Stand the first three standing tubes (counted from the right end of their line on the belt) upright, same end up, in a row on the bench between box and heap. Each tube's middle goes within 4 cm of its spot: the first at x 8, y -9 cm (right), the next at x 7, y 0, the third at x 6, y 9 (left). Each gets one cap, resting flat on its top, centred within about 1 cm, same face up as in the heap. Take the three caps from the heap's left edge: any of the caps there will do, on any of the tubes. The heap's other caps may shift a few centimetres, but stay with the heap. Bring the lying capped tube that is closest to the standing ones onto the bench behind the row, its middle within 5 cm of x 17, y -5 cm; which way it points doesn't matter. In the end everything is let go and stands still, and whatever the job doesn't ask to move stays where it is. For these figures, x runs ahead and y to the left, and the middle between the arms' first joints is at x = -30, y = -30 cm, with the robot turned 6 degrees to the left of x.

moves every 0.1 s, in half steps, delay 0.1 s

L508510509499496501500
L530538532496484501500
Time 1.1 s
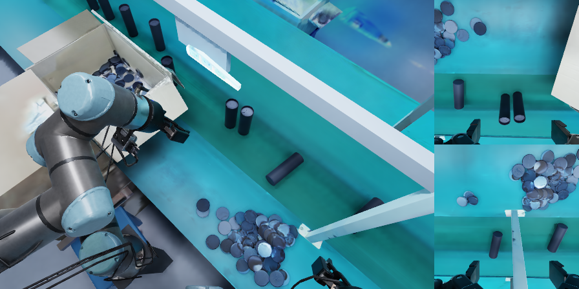C565 R572657241534588534427502568087 L477658333533588534426501568087

L561584564490466504500
L589638597486446505500
L606692623483428508500
L585666601487440507500
L579698607487432507500
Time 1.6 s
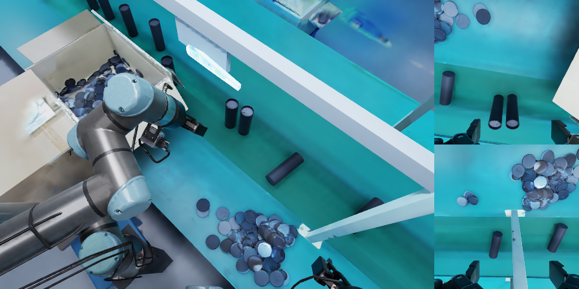C565 R572657241534588534427502568087 L486672343524591535415503552087

L568718604490430507500
L549678581493444507500
L538690577494442506500
L525678567496446507500
L516650554497456506500
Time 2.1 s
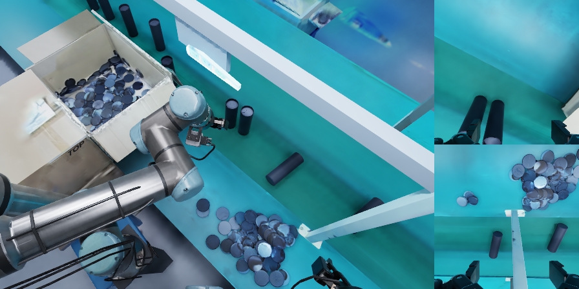C565 R572657241534588534427502568087 L496701357510593535402502522087

L509608538498468504500
L504568521500480503500
L501536513500490500500
L500518506
L500510503
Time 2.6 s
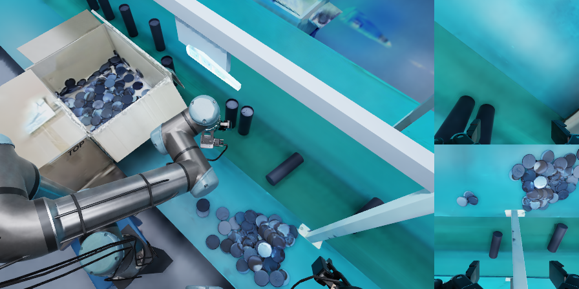C565 R572657241534588534427502568087 L498716362502594535400500506087

L499506501
hold
hold
hold
hold
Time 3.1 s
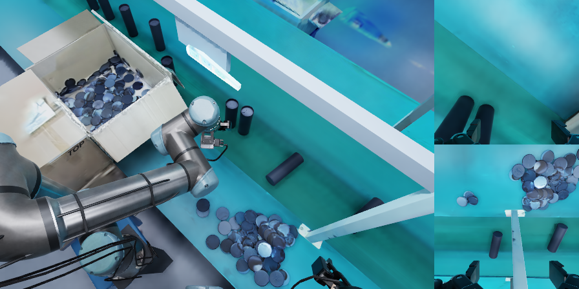C565 R572657241534588534427502568087 L498717363502594535400500506087

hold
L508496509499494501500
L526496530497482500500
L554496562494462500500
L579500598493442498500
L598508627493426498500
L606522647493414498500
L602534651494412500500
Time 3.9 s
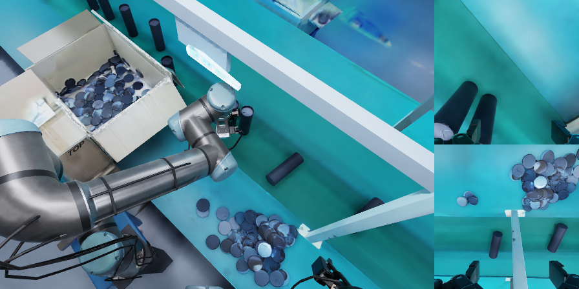C565 R572657241534588534427502568087 L506717373495595532401501484087

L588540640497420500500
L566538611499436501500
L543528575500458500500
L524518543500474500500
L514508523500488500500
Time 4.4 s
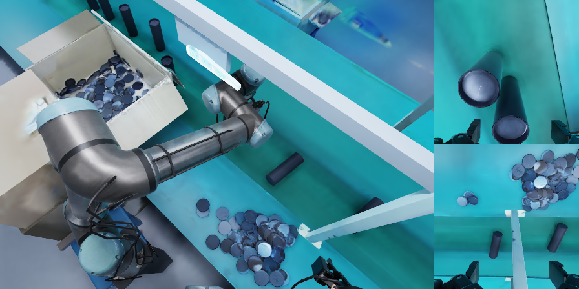C565 R572657241534588534427502568087 L518722391484595526414500449087

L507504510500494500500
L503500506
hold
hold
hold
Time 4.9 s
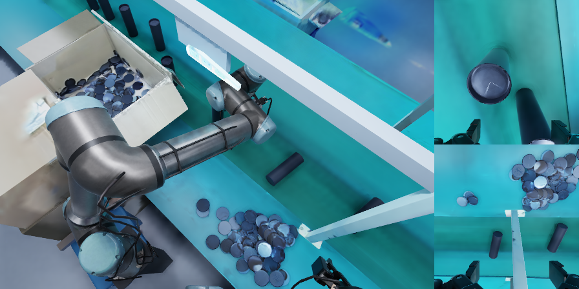C565 R572657241534588534427502568087 L519723393483595526416500446087

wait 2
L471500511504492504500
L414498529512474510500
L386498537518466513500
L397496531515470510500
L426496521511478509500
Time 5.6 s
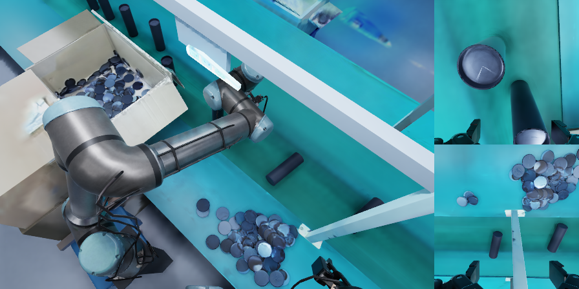C565 R572657241534588534427502568087 L512723396478594528421500439087

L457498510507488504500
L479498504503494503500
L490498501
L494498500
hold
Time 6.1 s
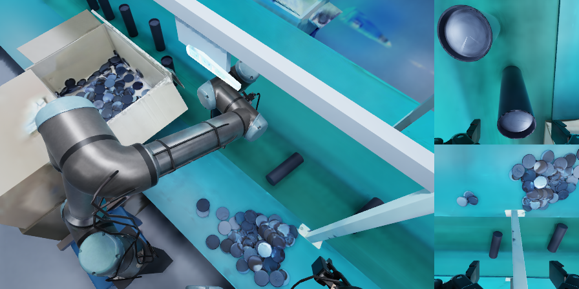C565 R572657241534588534427502568087 L505723398473592530425500434087

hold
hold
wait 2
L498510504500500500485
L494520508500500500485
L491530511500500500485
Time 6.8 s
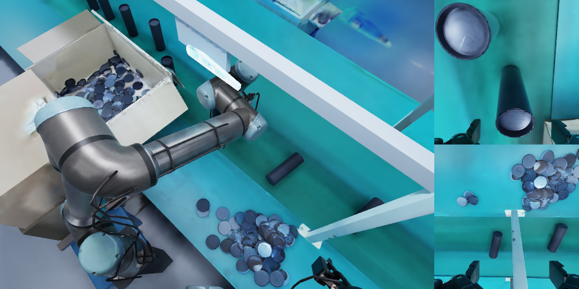C565 R572657241534588534427502568087 L505723398473592530425500433087

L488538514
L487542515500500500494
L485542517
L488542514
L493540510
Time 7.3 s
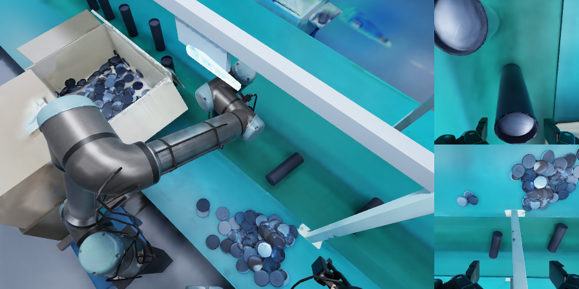C565 R572657241534588534427502568087 L503727400473592530425500433072

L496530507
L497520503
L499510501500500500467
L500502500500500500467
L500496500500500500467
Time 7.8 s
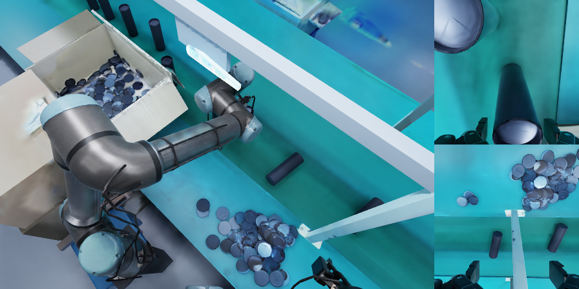C565 R572657241534588534427502568087 L502731401474592530425500433072

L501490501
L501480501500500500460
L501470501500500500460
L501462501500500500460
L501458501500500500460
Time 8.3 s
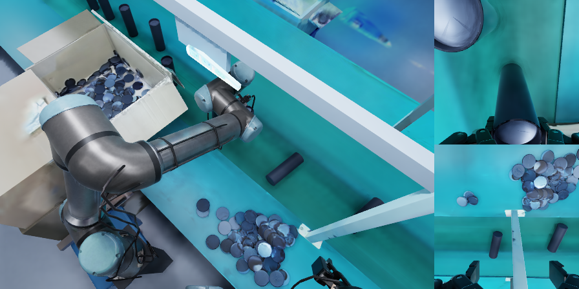C565 R572657241534588534427502568087 L502729401473592530425500433054

L501456501
L501456501
L501454501
L501454501
L501464501
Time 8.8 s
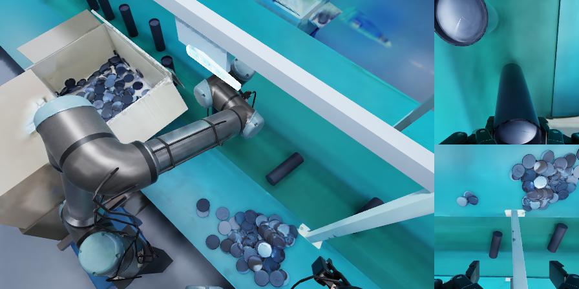C565 R572657241534588534427502568087 L502723401473592529425499433054

L503474503
L503484503
L503492503
L501494501
L501496501
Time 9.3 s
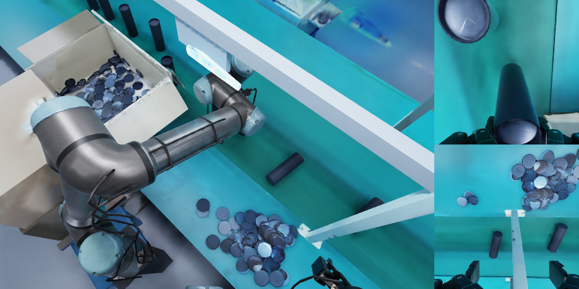C565 R572657241534588534427502568087 L502720401473592529425499433054

hold
hold
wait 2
L499496479
L495486425499496499490
L480476348499490499490
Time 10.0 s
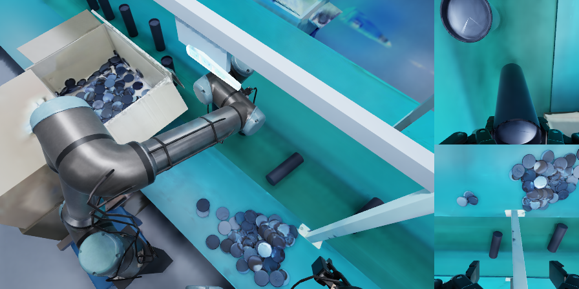C565 R572657241534588534427502568087 L502719401473592530425500433054

L457472268497486497490
L459478297499486499490
L429486259499484499490
L399500245499482501490
L411506295499486501490
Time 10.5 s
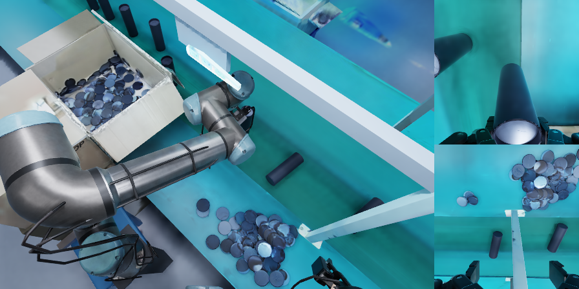C565 R572657241534588534427502568087 L497715373473592527430500429054

L392518293500484503490
L387530317501484501490
L399532350503486503490
L424526393501490501490
L451520436
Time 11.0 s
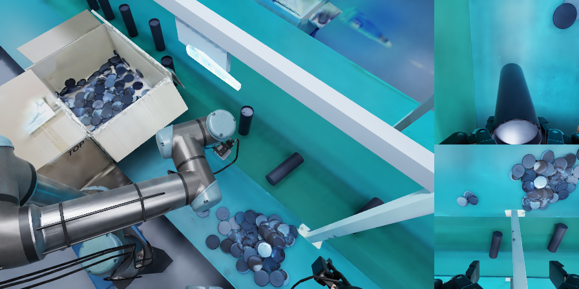C565 R572657241534588534427502568087 L482717343470592525436500423054

L473512465
L486508483
L493506490
L496504496
L497504497
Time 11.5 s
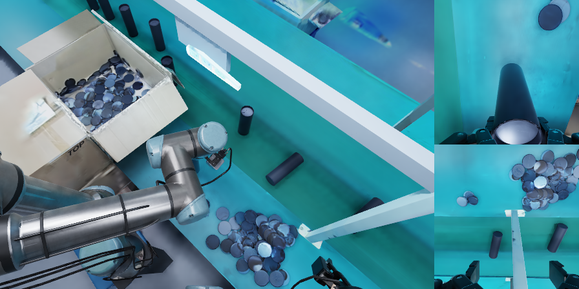C565 R572657241534588534427502568087 L477718337470592525437500422054

hold
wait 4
L501510501
L501522501
L501534501
L500542500
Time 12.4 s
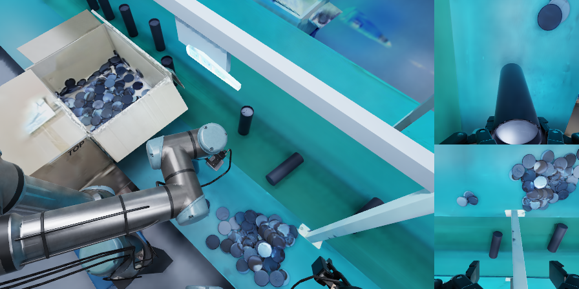C565 R572657241534588534427502568087 L477720337469592525438500422054

L500544500
L500546500
L500540500
L500536500
L500526500500500500523
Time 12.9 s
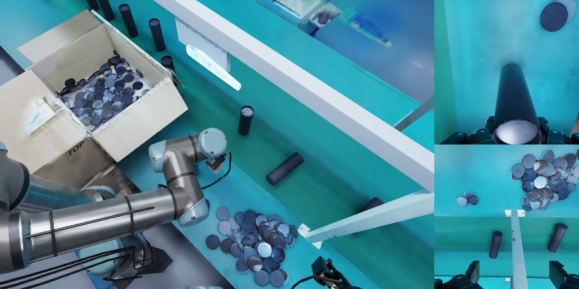C565 R572657241534588534427502568087 L477726337469592525437500422054

L500520500500500500523
L500512500500500500523
L500508500500500500523
L500492500500500500522
L500480500500500500508
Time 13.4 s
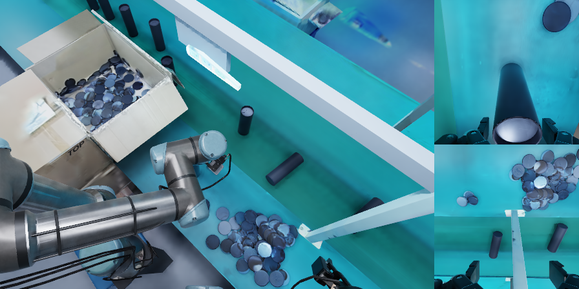C565 R572657241534588534427502568087 L477729337469592525437500422073

L500468500
L500458500
L500452500
L500450500
L501450501
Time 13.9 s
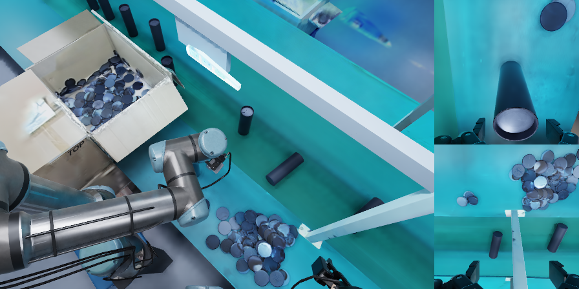C565 R572657241534588534427502568087 L477725337469592525437500422077

L501450501
L501460501
L500472500
L500482500
L500490500
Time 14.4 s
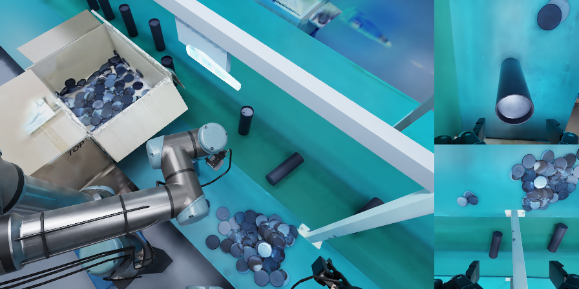C565 R572657241534588534427502568087 L477719337469592525437500422077

L500494500
L501496501
L501496501
hold
hold
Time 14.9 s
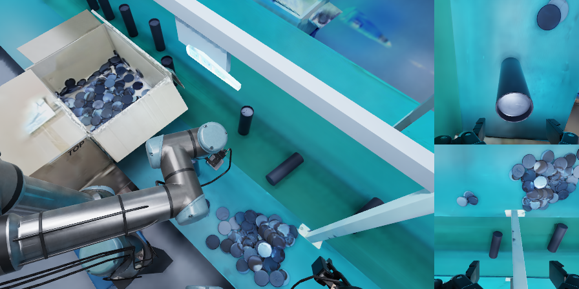C565 R572657241534588534427502568087 L477718337469592525437500422077

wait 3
L504498510500496500500
L522494540499488499500
L543490586496474496500
L564492643496458493500
L571502703493444490500
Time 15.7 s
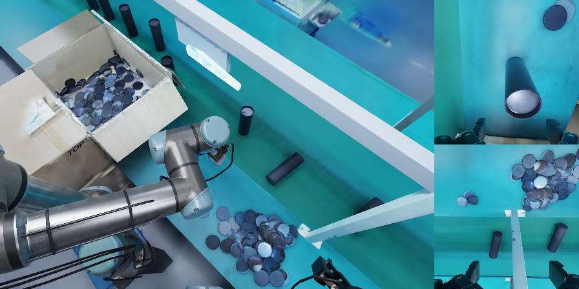C565 R572657241534588534427502568087 L479717341469592523441500419077

L562522755493434487500
L544524712495446489500
L522544733495444489500
L499560735497446489500
L481570730497448489500
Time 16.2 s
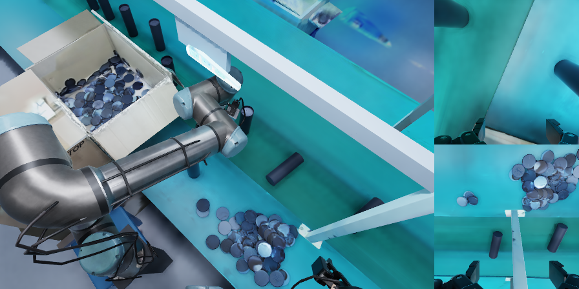C565 R572657241534588534427502568087 L488718373469595511467500406077

L475564692497458491500
L477550635497470494500
L484532582499482496500
L490520542499490499500
L497512520
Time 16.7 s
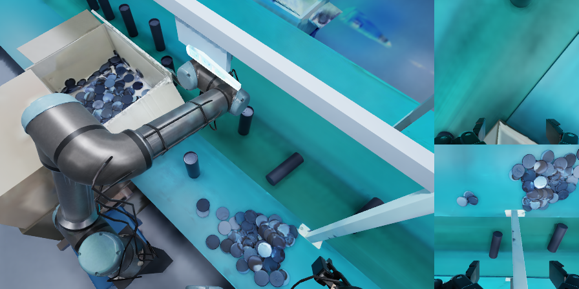C565 R572657241534588534427502568087 L485726398472596504486500401077

L500508508
L500506503
hold
hold
hold
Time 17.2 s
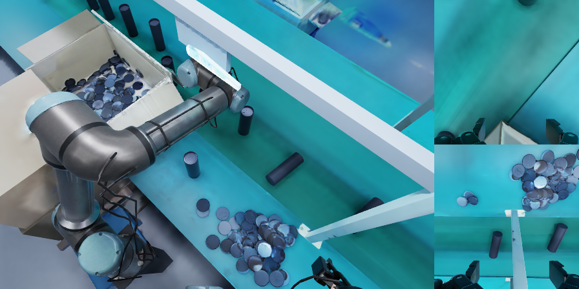C565 R572657241534588534427502568087 L485727400472596503488500401077

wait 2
L497496508501498499500
L492492535500490497500
L480486574500476494500
L463480621503462492500
L439478662503448489500
L411478691503436486500
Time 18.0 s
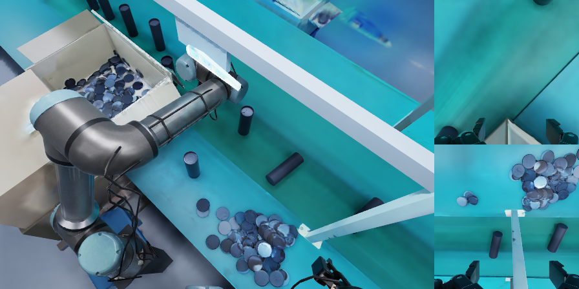C565 R572657241534588534427502568087 L483726408473596501496500400077

L383480708503428486500
L359484708503424486500
L342488697503424486500
L338492673503430486500
L351496639503440489500
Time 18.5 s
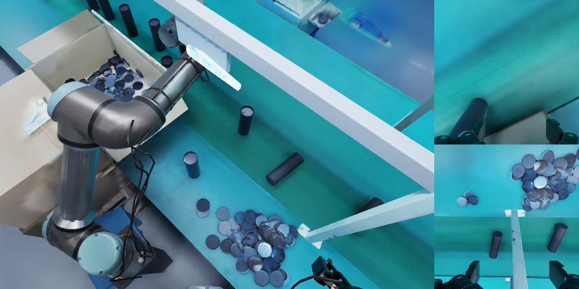C565 R572657241534588534427502568087 L466723438481598494532501405077

L380500600503456492500
L418500564502470496500
L451500535500484497500
L474500519501492499500
L487500510
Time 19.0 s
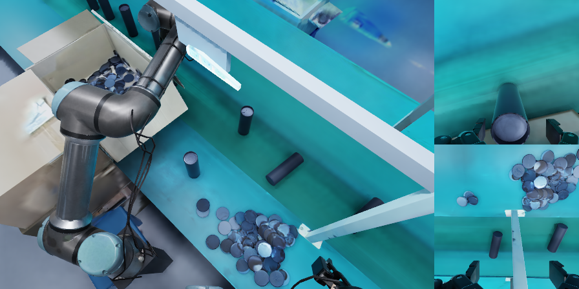C565 R572657241534588534427502568087 L450723452487599492552500415077

L494500506
L497500503
hold
hold
hold
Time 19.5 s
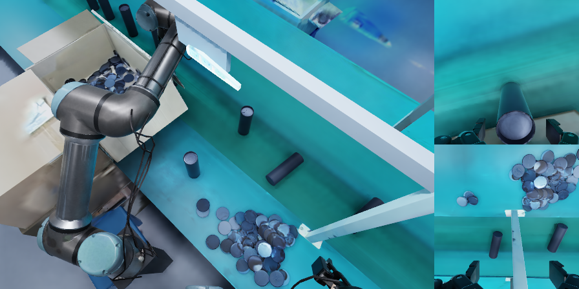C565 R572657241534588534427502568087 L449723453487599492553500415077

hold
hold
hold
L497506497500500500496
L496516496
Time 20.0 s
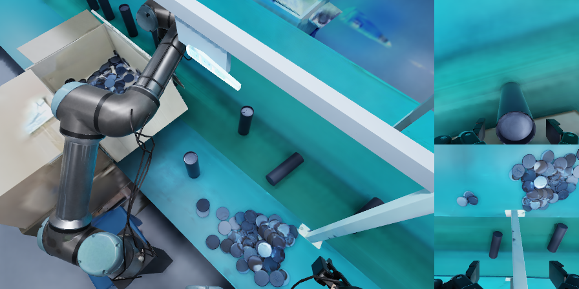C565 R572657241534588534427502568087 L449723453487599492553500415077

L493524496
L492530494
L489534494
L489534494
L490534495
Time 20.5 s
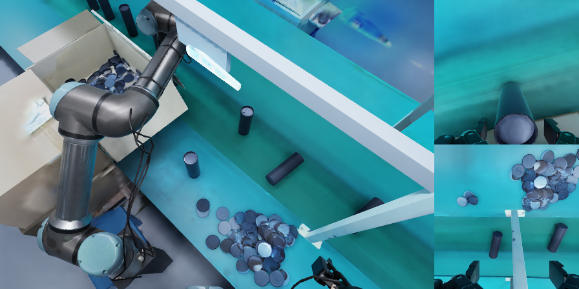C565 R572657241534588534427502568087 L448727452487599492553500415072

L493534496
L496524498
L497514500
L499502501500500500466
L499496501500500500466
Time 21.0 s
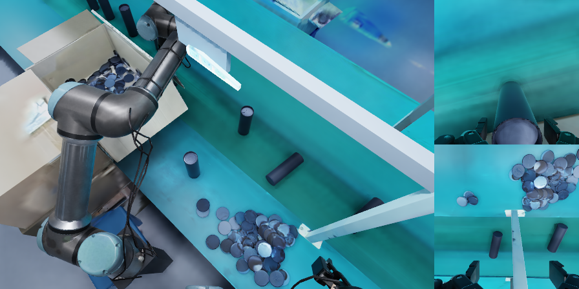C565 R572657241534588534427502568087 L447732451487599492553500415072

L500490500500500500466
L500486500
L500476500500500500460
L500468500500500500460
L499460501500500500460
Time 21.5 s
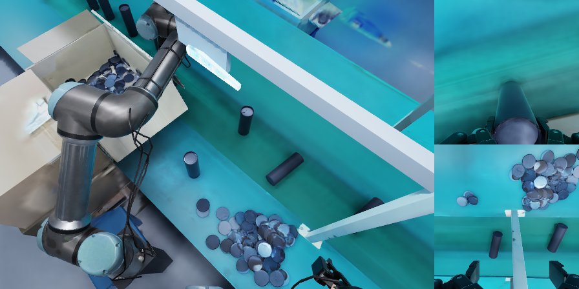C565 R572657241534588534427502568087 L447731451487599492553500415054

L500454503500500500460
L500452503
L500452503
L500452500
L500454500
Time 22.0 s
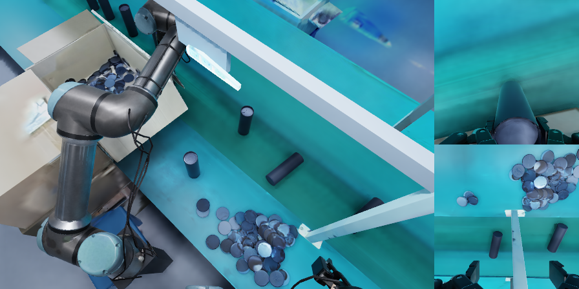C565 R572657241534588534427502568087 L447725451487599492553500415054

L500464500
L500472500
L500482503
L500488503
L500492503
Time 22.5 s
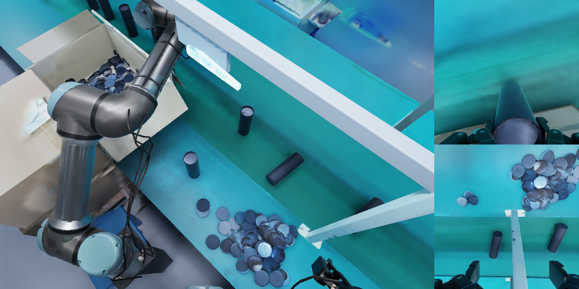C565 R572657241534588534427502568087 L447720451487599492553500415054

L500496500
hold
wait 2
L509502495
L537504478500506500490
L578504454500512500490
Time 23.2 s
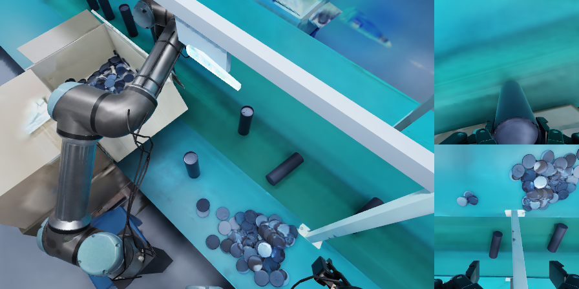C565 R572657241534588534427502568087 L447719451487599492553500415054

L624506421500520500490
L662510385500528500490
L685516352500534500490
L692522321500538500490
L648518354500530500490
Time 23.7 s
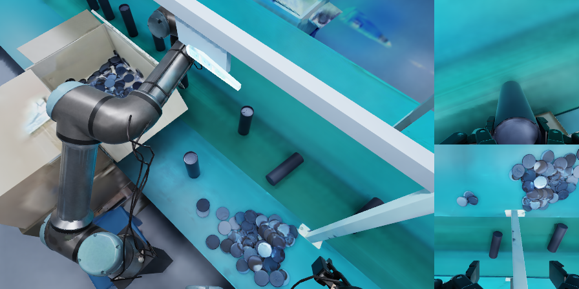C565 R572657241534588534427502568087 L465721439486599493543500410054

L637522340500530500490
L622524335500530500490
L612528328500530500490
L593528337500528500490
L569524369500522500490
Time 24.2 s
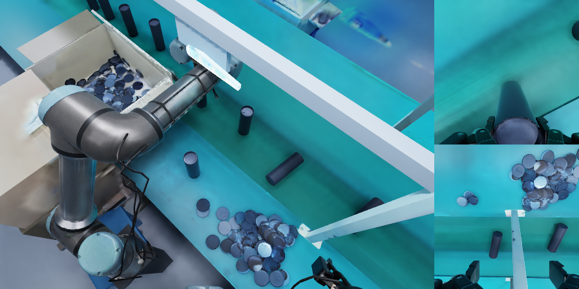C565 R572657241534588534427502568087 L486724414485599496528500404054

L543516409501514499490
L526510446501508499490
L514504471
L509502486
L504500493
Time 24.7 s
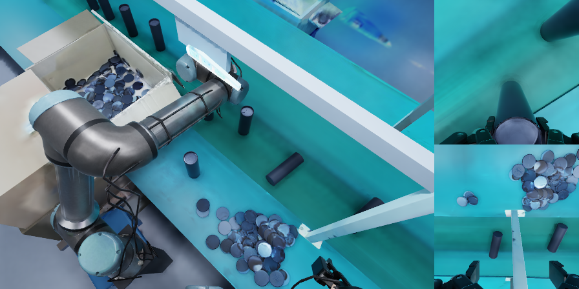C565 R572657241534588534427502568087 L493726401485599497521500402054

L503500497
hold
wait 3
L495494491
L480482461499502501490
L457464414
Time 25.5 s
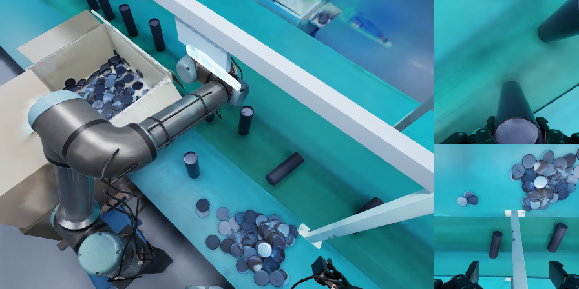C565 R572657241534588534427502568087 L493726400485599497521501402054

L429450361499504501490
L400446313500506500490
L376452282500506500490
L397468325
L387482320
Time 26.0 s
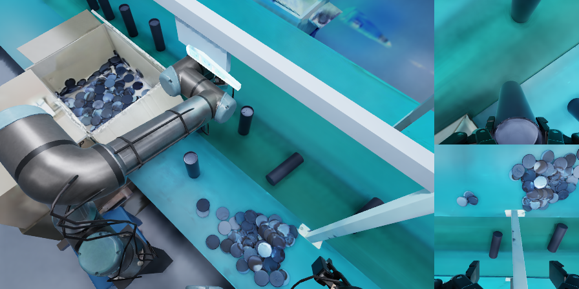C565 R572657241534588534427502568087 L482719379485599497518500402054

L387498329500504500490
L390508337
L407512367
L435512408
L460510444
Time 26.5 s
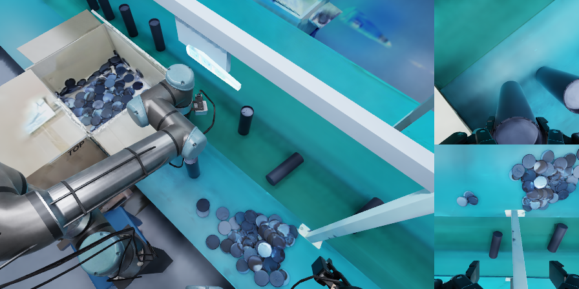C565 R572657241534588534427502568087 L466718355485599498517500401054

L478506471
L489504486
L496504493
L497502497
hold
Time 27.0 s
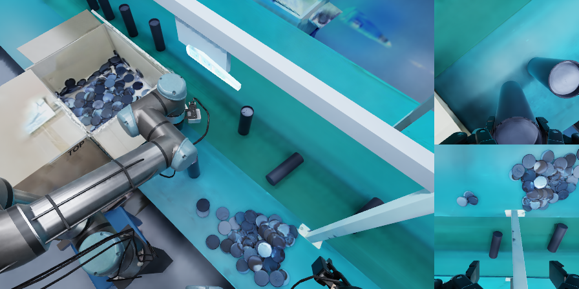C565 R572657241534588534427502568087 L463719349485599498517500401054

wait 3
L503510503
L503522503
L501532501
L500542500
L499546499
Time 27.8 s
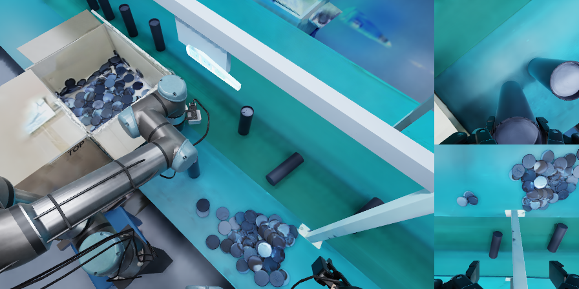C565 R572657241534588534427502568087 L463721350485599498516500401054

L499548499
L499542499
L499536499
L499528499500502500522
L499520499500502500522
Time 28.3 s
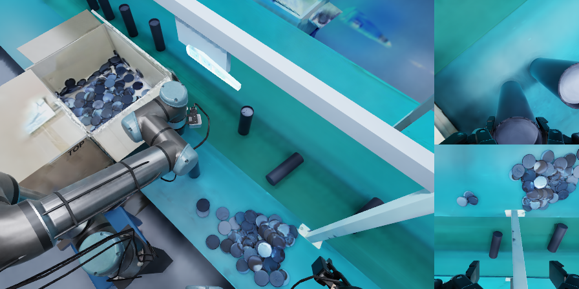C565 R572657241534588534427502568087 L463727350485599498516500401054

L499514499500502500522
L500508500500502500522
L500494500499500501522
L500480500499500501508
L499468499
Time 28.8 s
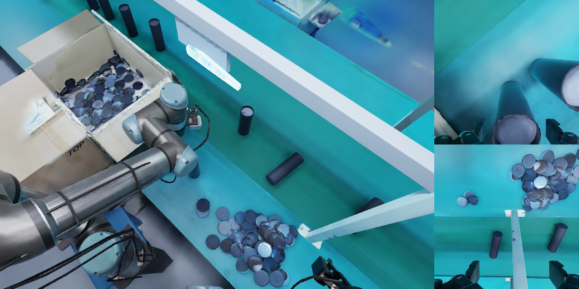C565 R572657241534588534427502568087 L463729350485599498516500401076

L500460500
L500454500
L500452500
L500452500
L500452500
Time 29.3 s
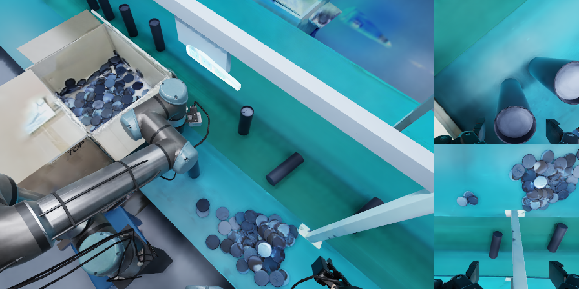C565 R572657241534588534427502568087 L463723350485599497516500401077

L500462500
L500474500
L500484500
L500490500
L500494500
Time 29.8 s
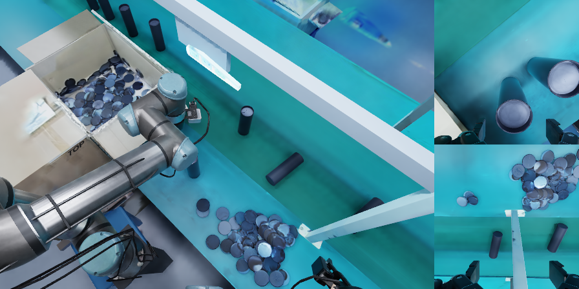C565 R572657241534588534427502568087 L463718350485599497516500401077

hold
hold
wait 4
L494492511500496497500
L482464542502486493500
L455422587502470487500
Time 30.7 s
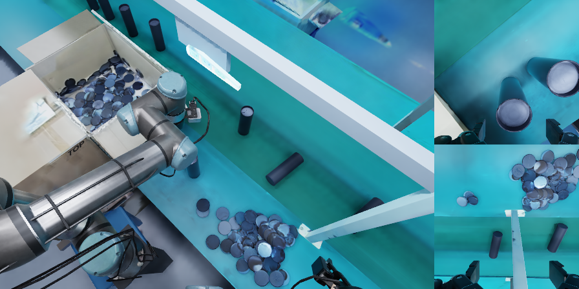C565 R572657241534588534427502568087 L463717350485599498516500401077

L417378634505454482500
L374336672508438476500
L387362643506448480500
L350342650510442479500
L319332644512440478500
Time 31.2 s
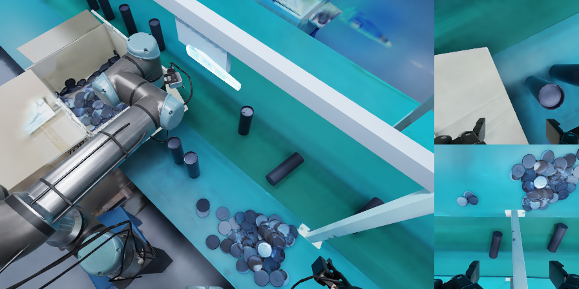C565 R572657241534588534427502568087 L451700368495600498538500408077

L350366612509452483500
L329360604512450483500
L332372585510456485500
L353392565510462488500
L393422544506474492500
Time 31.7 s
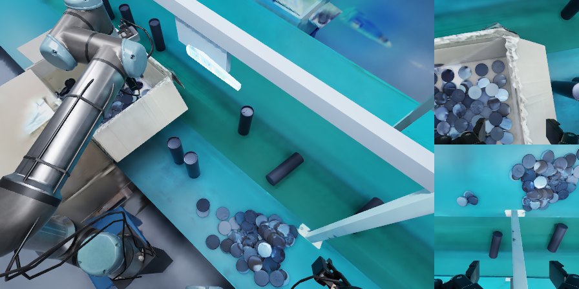C565 R572657241534588534427502568087 L427678386504600504562500421077

L431454526504484496500
L463476513501492499500
L481490507
L491498503
L496500501
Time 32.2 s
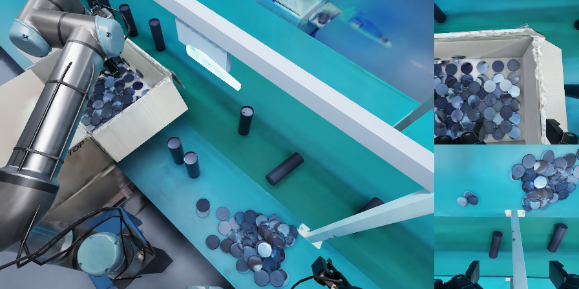C565 R572657241534588534427502568087 L417670390507600507568500427077

hold
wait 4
R501504504
R502516517500496503500
R502534537498490507500
R501558562495484513500
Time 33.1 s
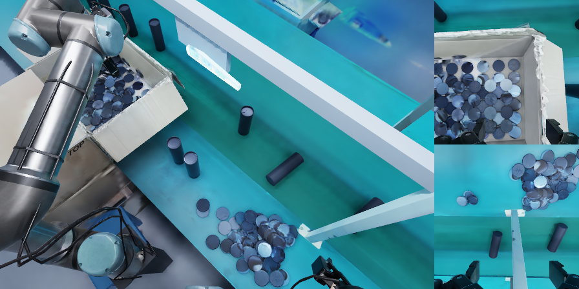C565 R572658242533588534426502567087 L416670390506600506569500427077

R496584589493478515500
R486610618491472520500
R468636646487468521500
R444662671484462524500
R414686689478458523500
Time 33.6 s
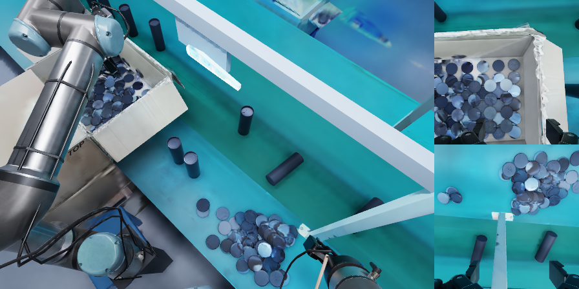C565 R571671256522591534419497558087 L416670390506600506568500427077

R422650648483468517500
R394664653480466516500
R363678652477464514500
R384644619481470512500
R351664622479466509500
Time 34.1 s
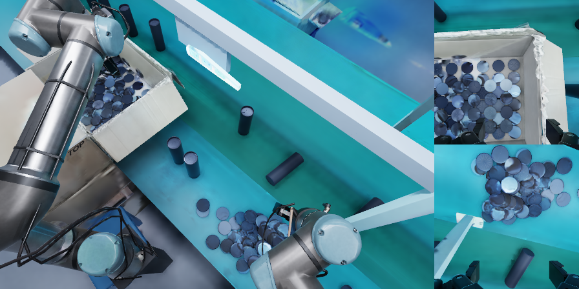C565 R556698283505596527409494541087 L416670390506600506568500427077

R323680616474464508500
R352646588480470505500
R322662583477468502500
R302670567476466501500
R339636548482472501500
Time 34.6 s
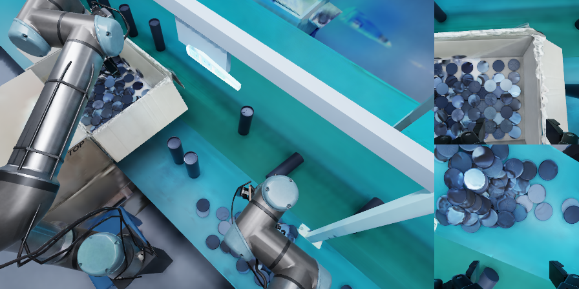C565 R535719297499599517404494527087 L416670390506600506568500427077

R321646535480470499500
R317646519480470497500
R312648508479470495500
R319640495480472494500
R345620487485476495500
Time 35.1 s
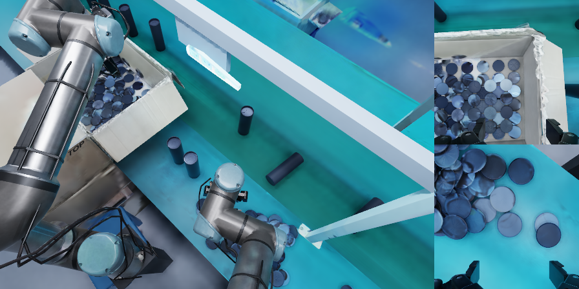C565 R508741302498600506401497512087 L416670390506600506568500427077

R384590486487482495500
R424558487492488497500
R456534492496492498500
R478518494
R489510497
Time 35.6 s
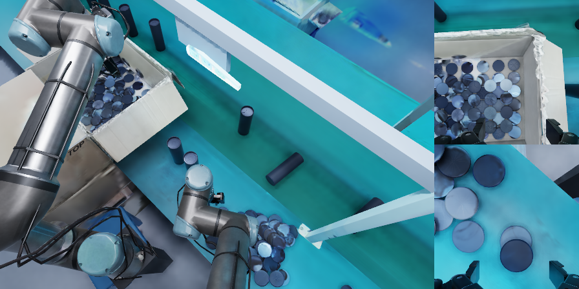C565 R491754301500600500400500503087 L416670390506600506568500427077

R494506497
R497504497
hold
hold
hold
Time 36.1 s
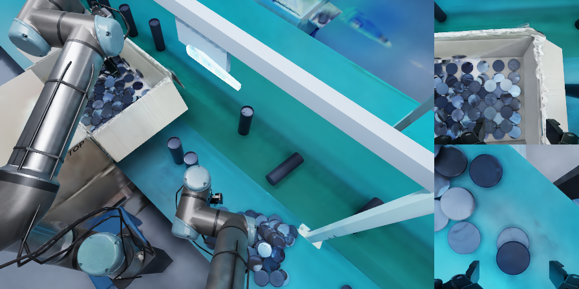C565 R490755300500600500400500502087 L416670390506600506568500427077

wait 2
R501508501500502500481
R501516501500504500481
R500524500500506500481
R500528500500508500490
R500532500500508500488
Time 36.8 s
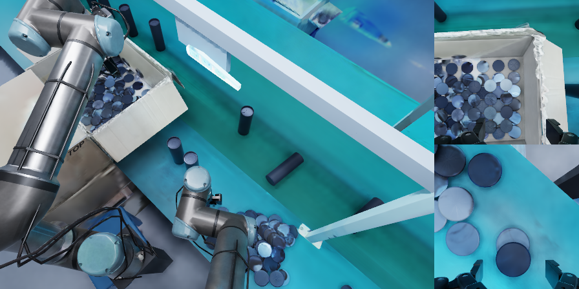C565 R490756300500600500400500503074 L416670390506600506568500427077

R500534500500508500500
R500534500
R500534500
R500524500
R500516500
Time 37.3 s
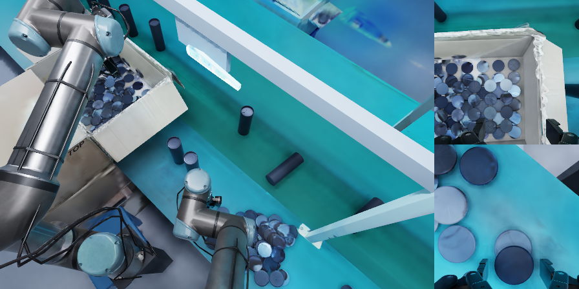C565 R490761300500600500400500506068 L416670390506600506568500427077

R500504500500500500472
R500498500500500500472
R499492501500500500472
R500488500
R499478501500500500460
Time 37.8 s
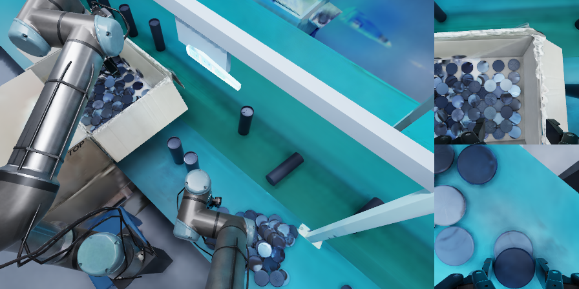C565 R490763300500600500400500507055 L416670390506600506568500427077

R500468503501500499460
R501462504501500499460
R501458504501500499460
R501456504
R500456503
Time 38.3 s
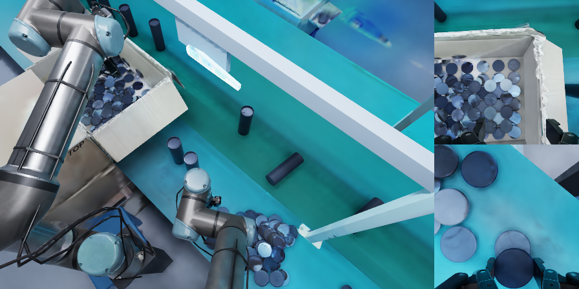C565 R490759300500600500400500506051 L416670390506600506568500427077

R500464503
R500474503
R500484503
R500490503
R500492503
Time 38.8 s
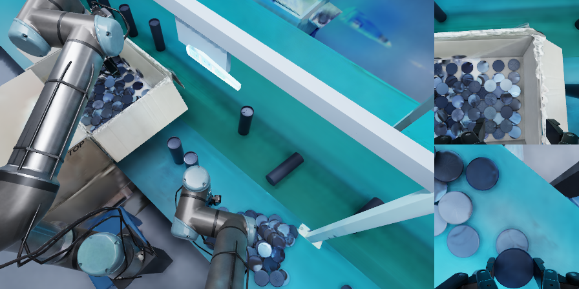C565 R490754300500600500400500506051 L416670390506600506568500427077

R500494503
R500496503
hold
hold
hold
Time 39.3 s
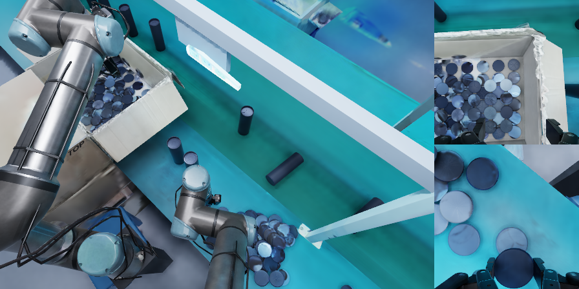C565 R490753300500600500400500506051 L416670390506600506568500427077

hold
R493488513500496500490
R465452544500488500490
R427398580500476500490
R385342609499464501490
R351300616499456501490
R375334589499464501490
R371334570500464500490
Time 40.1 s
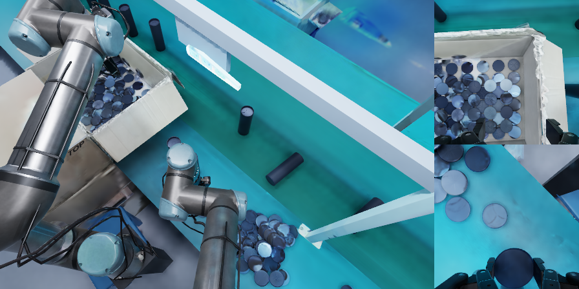C565 R479737313500600500400500494051 L416670390506600506568500427077

R394366545500472500490
R424404528500480500490
R451440516500488500490
R473468506500494500490
R489486503
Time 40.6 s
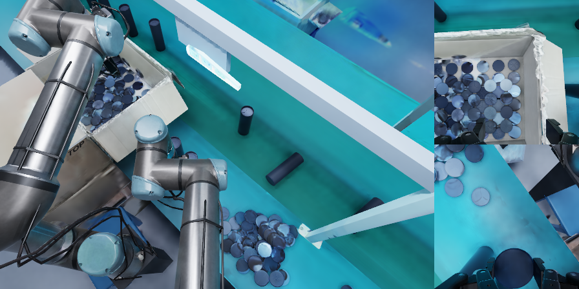C565 R464718320500600501402500481051 L416670390506600506568500427077

R494496500
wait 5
R501498516
R501494554
R500490605
R502490653
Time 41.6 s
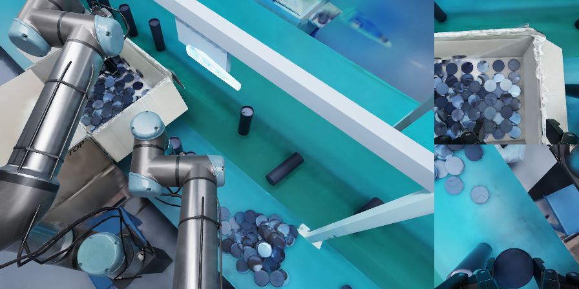C565 R463717322500600500402500480051 L416670390506600506568500427077

R501494681
R502500683
R502504653
R501506606
R503506564
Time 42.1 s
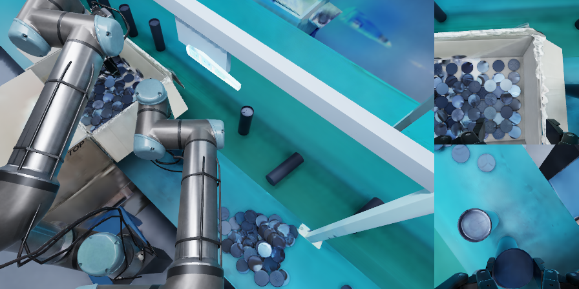C565 R463716348500600500402500480051 L416670390506600506568500427077

R502504534
R502502517
R503502509
R503500503
hold
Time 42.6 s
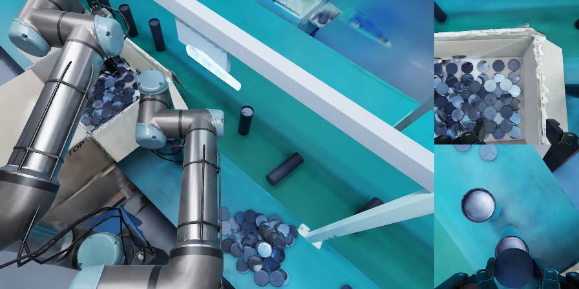C565 R463716352500600500402500480051 L416670390506600506568500427077

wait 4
R500508494
R502516487
R503526483
R503528480
R503522483
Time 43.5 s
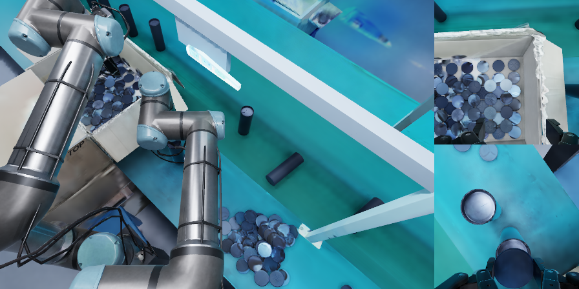C565 R463718351500600500402500480051 L416670390506600506568500427077

R502520487
R502518493
R500514497500498500526
R499512499500498500526
R500508500500498500526
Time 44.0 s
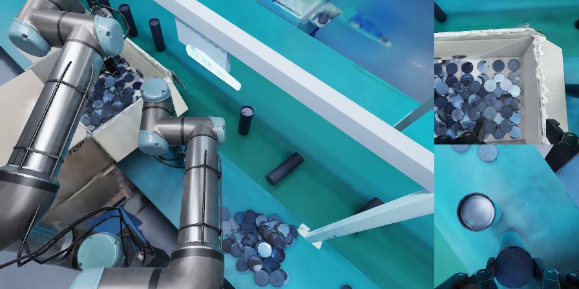C565 R464721349500600500402500479051 L416670390506600506568500427077

R499506499500500500526
R499494499500500500526
R499480499500500500510
R499468499
R500456500
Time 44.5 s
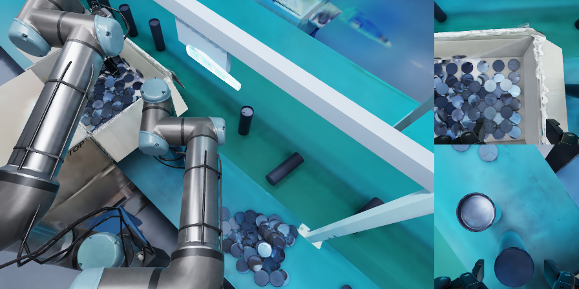C565 R464721349500600500402500479077 L416670390506600506568500427077

R499450501
R499448501
R499460501
R499470501
R499480501
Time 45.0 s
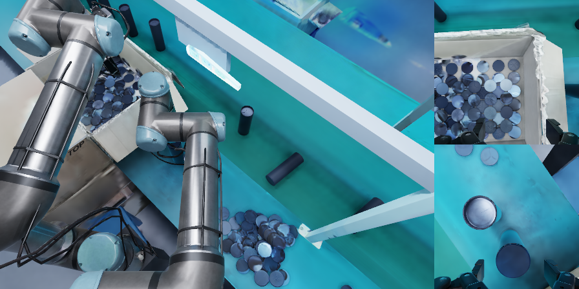C565 R464715349500600500402500479077 L416670390506600506568500427077

R499488501
R500492500
R500494500
R500494500
hold
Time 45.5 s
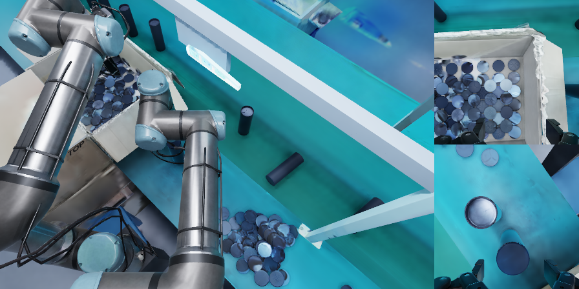C565 R464714349500600500402500479077 L416670390506600506568500427077

hold
hold
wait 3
R512504486500498500500
R542508452500492500500
R579514406500486500500
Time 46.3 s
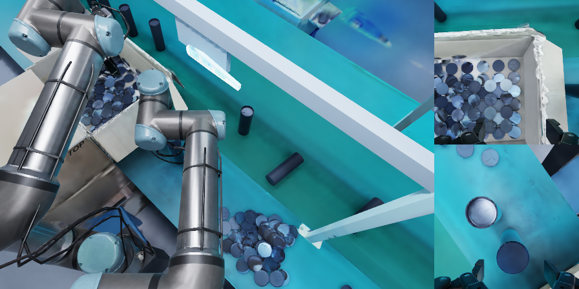C565 R464713349500600501402500479077 L416670390506600506568500427077

R607524360500478500500
R615532339500476500500
R599532351500478500500
R567526390500484500500
R540518429499490501500
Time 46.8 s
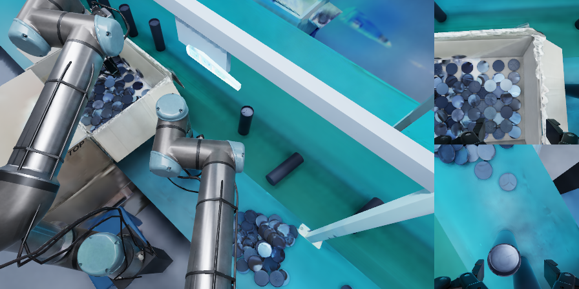C565 R478716331500600501405500469077 L416670390506600506568500427077

R521512461
R509508480
R505504490
R502504496
hold
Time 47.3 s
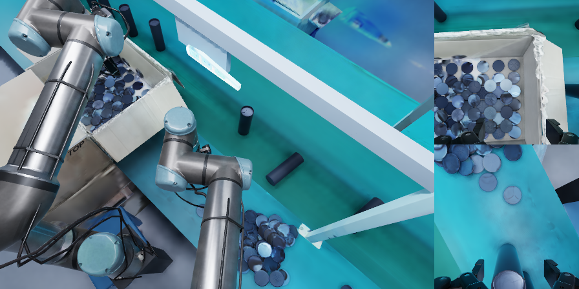C565 R482717324499600500406499466077 L416670390506600506568500427077

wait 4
R504512496
R512544481501496499500
R524588455499488499500
R536632425499482499500
R544664392499476499500
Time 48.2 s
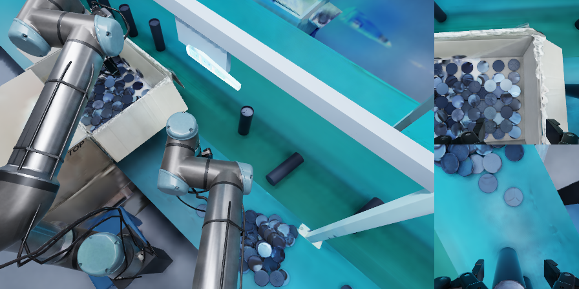C565 R483723322499600500407499464077 L416670390506600506568500427077

R543682365500472500500
R538678351500472500500
R529658354500474500500
R520620379500480500500
R511578415500486500500
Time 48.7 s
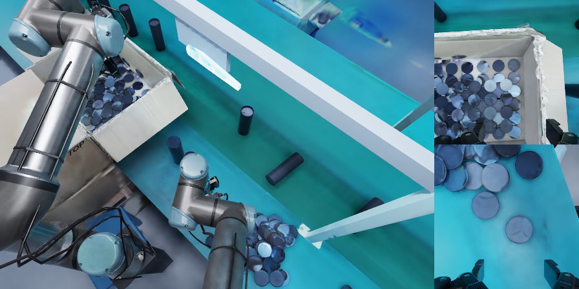C565 R489748303500600500412499452077 L416670390506600506568500427077

R507544449500492500500
R504522472
R502510487
R502504493
hold
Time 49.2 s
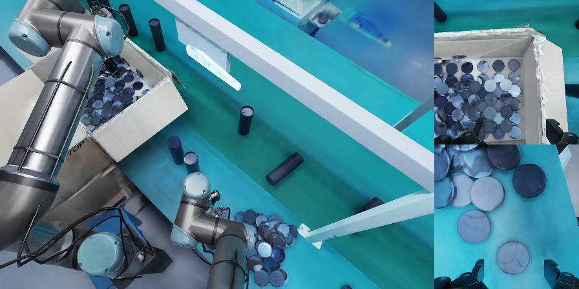C565 R490756295500600499414499448077 L416670390506600506568500427077

hold
hold
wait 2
R500508503500500500491
R499516501500500500491
R499524501500500500491
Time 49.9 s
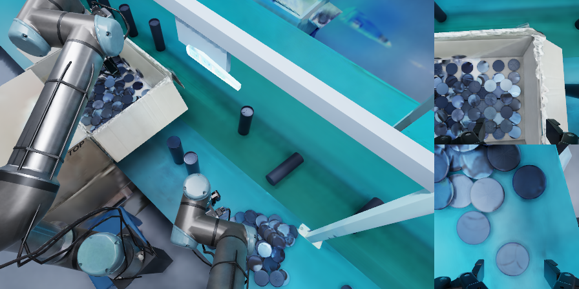C565 R490756295500600500414500448077 L416670390506600506568500427077

R499532501
R497534500500500500495
R497536500
R497536500
R499536499
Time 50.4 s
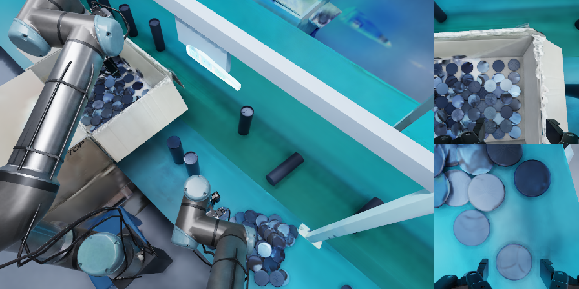C565 R490760295500600500414500448068 L416670390506600506568500427077

R499528499
R499518499
R499508499500500500471
R499500499500500500471
R499494499500500500471
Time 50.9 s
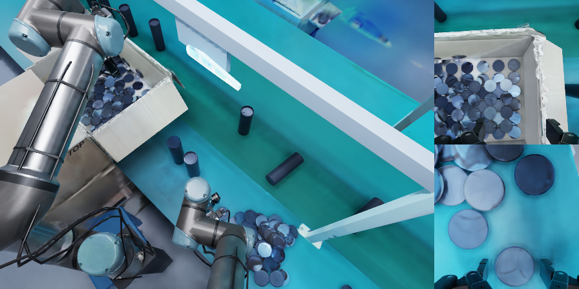C565 R490763295500600500414500448068 L416670390506600506568500427077

R499490499
R499480499500500500460
R499474501500500500460
R499466501500500500460
R500462503500500500460
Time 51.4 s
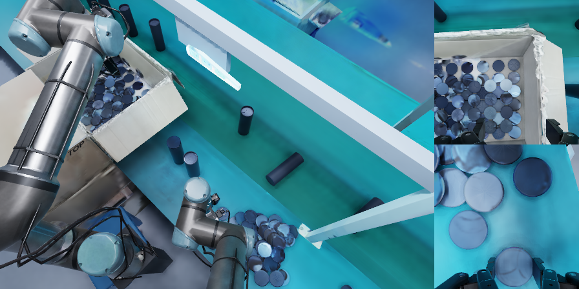C565 R490761295500600500414500448050 L416670390506600506568500427077

R500460503
R499458501
R499468501
R499478501
R500486503
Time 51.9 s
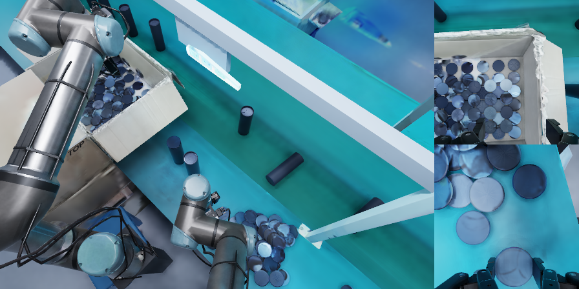C565 R490756295500600500414500448050 L416670390506600506568500427077

R500492503
R500496503
hold
hold
hold
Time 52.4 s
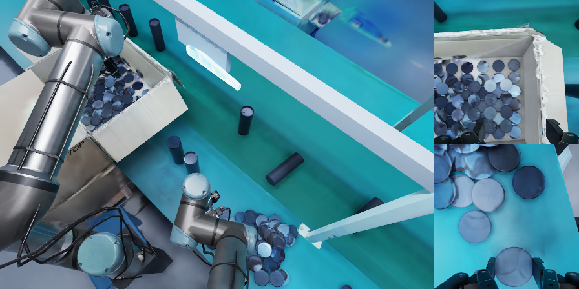C565 R490754295500600500414500448050 L416670390506600506568500427077

hold
R500488514
R499450548500498500490
R495394590500494500490
R491334624500492500490
R485290638500490500490
R484324609500492500490
R482322591500492500490
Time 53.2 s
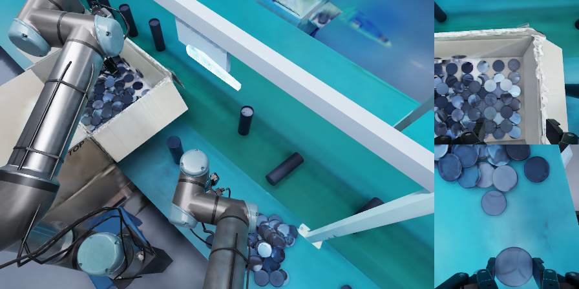C565 R489737309500600500416500446050 L416670390506600506568500427077

R483356563500494500490
R488396542
R491432525
R495462513
R497480506
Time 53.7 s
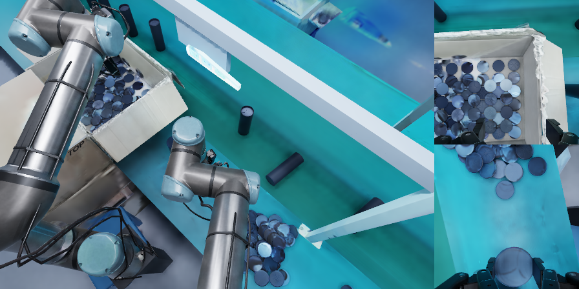C565 R487718319500600500418500443050 L416670390506600506568500427077

R499490501
R500496500
hold
hold
hold
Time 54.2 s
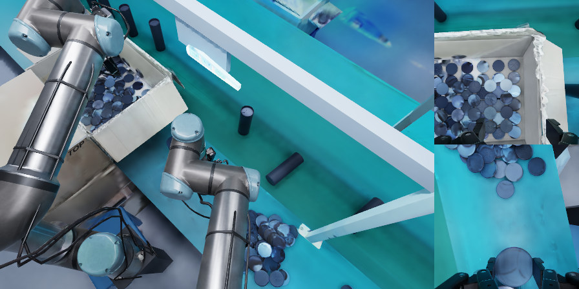C565 R487716319500600500418500443050 L416670390506600506568500427077

hold
R491500522500498500490
R468498571500490500490
R442498619500484500490
R434502628497482500490
R445504605497486500490
R463506568497490500490
R478506538
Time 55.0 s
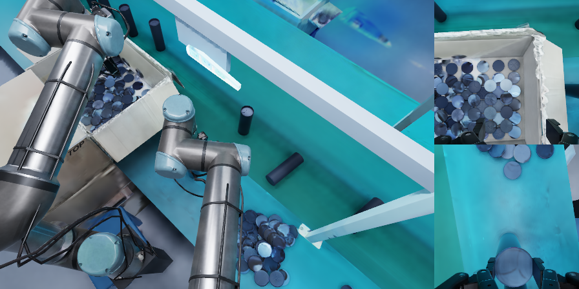C565 R480715333500600500422500438050 L416670390506600506568500427077

R490506518
R494504508
R497504503
hold
hold
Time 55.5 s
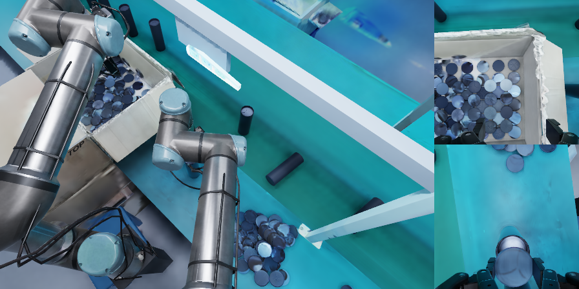C565 R478716337500600500423500437050 L416670390506600506568500427077

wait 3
R504508496
R507518490
R510526488
R513530485
R512522489
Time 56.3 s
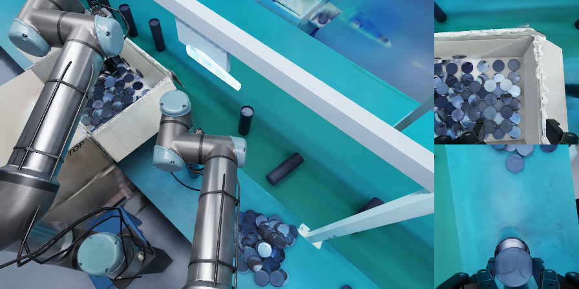C565 R479718336500600499423499436050 L416670390506600506568500427077

R509520492
R506518494
R503514497503502500527
R504512499503502500527
R503508500503502500527
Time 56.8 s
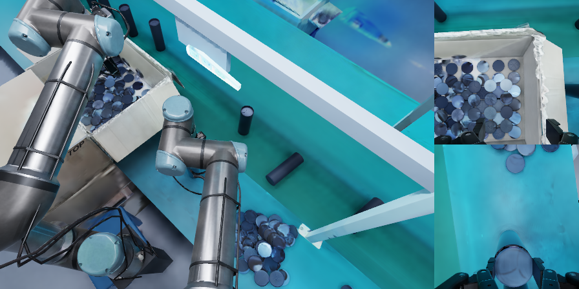C565 R480721335500600499423499436050 L416670390506600506568500427077

R503502500500500500527
R503488500500500500527
R501474499500500500511
R501462501
R501454501
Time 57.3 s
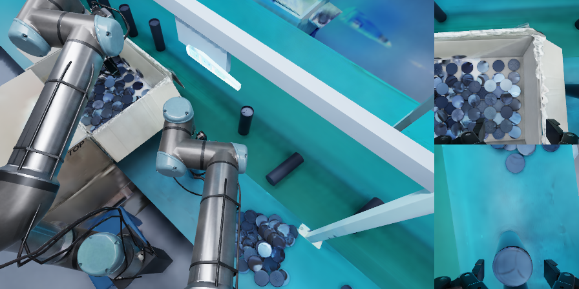C565 R480722334500600499423499436077 L416670390506600506568500427077

R501450501
R501448501
R501458501
R501470501
R501480501
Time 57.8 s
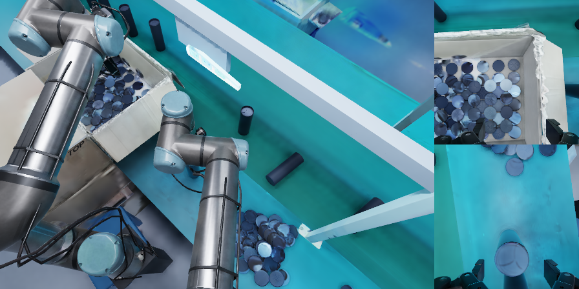C565 R480715334500600499423499436077 L416670390506600506568500427077

R501488501
R501492501
R501496501
hold
hold
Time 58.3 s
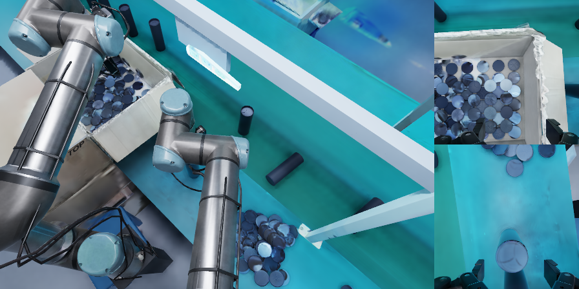C565 R480713335500600500423500436077 L416670390506600506568500427077

hold
hold
hold
hold
hold
R500504497
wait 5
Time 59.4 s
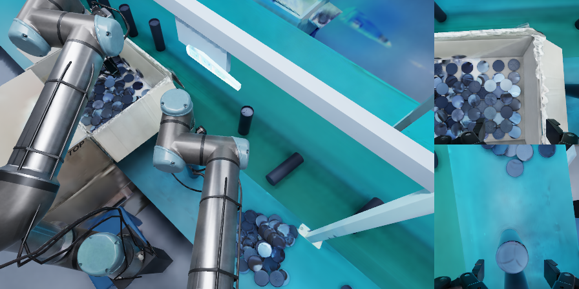C565 R480713335500600500423500437077 L416670390506600506568500427077

hold
R516504529506506503500
R562518598518518513500
R635534689538536525500
R628530676536534524500
R699538727550544530500
R661528673539534524500
R720532697550538527500
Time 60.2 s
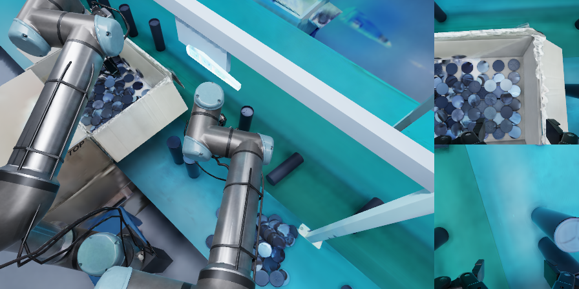C565 R496718357491598516414500449077 L416670390506600506568500427077

R673524645538528519500
R707524646543530520500
R686520618538526517500
R643514584529520511500
R596510555520512506500
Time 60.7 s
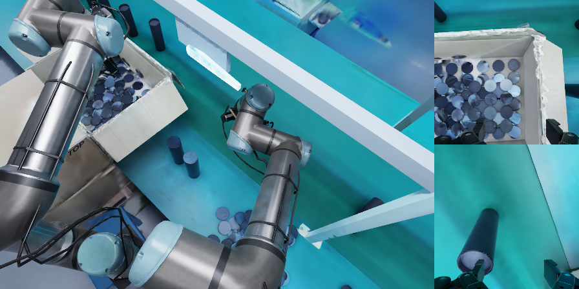C565 R525722380485591539407500464077 L416670390506600506568500427077

R553506530511506503500
R526502516504504502500
R513500507
R506500506
hold
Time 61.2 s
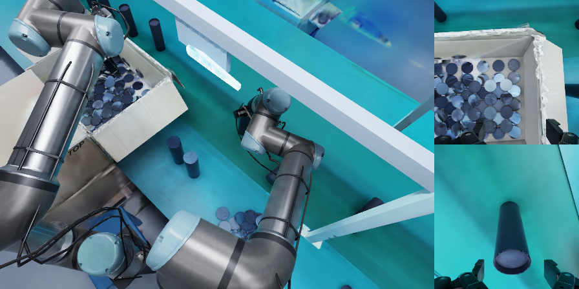C565 R534722385484588545405500468077 L416670390506600506568500427077

hold
hold
hold
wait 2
R497510503500498500496
R496522507
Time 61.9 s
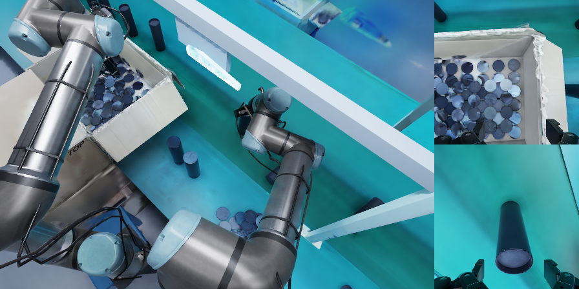C565 R534723386484588545405500468077 L416670390506600506568500427077

R493532513
R494538517
R494540520
R492542521
R494540517
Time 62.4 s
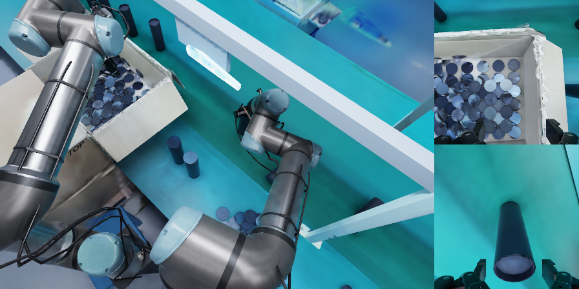C565 R533727387484588545405499468073 L416670390506600506568500427077

R497538511
R498528507
R498516504
R499506501500500500466
R497500500500500500466
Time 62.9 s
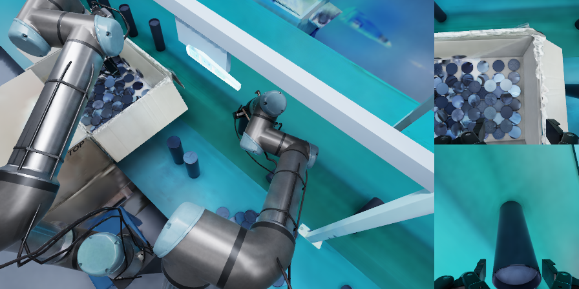C565 R533732389484588545405500467073 L416670390506600506568500427077

R499494499500500500466
R499490499
R500480500500500500460
R500470500500500500460
R499460501501500499460
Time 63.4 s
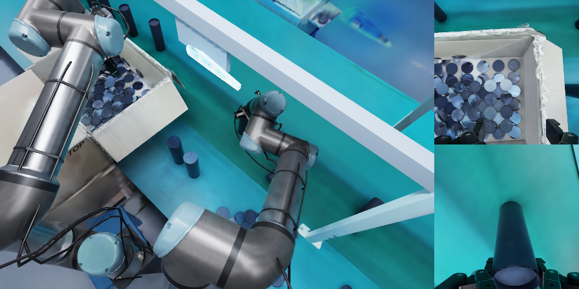C565 R533732389484588545405499468054 L416670390506600506568500427077

R500452503501500499460
R499450501
R499450501
R500450500
R500450500
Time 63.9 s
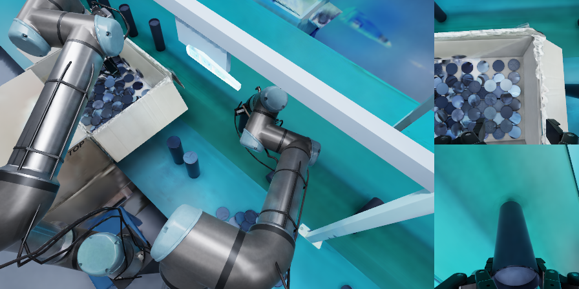C565 R533726389484588545405500468054 L416670390506600506568500427077

R500460500
R501470501
R501478501
R501486501
R501488501
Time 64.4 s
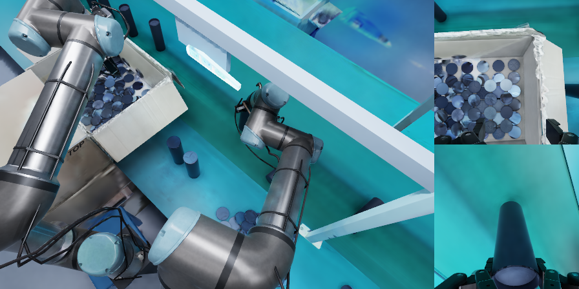C565 R533721389484588544405500468054 L416670390506600506568500427077

R500490500
R500492500
R500494500
hold
hold
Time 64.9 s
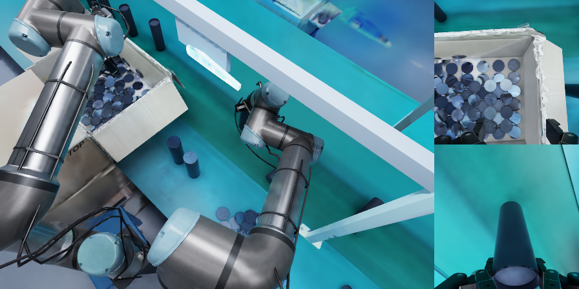C565 R533720389485588545405500468054 L416670390506600506568500427077

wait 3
R495500491500498500490
R480496464500490500490
R457488422497478500490
R430482374496464498490
R406478325494450497490
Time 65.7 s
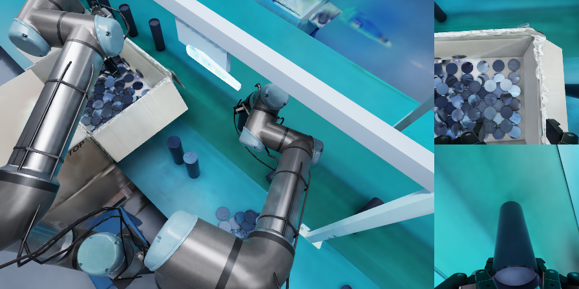C565 R530719385483588544407500464054 L416670390506600506568500427077

R380480283496440498490
R402486321496450498490
R389492302497446500490
R380500289499446501490
R370508273500442503490
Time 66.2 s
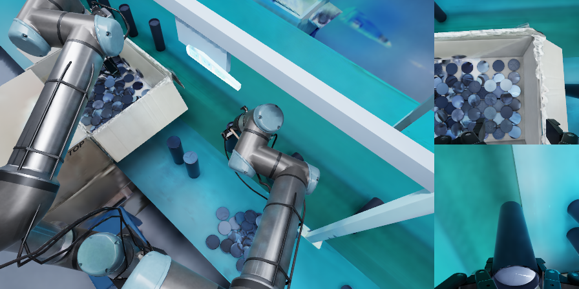C565 R515716358473589537420500440054 L416670390506600506568500427077

R396508318501454504490
R400514325503456503490
R414518348504464504490
R428516375503470503490
R450514412503480503490
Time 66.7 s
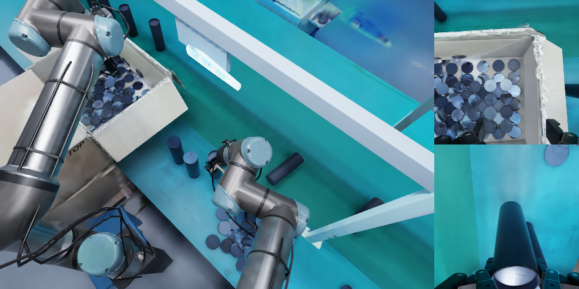C565 R499717330464588530437500422054 L416670390506600506568500427077

R469510447500488503490
R484506471499494501490
R492504486
R496502493
R499502496
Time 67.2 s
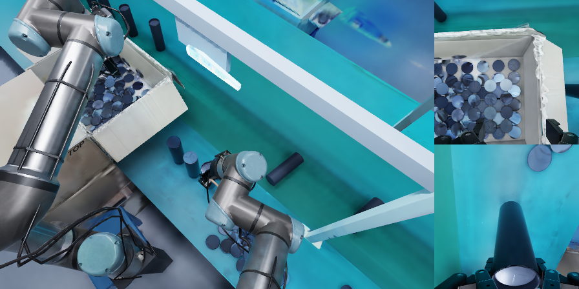C565 R494718322461588527443500418054 L416670390506600506568500427077

hold
hold
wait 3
R500510500
R500520500
R499528501
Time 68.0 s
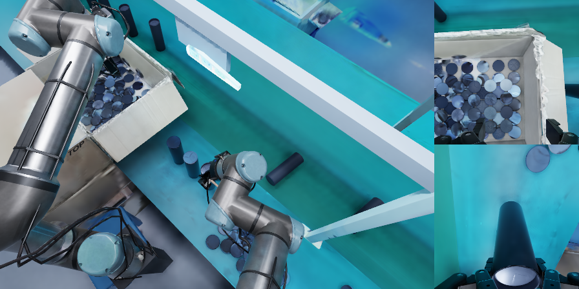C565 R494718321461588527443499418054 L416670390506600506568500427077

R499536501
R499538501
R500540500
R500540500
R500540500
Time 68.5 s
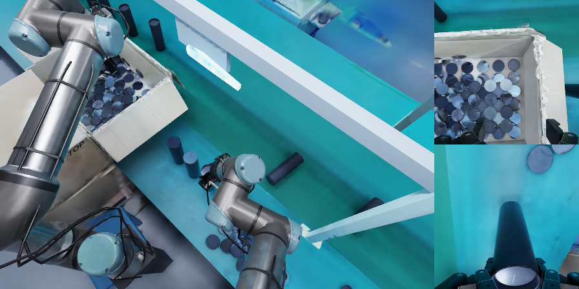C565 R494723321461588527443500418054 L416670390506600506568500427077

R500536500
R500534500
R500526500500500500524
R500520500500500500524
R501512501500500500524
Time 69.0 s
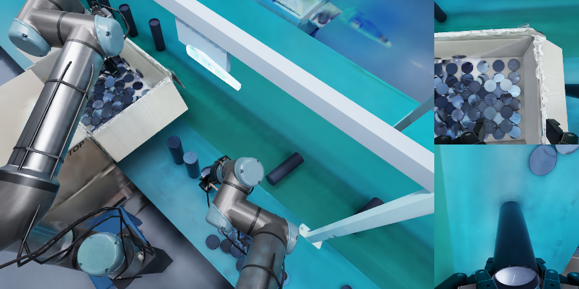C565 R494728321461588527443500418054 L416670390506600506568500427077

R501508501500500500524
R501494501500500500524
R500480500500500500508
R500468500
R501458501
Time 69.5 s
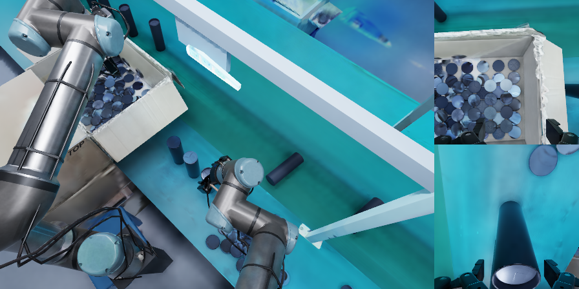C565 R494729321461588527443499418077 L416670390506600506568500427077

R500452503
R500450503
R500448503
R500448503
R501460501
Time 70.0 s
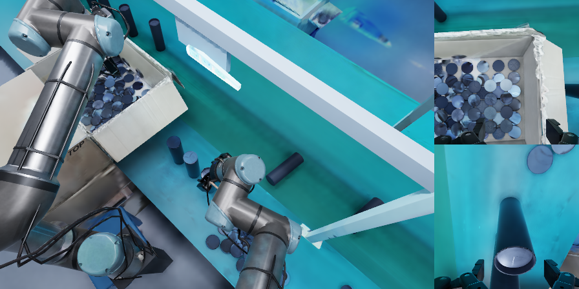C565 R494723321461588527443499418077 L416670390506600506568500427077

R501472501
R500482500
R501488501
R501492501
R501494501
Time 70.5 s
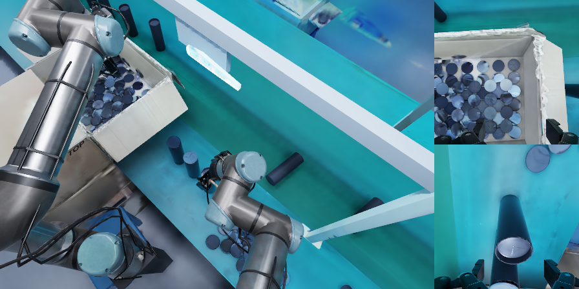C565 R494719321461588527443499418077 L416670390506600506568500427077

hold
hold
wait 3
R525502474497498494500
R566500421491492484500
R583500393486488480500
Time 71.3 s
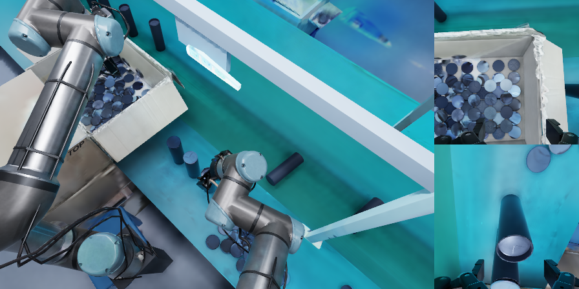C565 R495718321461588527443500418077 L416670390506600506568500427077

R572502401488488481500
R550502428490492487500
R528502457493494493500
R512502478
R505502487
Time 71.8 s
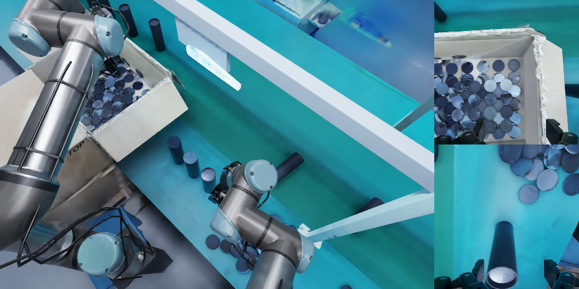C565 R504718309468592521447500415077 L416670390506600506568500427077

R502502493
hold
hold
hold
hold
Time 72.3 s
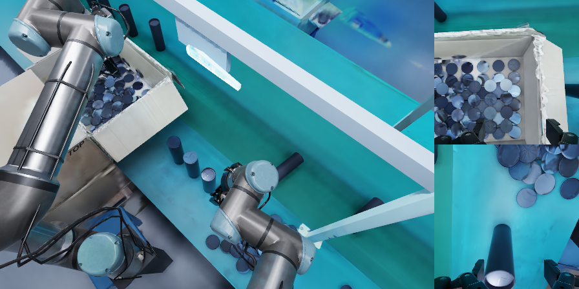C565 R505718307468593519448500415077 L416670390506600506568500427077

hold
R496514493500496497500
R492546466500484489500
R486592427498466474500
R481638381495446463500
R476670338491428453500
R475684308489418447500
R482642344490434457500
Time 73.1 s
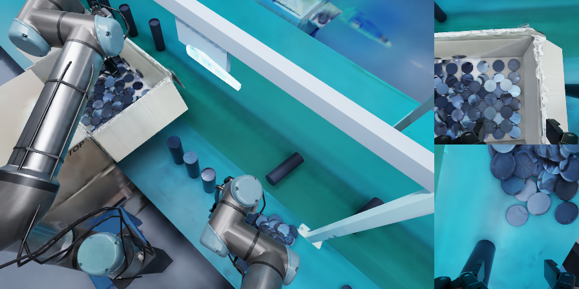C565 R503733295478597512465504406077 L416670390506600506568500427077

R484630341487434460500
R488608354488440464500
R491586377489450471500
R494558412492464480500
R497534445495478489500
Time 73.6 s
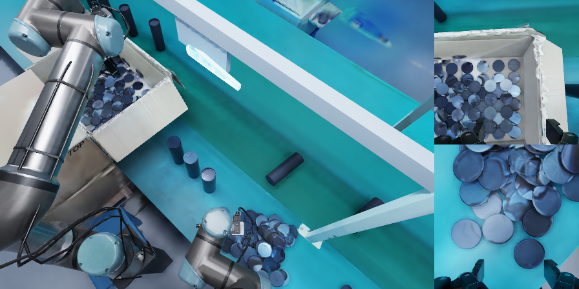C565 R500752272496600502499502400077 L416670390506600506568500427077

R498516472497488494500
R499508487499494496500
R500502494
hold
hold
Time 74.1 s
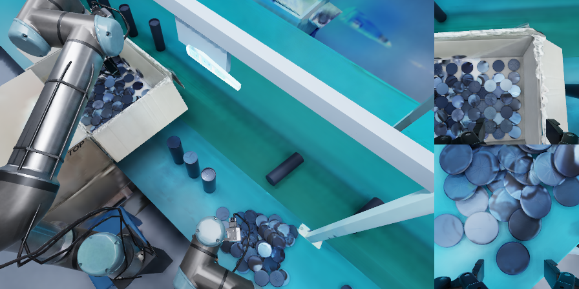C565 R500756266500600500506500400077 L416670390506600506568500427077

hold
hold
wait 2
R499508501500500500491
R499518501500500500491
R499526501500500500491
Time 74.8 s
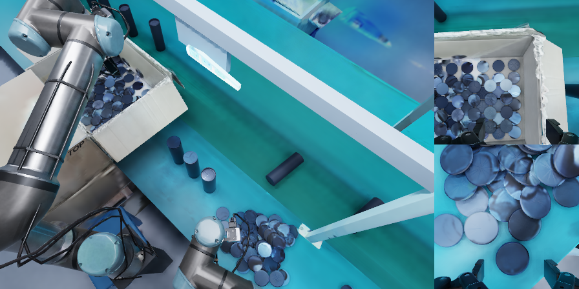C565 R500756266501600500507500400077 L416670390506600506568500427077

R499532499
R499534499
R499536499
R499536499
R499536499
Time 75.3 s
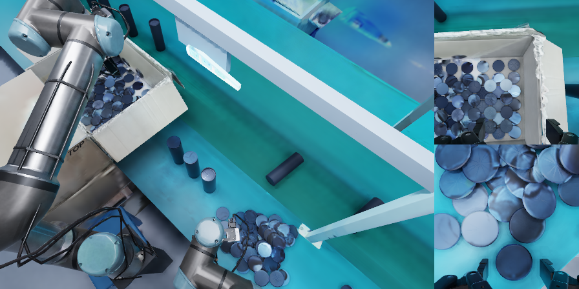C565 R500760267501600500507500400068 L416670390506600506568500427077

R499526499
R500518497
R500506497499500501471
R500500497499500501471
R500494500499500501471
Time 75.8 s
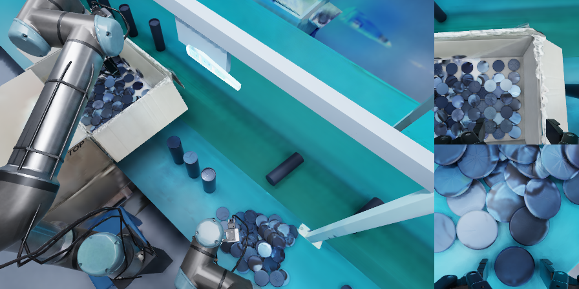C565 R500763267501600500507500400068 L416670390506600506568500427077

R500490500
R501480501501500501460
R501472501501500501460
R501466501500500500460
R501462501500502500460
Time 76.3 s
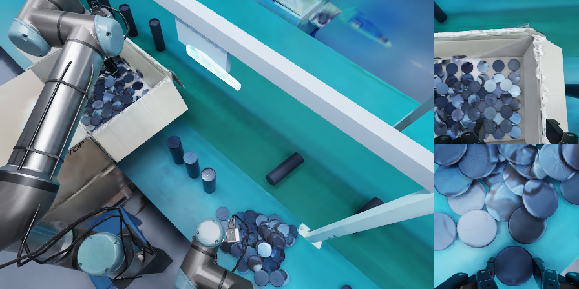C565 R500761266500600500507500400051 L416670390506600506568500427077

R501460501
R501458501
R501468501
R501478501
R501486501
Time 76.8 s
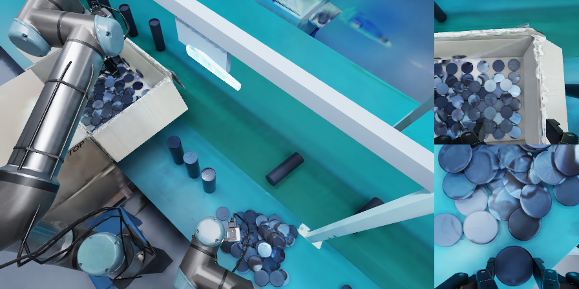C565 R500756266500600500506500400051 L416670390506600506568500427077

R501492501
R501496501
hold
hold
hold
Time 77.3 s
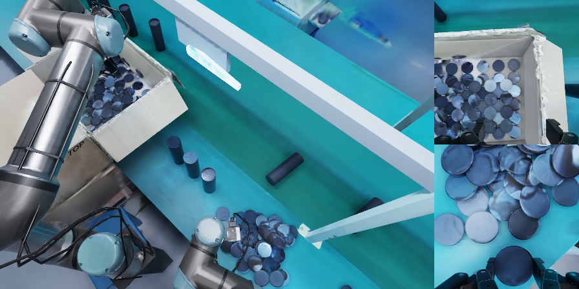C565 R500754266500600500506500400051 L416670390506600506568500427077

hold
R501492510
R502468537
R501432574
R496392612
R488352638500498500490
R478326651
R468314643
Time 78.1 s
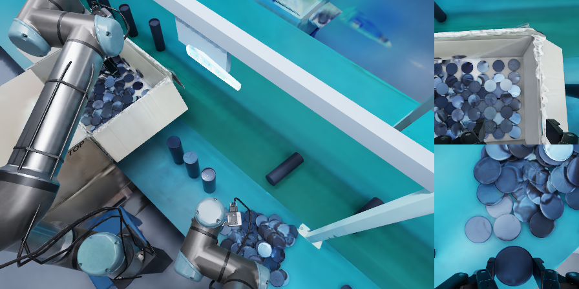C565 R500743279500600500506500400051 L416670390506600506568500427077

R461324625
R465358594
R473402559
R482442533
R490470515
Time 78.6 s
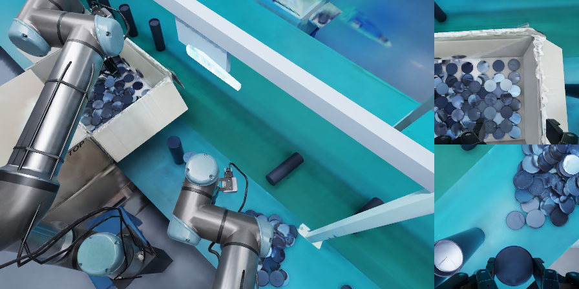C565 R496719296500600500507500400051 L416670390506600506568500427077

R494486508
R497496503
hold
hold
hold
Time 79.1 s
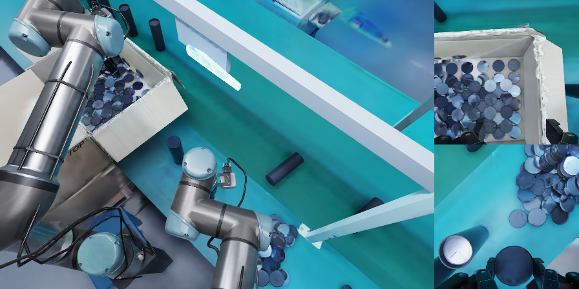C565 R495717297500600500507500400051 L416670390506600506568500427077

hold
R499498525500498500490
R498492585500496500490
R493492644
R491494660500494500490
R492498629
R493500586
R496502548
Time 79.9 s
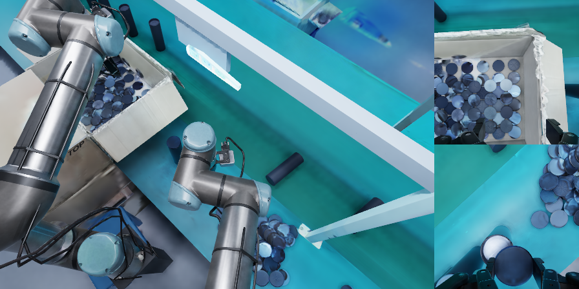C565 R494716314500600500509500400051 L416670390506600506568500427077

R498500524
R500500511
R501500504
hold
hold
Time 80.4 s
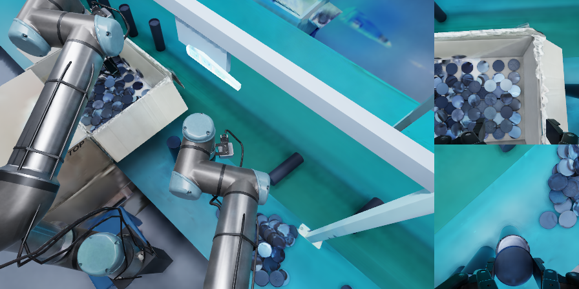C565 R494716319500600500510500400051 L416670390506600506568500427077

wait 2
R504508499
R510516499
R516524499
R518530499
R516526499
R511526500
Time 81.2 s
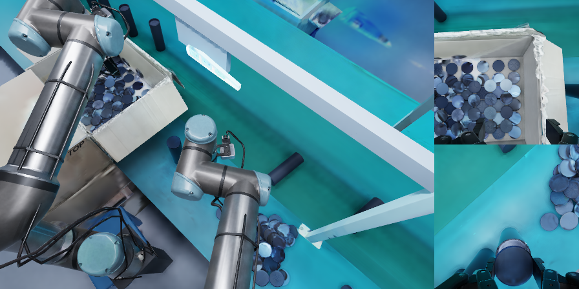C565 R495718319500600500510500400051 L416670390506600506568500427077

R506524500
R503520500500500500526
R501516499500500500526
R501512499500500500526
R501508499500500500526
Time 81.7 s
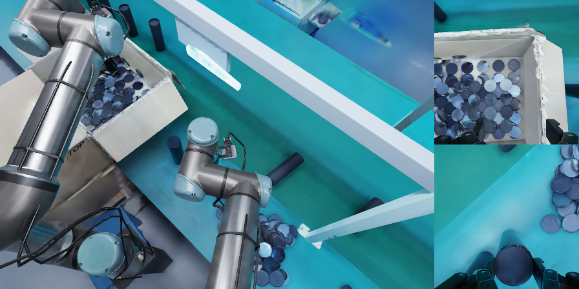C565 R496721319500600500510500400051 L416670390506600506568500427077

R501494499500500500526
R501480499500500500510
R500468500
R500456500
R500450500
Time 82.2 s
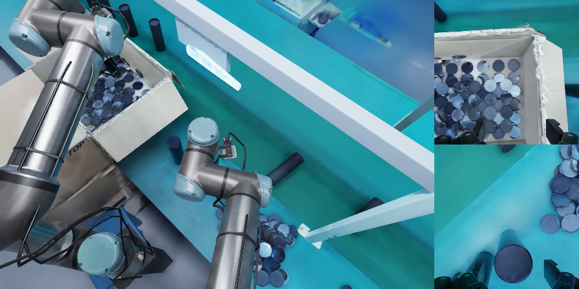C565 R496720319500600500510500400077 L416670390506600506568500427077

R500450500
R500460500
R500472500
R500482500
R500490500
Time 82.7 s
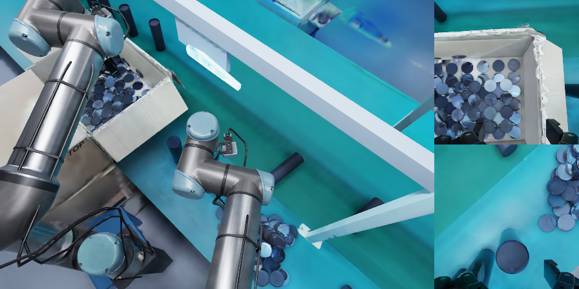C565 R496714319500600500510500400077 L416670390506600506568500427077

R500494500
hold
hold
hold
hold
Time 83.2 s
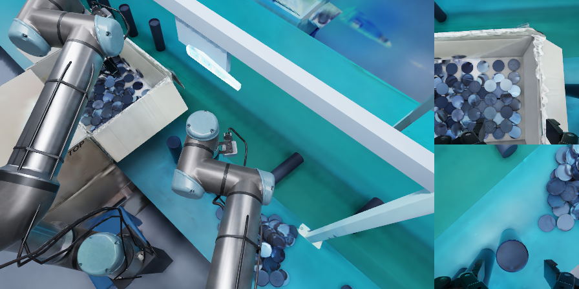C565 R496713319500600500510500400077 L416670390506600506568500427077

hold
R504502502500504500500
R511506503500512500500
R524510508500528500500
R538518511500544500500
R553526513499562501500
R567532516499578501500
R579536516499590501500
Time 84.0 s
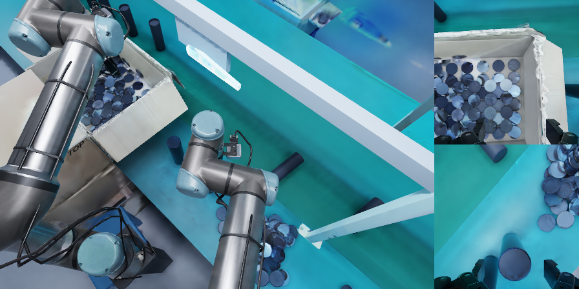C565 R500714320500600500493500400077 L416670390506600506568500427077

R587538516500600500500
R593542517500606500500
R597542515500608500500
R597544513500608500500
R593542508500604500500
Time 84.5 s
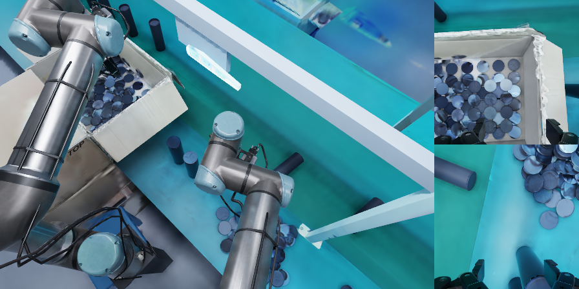C565 R513720323500600500445500416077 L416670390506600506568500427077

R586540507500596500500
R576536505500586500500
R562532502499572501500
R547524500499552501500
R530518499499534501500
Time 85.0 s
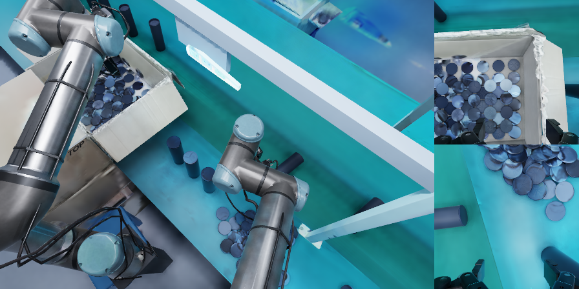C565 R525725324500600500413500451077 L416670390506600506568500427077

R518510499500520500500
R510506502500510500500
R506504500
R503506500
R501504499
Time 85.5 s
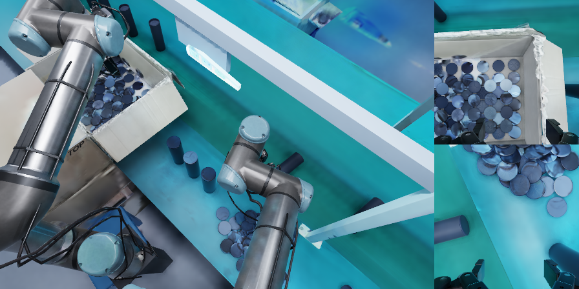C565 R528726324500600500408500461077 L416670390506600506568500427077

R500504500
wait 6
R503502500500502500500
R513508507503510497500
R528518515507522496500
R546530525512536492500
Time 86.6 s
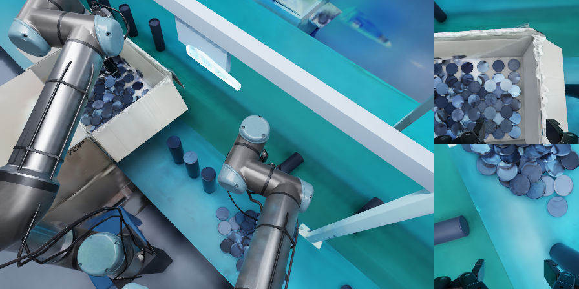C565 R529727324500600500407500463077 L416670390506600506568500427077

R564542533516550488500
R581550539520564486500
R594558544524574485500
R605562544530584485500
R612564543534590484500
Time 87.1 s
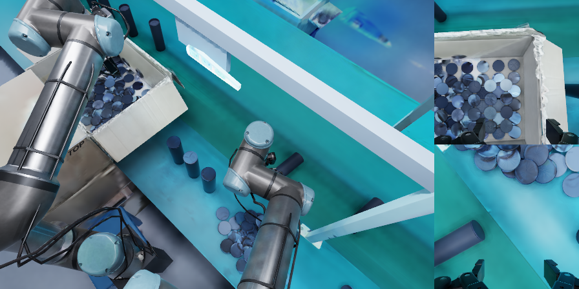C565 R538733329507599508401508489077 L416670390506600506568500427077

R616562538539596485500
R618560531541598486500
R615554526544596488500
R610550517544592491500
R602544511544586494500
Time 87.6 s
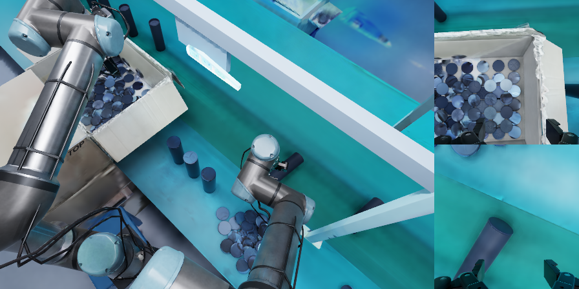C565 R555742335522595520409513539077 L416670390506600506568500427077

R590536505541578494500
R579530502537568495500
R564522500533556497500
R545516498523540498500
R530510497516526499500
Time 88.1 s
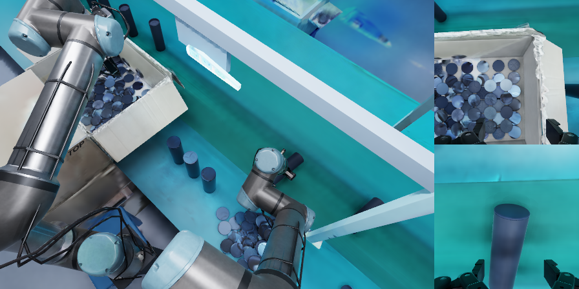C565 R568747336535590528431504572077 L416670390506600506568500427077

R517506498508516500500
R510504499506508500500
R506502500
hold
hold
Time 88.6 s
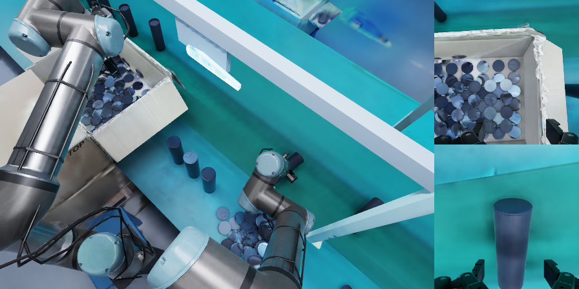C565 R571748336537588530438500578077 L416670390506600506568500427077

hold
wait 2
R499510499
R499522499
R500532500
R500540500
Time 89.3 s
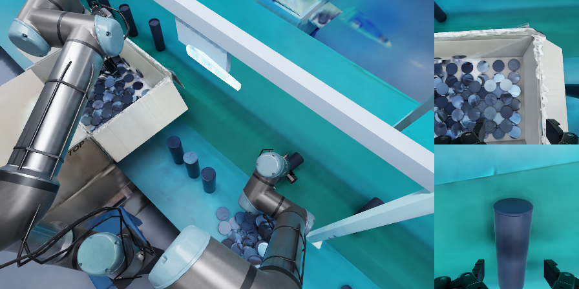C565 R571750336537588530438499578077 L416670390506600506568500427077

R500542500
R500544500
R500546500
R501546499
R501542499
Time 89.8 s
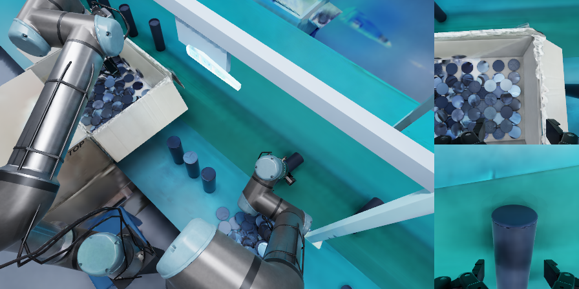C565 R571756336537588530438499578077 L416670390506600506568500427077

R500540500
R500528500
R500516500
R500506500500500500463
R500498500500500500463
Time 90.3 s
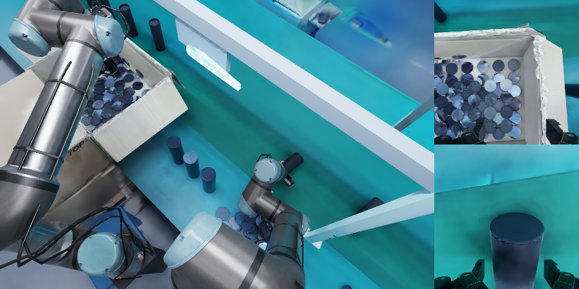C565 R571761336537588530438499578077 L416670390506600506568500427077

R500492500500500500463
R500488500
R500478500499500499460
R501468501499500499460
R501462501499500499460
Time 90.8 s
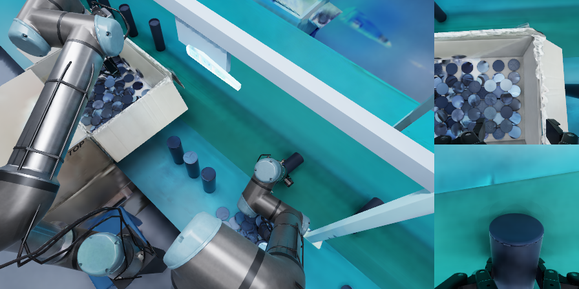C565 R571761335537588530438500578053 L416670390506600506568500427077

R501456504500500500460
R501454504
R500452503
R500452503
R500452503
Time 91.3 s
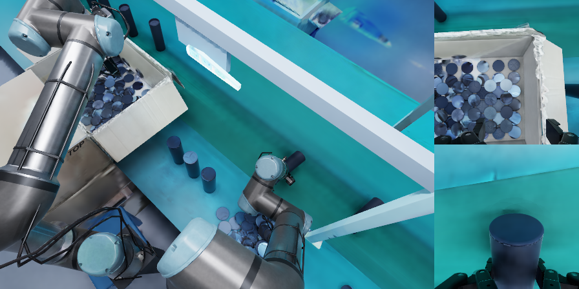C565 R571755335537588529438500579053 L416670390506600506568500427077

R501452504
R501454504
R501462504
R501472504
R501480504
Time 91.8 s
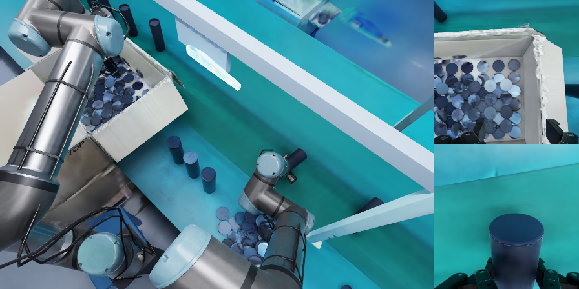C565 R571750335537588529438500578053 L416670390506600506568500427077

R500486503
R501490501
R501492501
R501494501
hold
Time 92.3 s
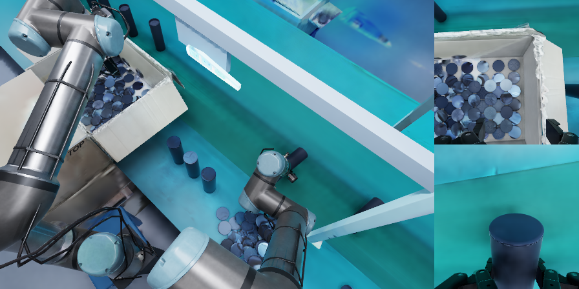C565 R571748336537588529438500579053 L416670390506600506568500427077

hold
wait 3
R497504500500498500490
R491506503497492500490
R480508505496482501490
R467512509491472503490
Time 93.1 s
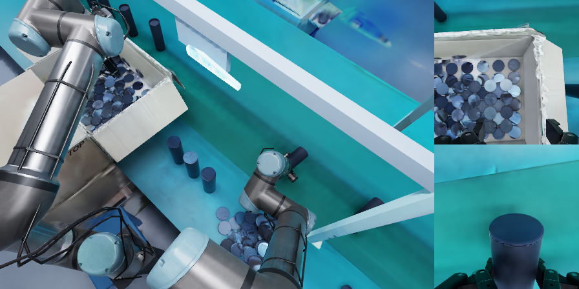C565 R571747336537588530437500577053 L416670390506600506568500427077

R450516511489460505490
R436518514486448505490
R425518516484436507490
R412516517484428507490
R402516519486418508490
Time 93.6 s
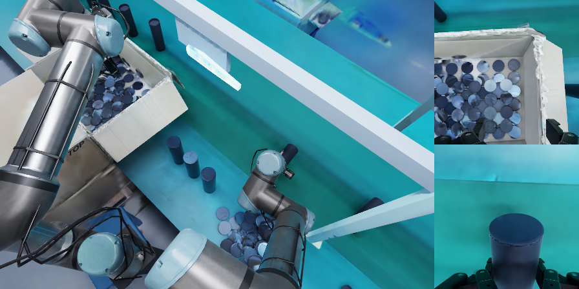C565 R564749338528590532422503562053 L416670390506600506568500427077

R392516517486412508490
R385514515488406508490
R379510515491404508490
R377506512497402508490
R375502511500400508490
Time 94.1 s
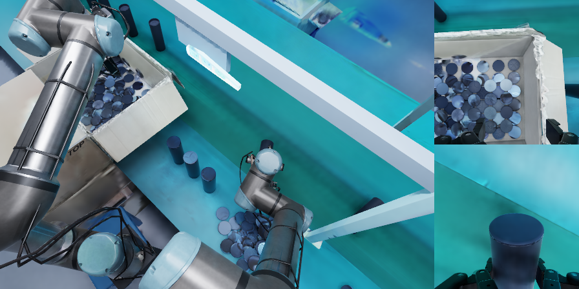C565 R549751341509594534402502521053 L416670390506600506568500427077

R374498509503402509490
R377494507508404509490
R381490505511408509490
R387488503514412509490
R394486501514420509490
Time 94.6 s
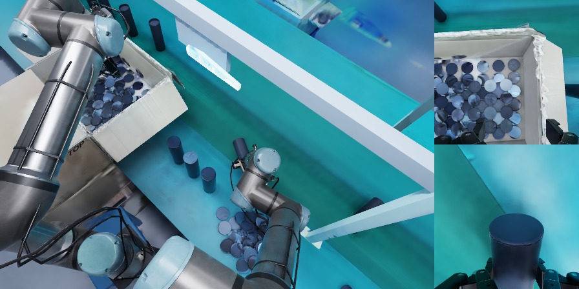C565 R531751342487593535404498471053 L416670390506600506568500427077

R404486500515428507490
R414484499515436507490
R428486499514446506490
R441488498513456505490
R458490499508470503490
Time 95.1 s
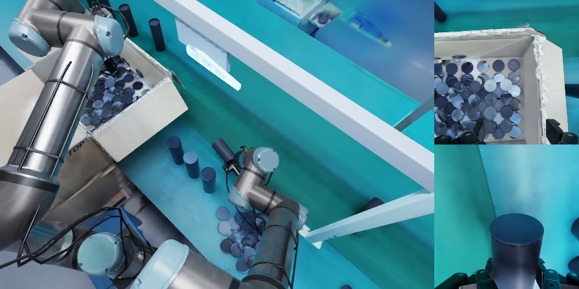C565 R517749343471589534421498438053 L416670390506600506568500427077

R472494499506480503490
R483496500504490502490
R490498498501494501490
R494498500
R496500498
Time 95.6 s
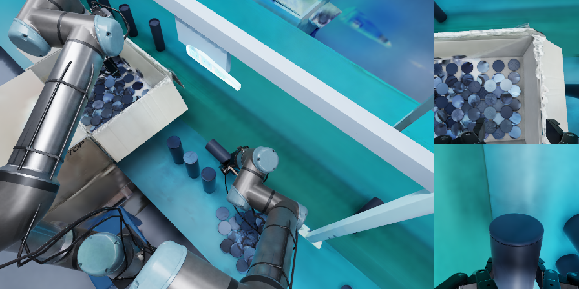C565 R513748343467588534428500430053 L416670390506600506568500427077

hold
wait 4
R500508500
R500518500
R501528501
R500538500
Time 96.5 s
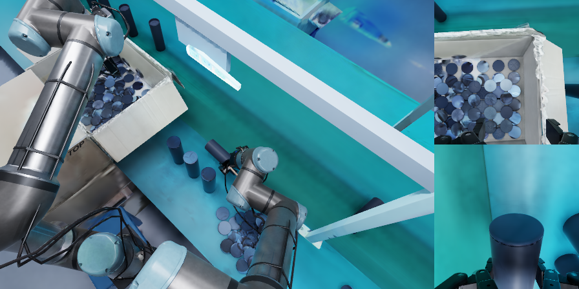C565 R513748343466588534429500430052 L416670390506600506568500427077

R500542497
R500544497
R500544497
R500544497
R500540497
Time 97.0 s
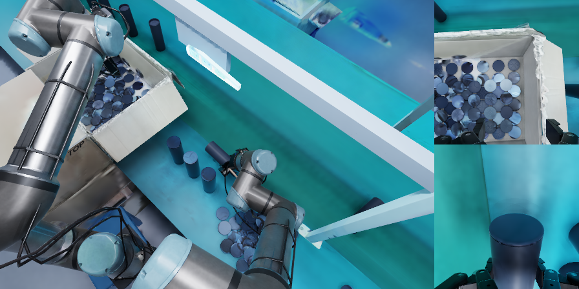C565 R513753343466588534429500430052 L416670390506600506568500427077

R500536497
R500528497500500500525
R500522497500500500525
R500516497500500500525
R500512497500500500525
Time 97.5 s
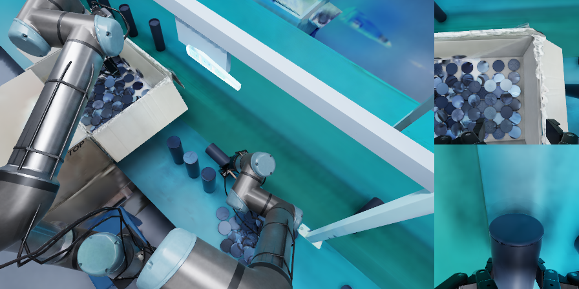C565 R513757343466588534429500430052 L416670390506600506568500427077

R500498497500500500525
R500484497500500500509
R499472499
R500460500
R500454500
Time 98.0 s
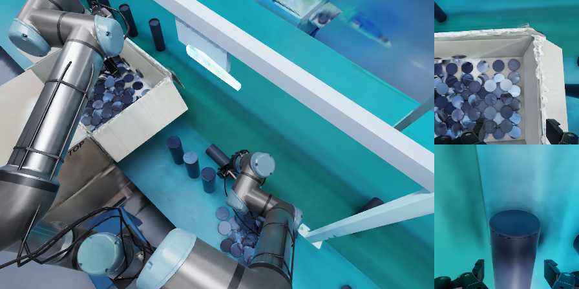C565 R512757342466588534429500430077 L416670390506600506568500427077

R501450501
R501448501
R501448501
R501460501
R501472501
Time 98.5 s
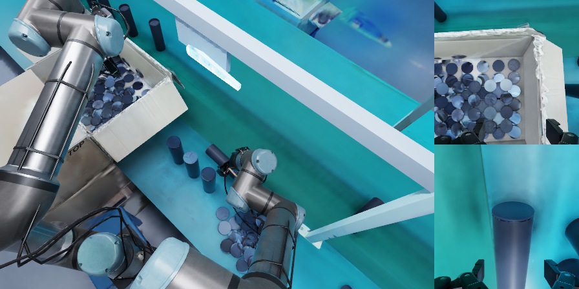C565 R512750342466588534429500430077 L416670390506600506568500427077

R501482501
R501490501
R501494501
hold
hold
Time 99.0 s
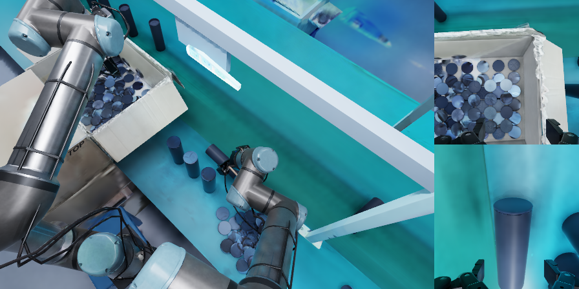C565 R513747343466588534429500430077 L416670390506600506568500427077

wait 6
R500504497
R503466533506506506500
R509380605522518520500
R511286669537526534500
R510302653535524531500
R508300642535520531500
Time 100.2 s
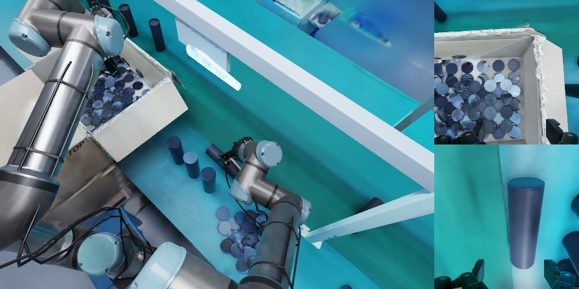C565 R513736353463583543425501434077 L416670390506600506568500427077

R505360592522512520500
R503408558515508513500
R502446531507504507500
R501472516
R501486507
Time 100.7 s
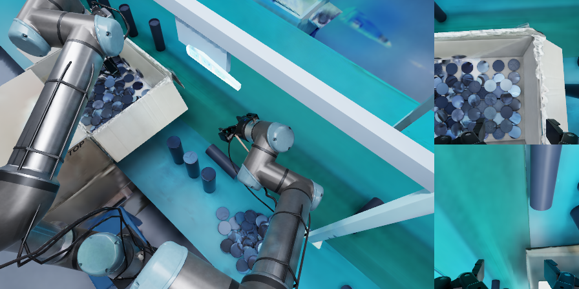C565 R514716367458573554421500439077 L416670390506600506568500427077

R500492503
R500496503
hold
hold
hold
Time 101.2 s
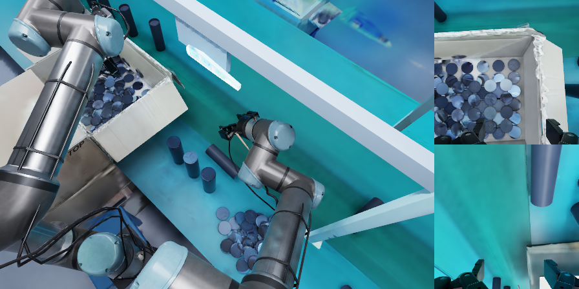C565 R514714367458572555420500440077 L416670390506600506568500427077

hold
hold
hold
hold
hold
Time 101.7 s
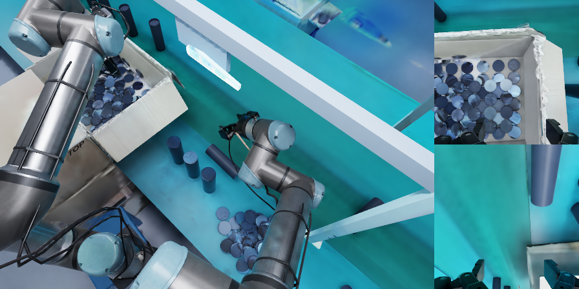C565 R514714368458572555420500440077 L416670390506600506568500427077

hold
hold
hold
hold
hold
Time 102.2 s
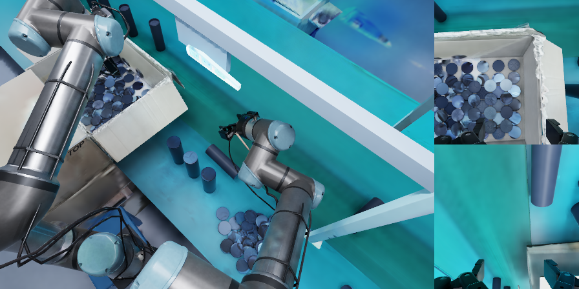C565 R514714367458572555420500440077 L416670390506600506568500427077

hold
hold
hold
hold
hold
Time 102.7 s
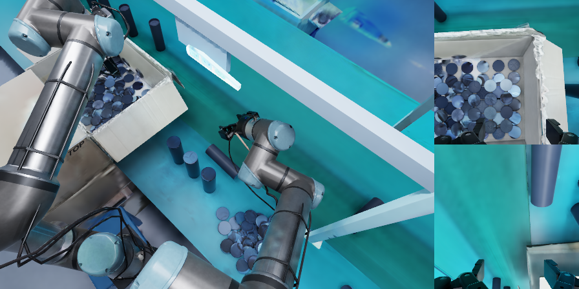C565 R514714367458572555420500440077 L416670390506600506568500427077

done
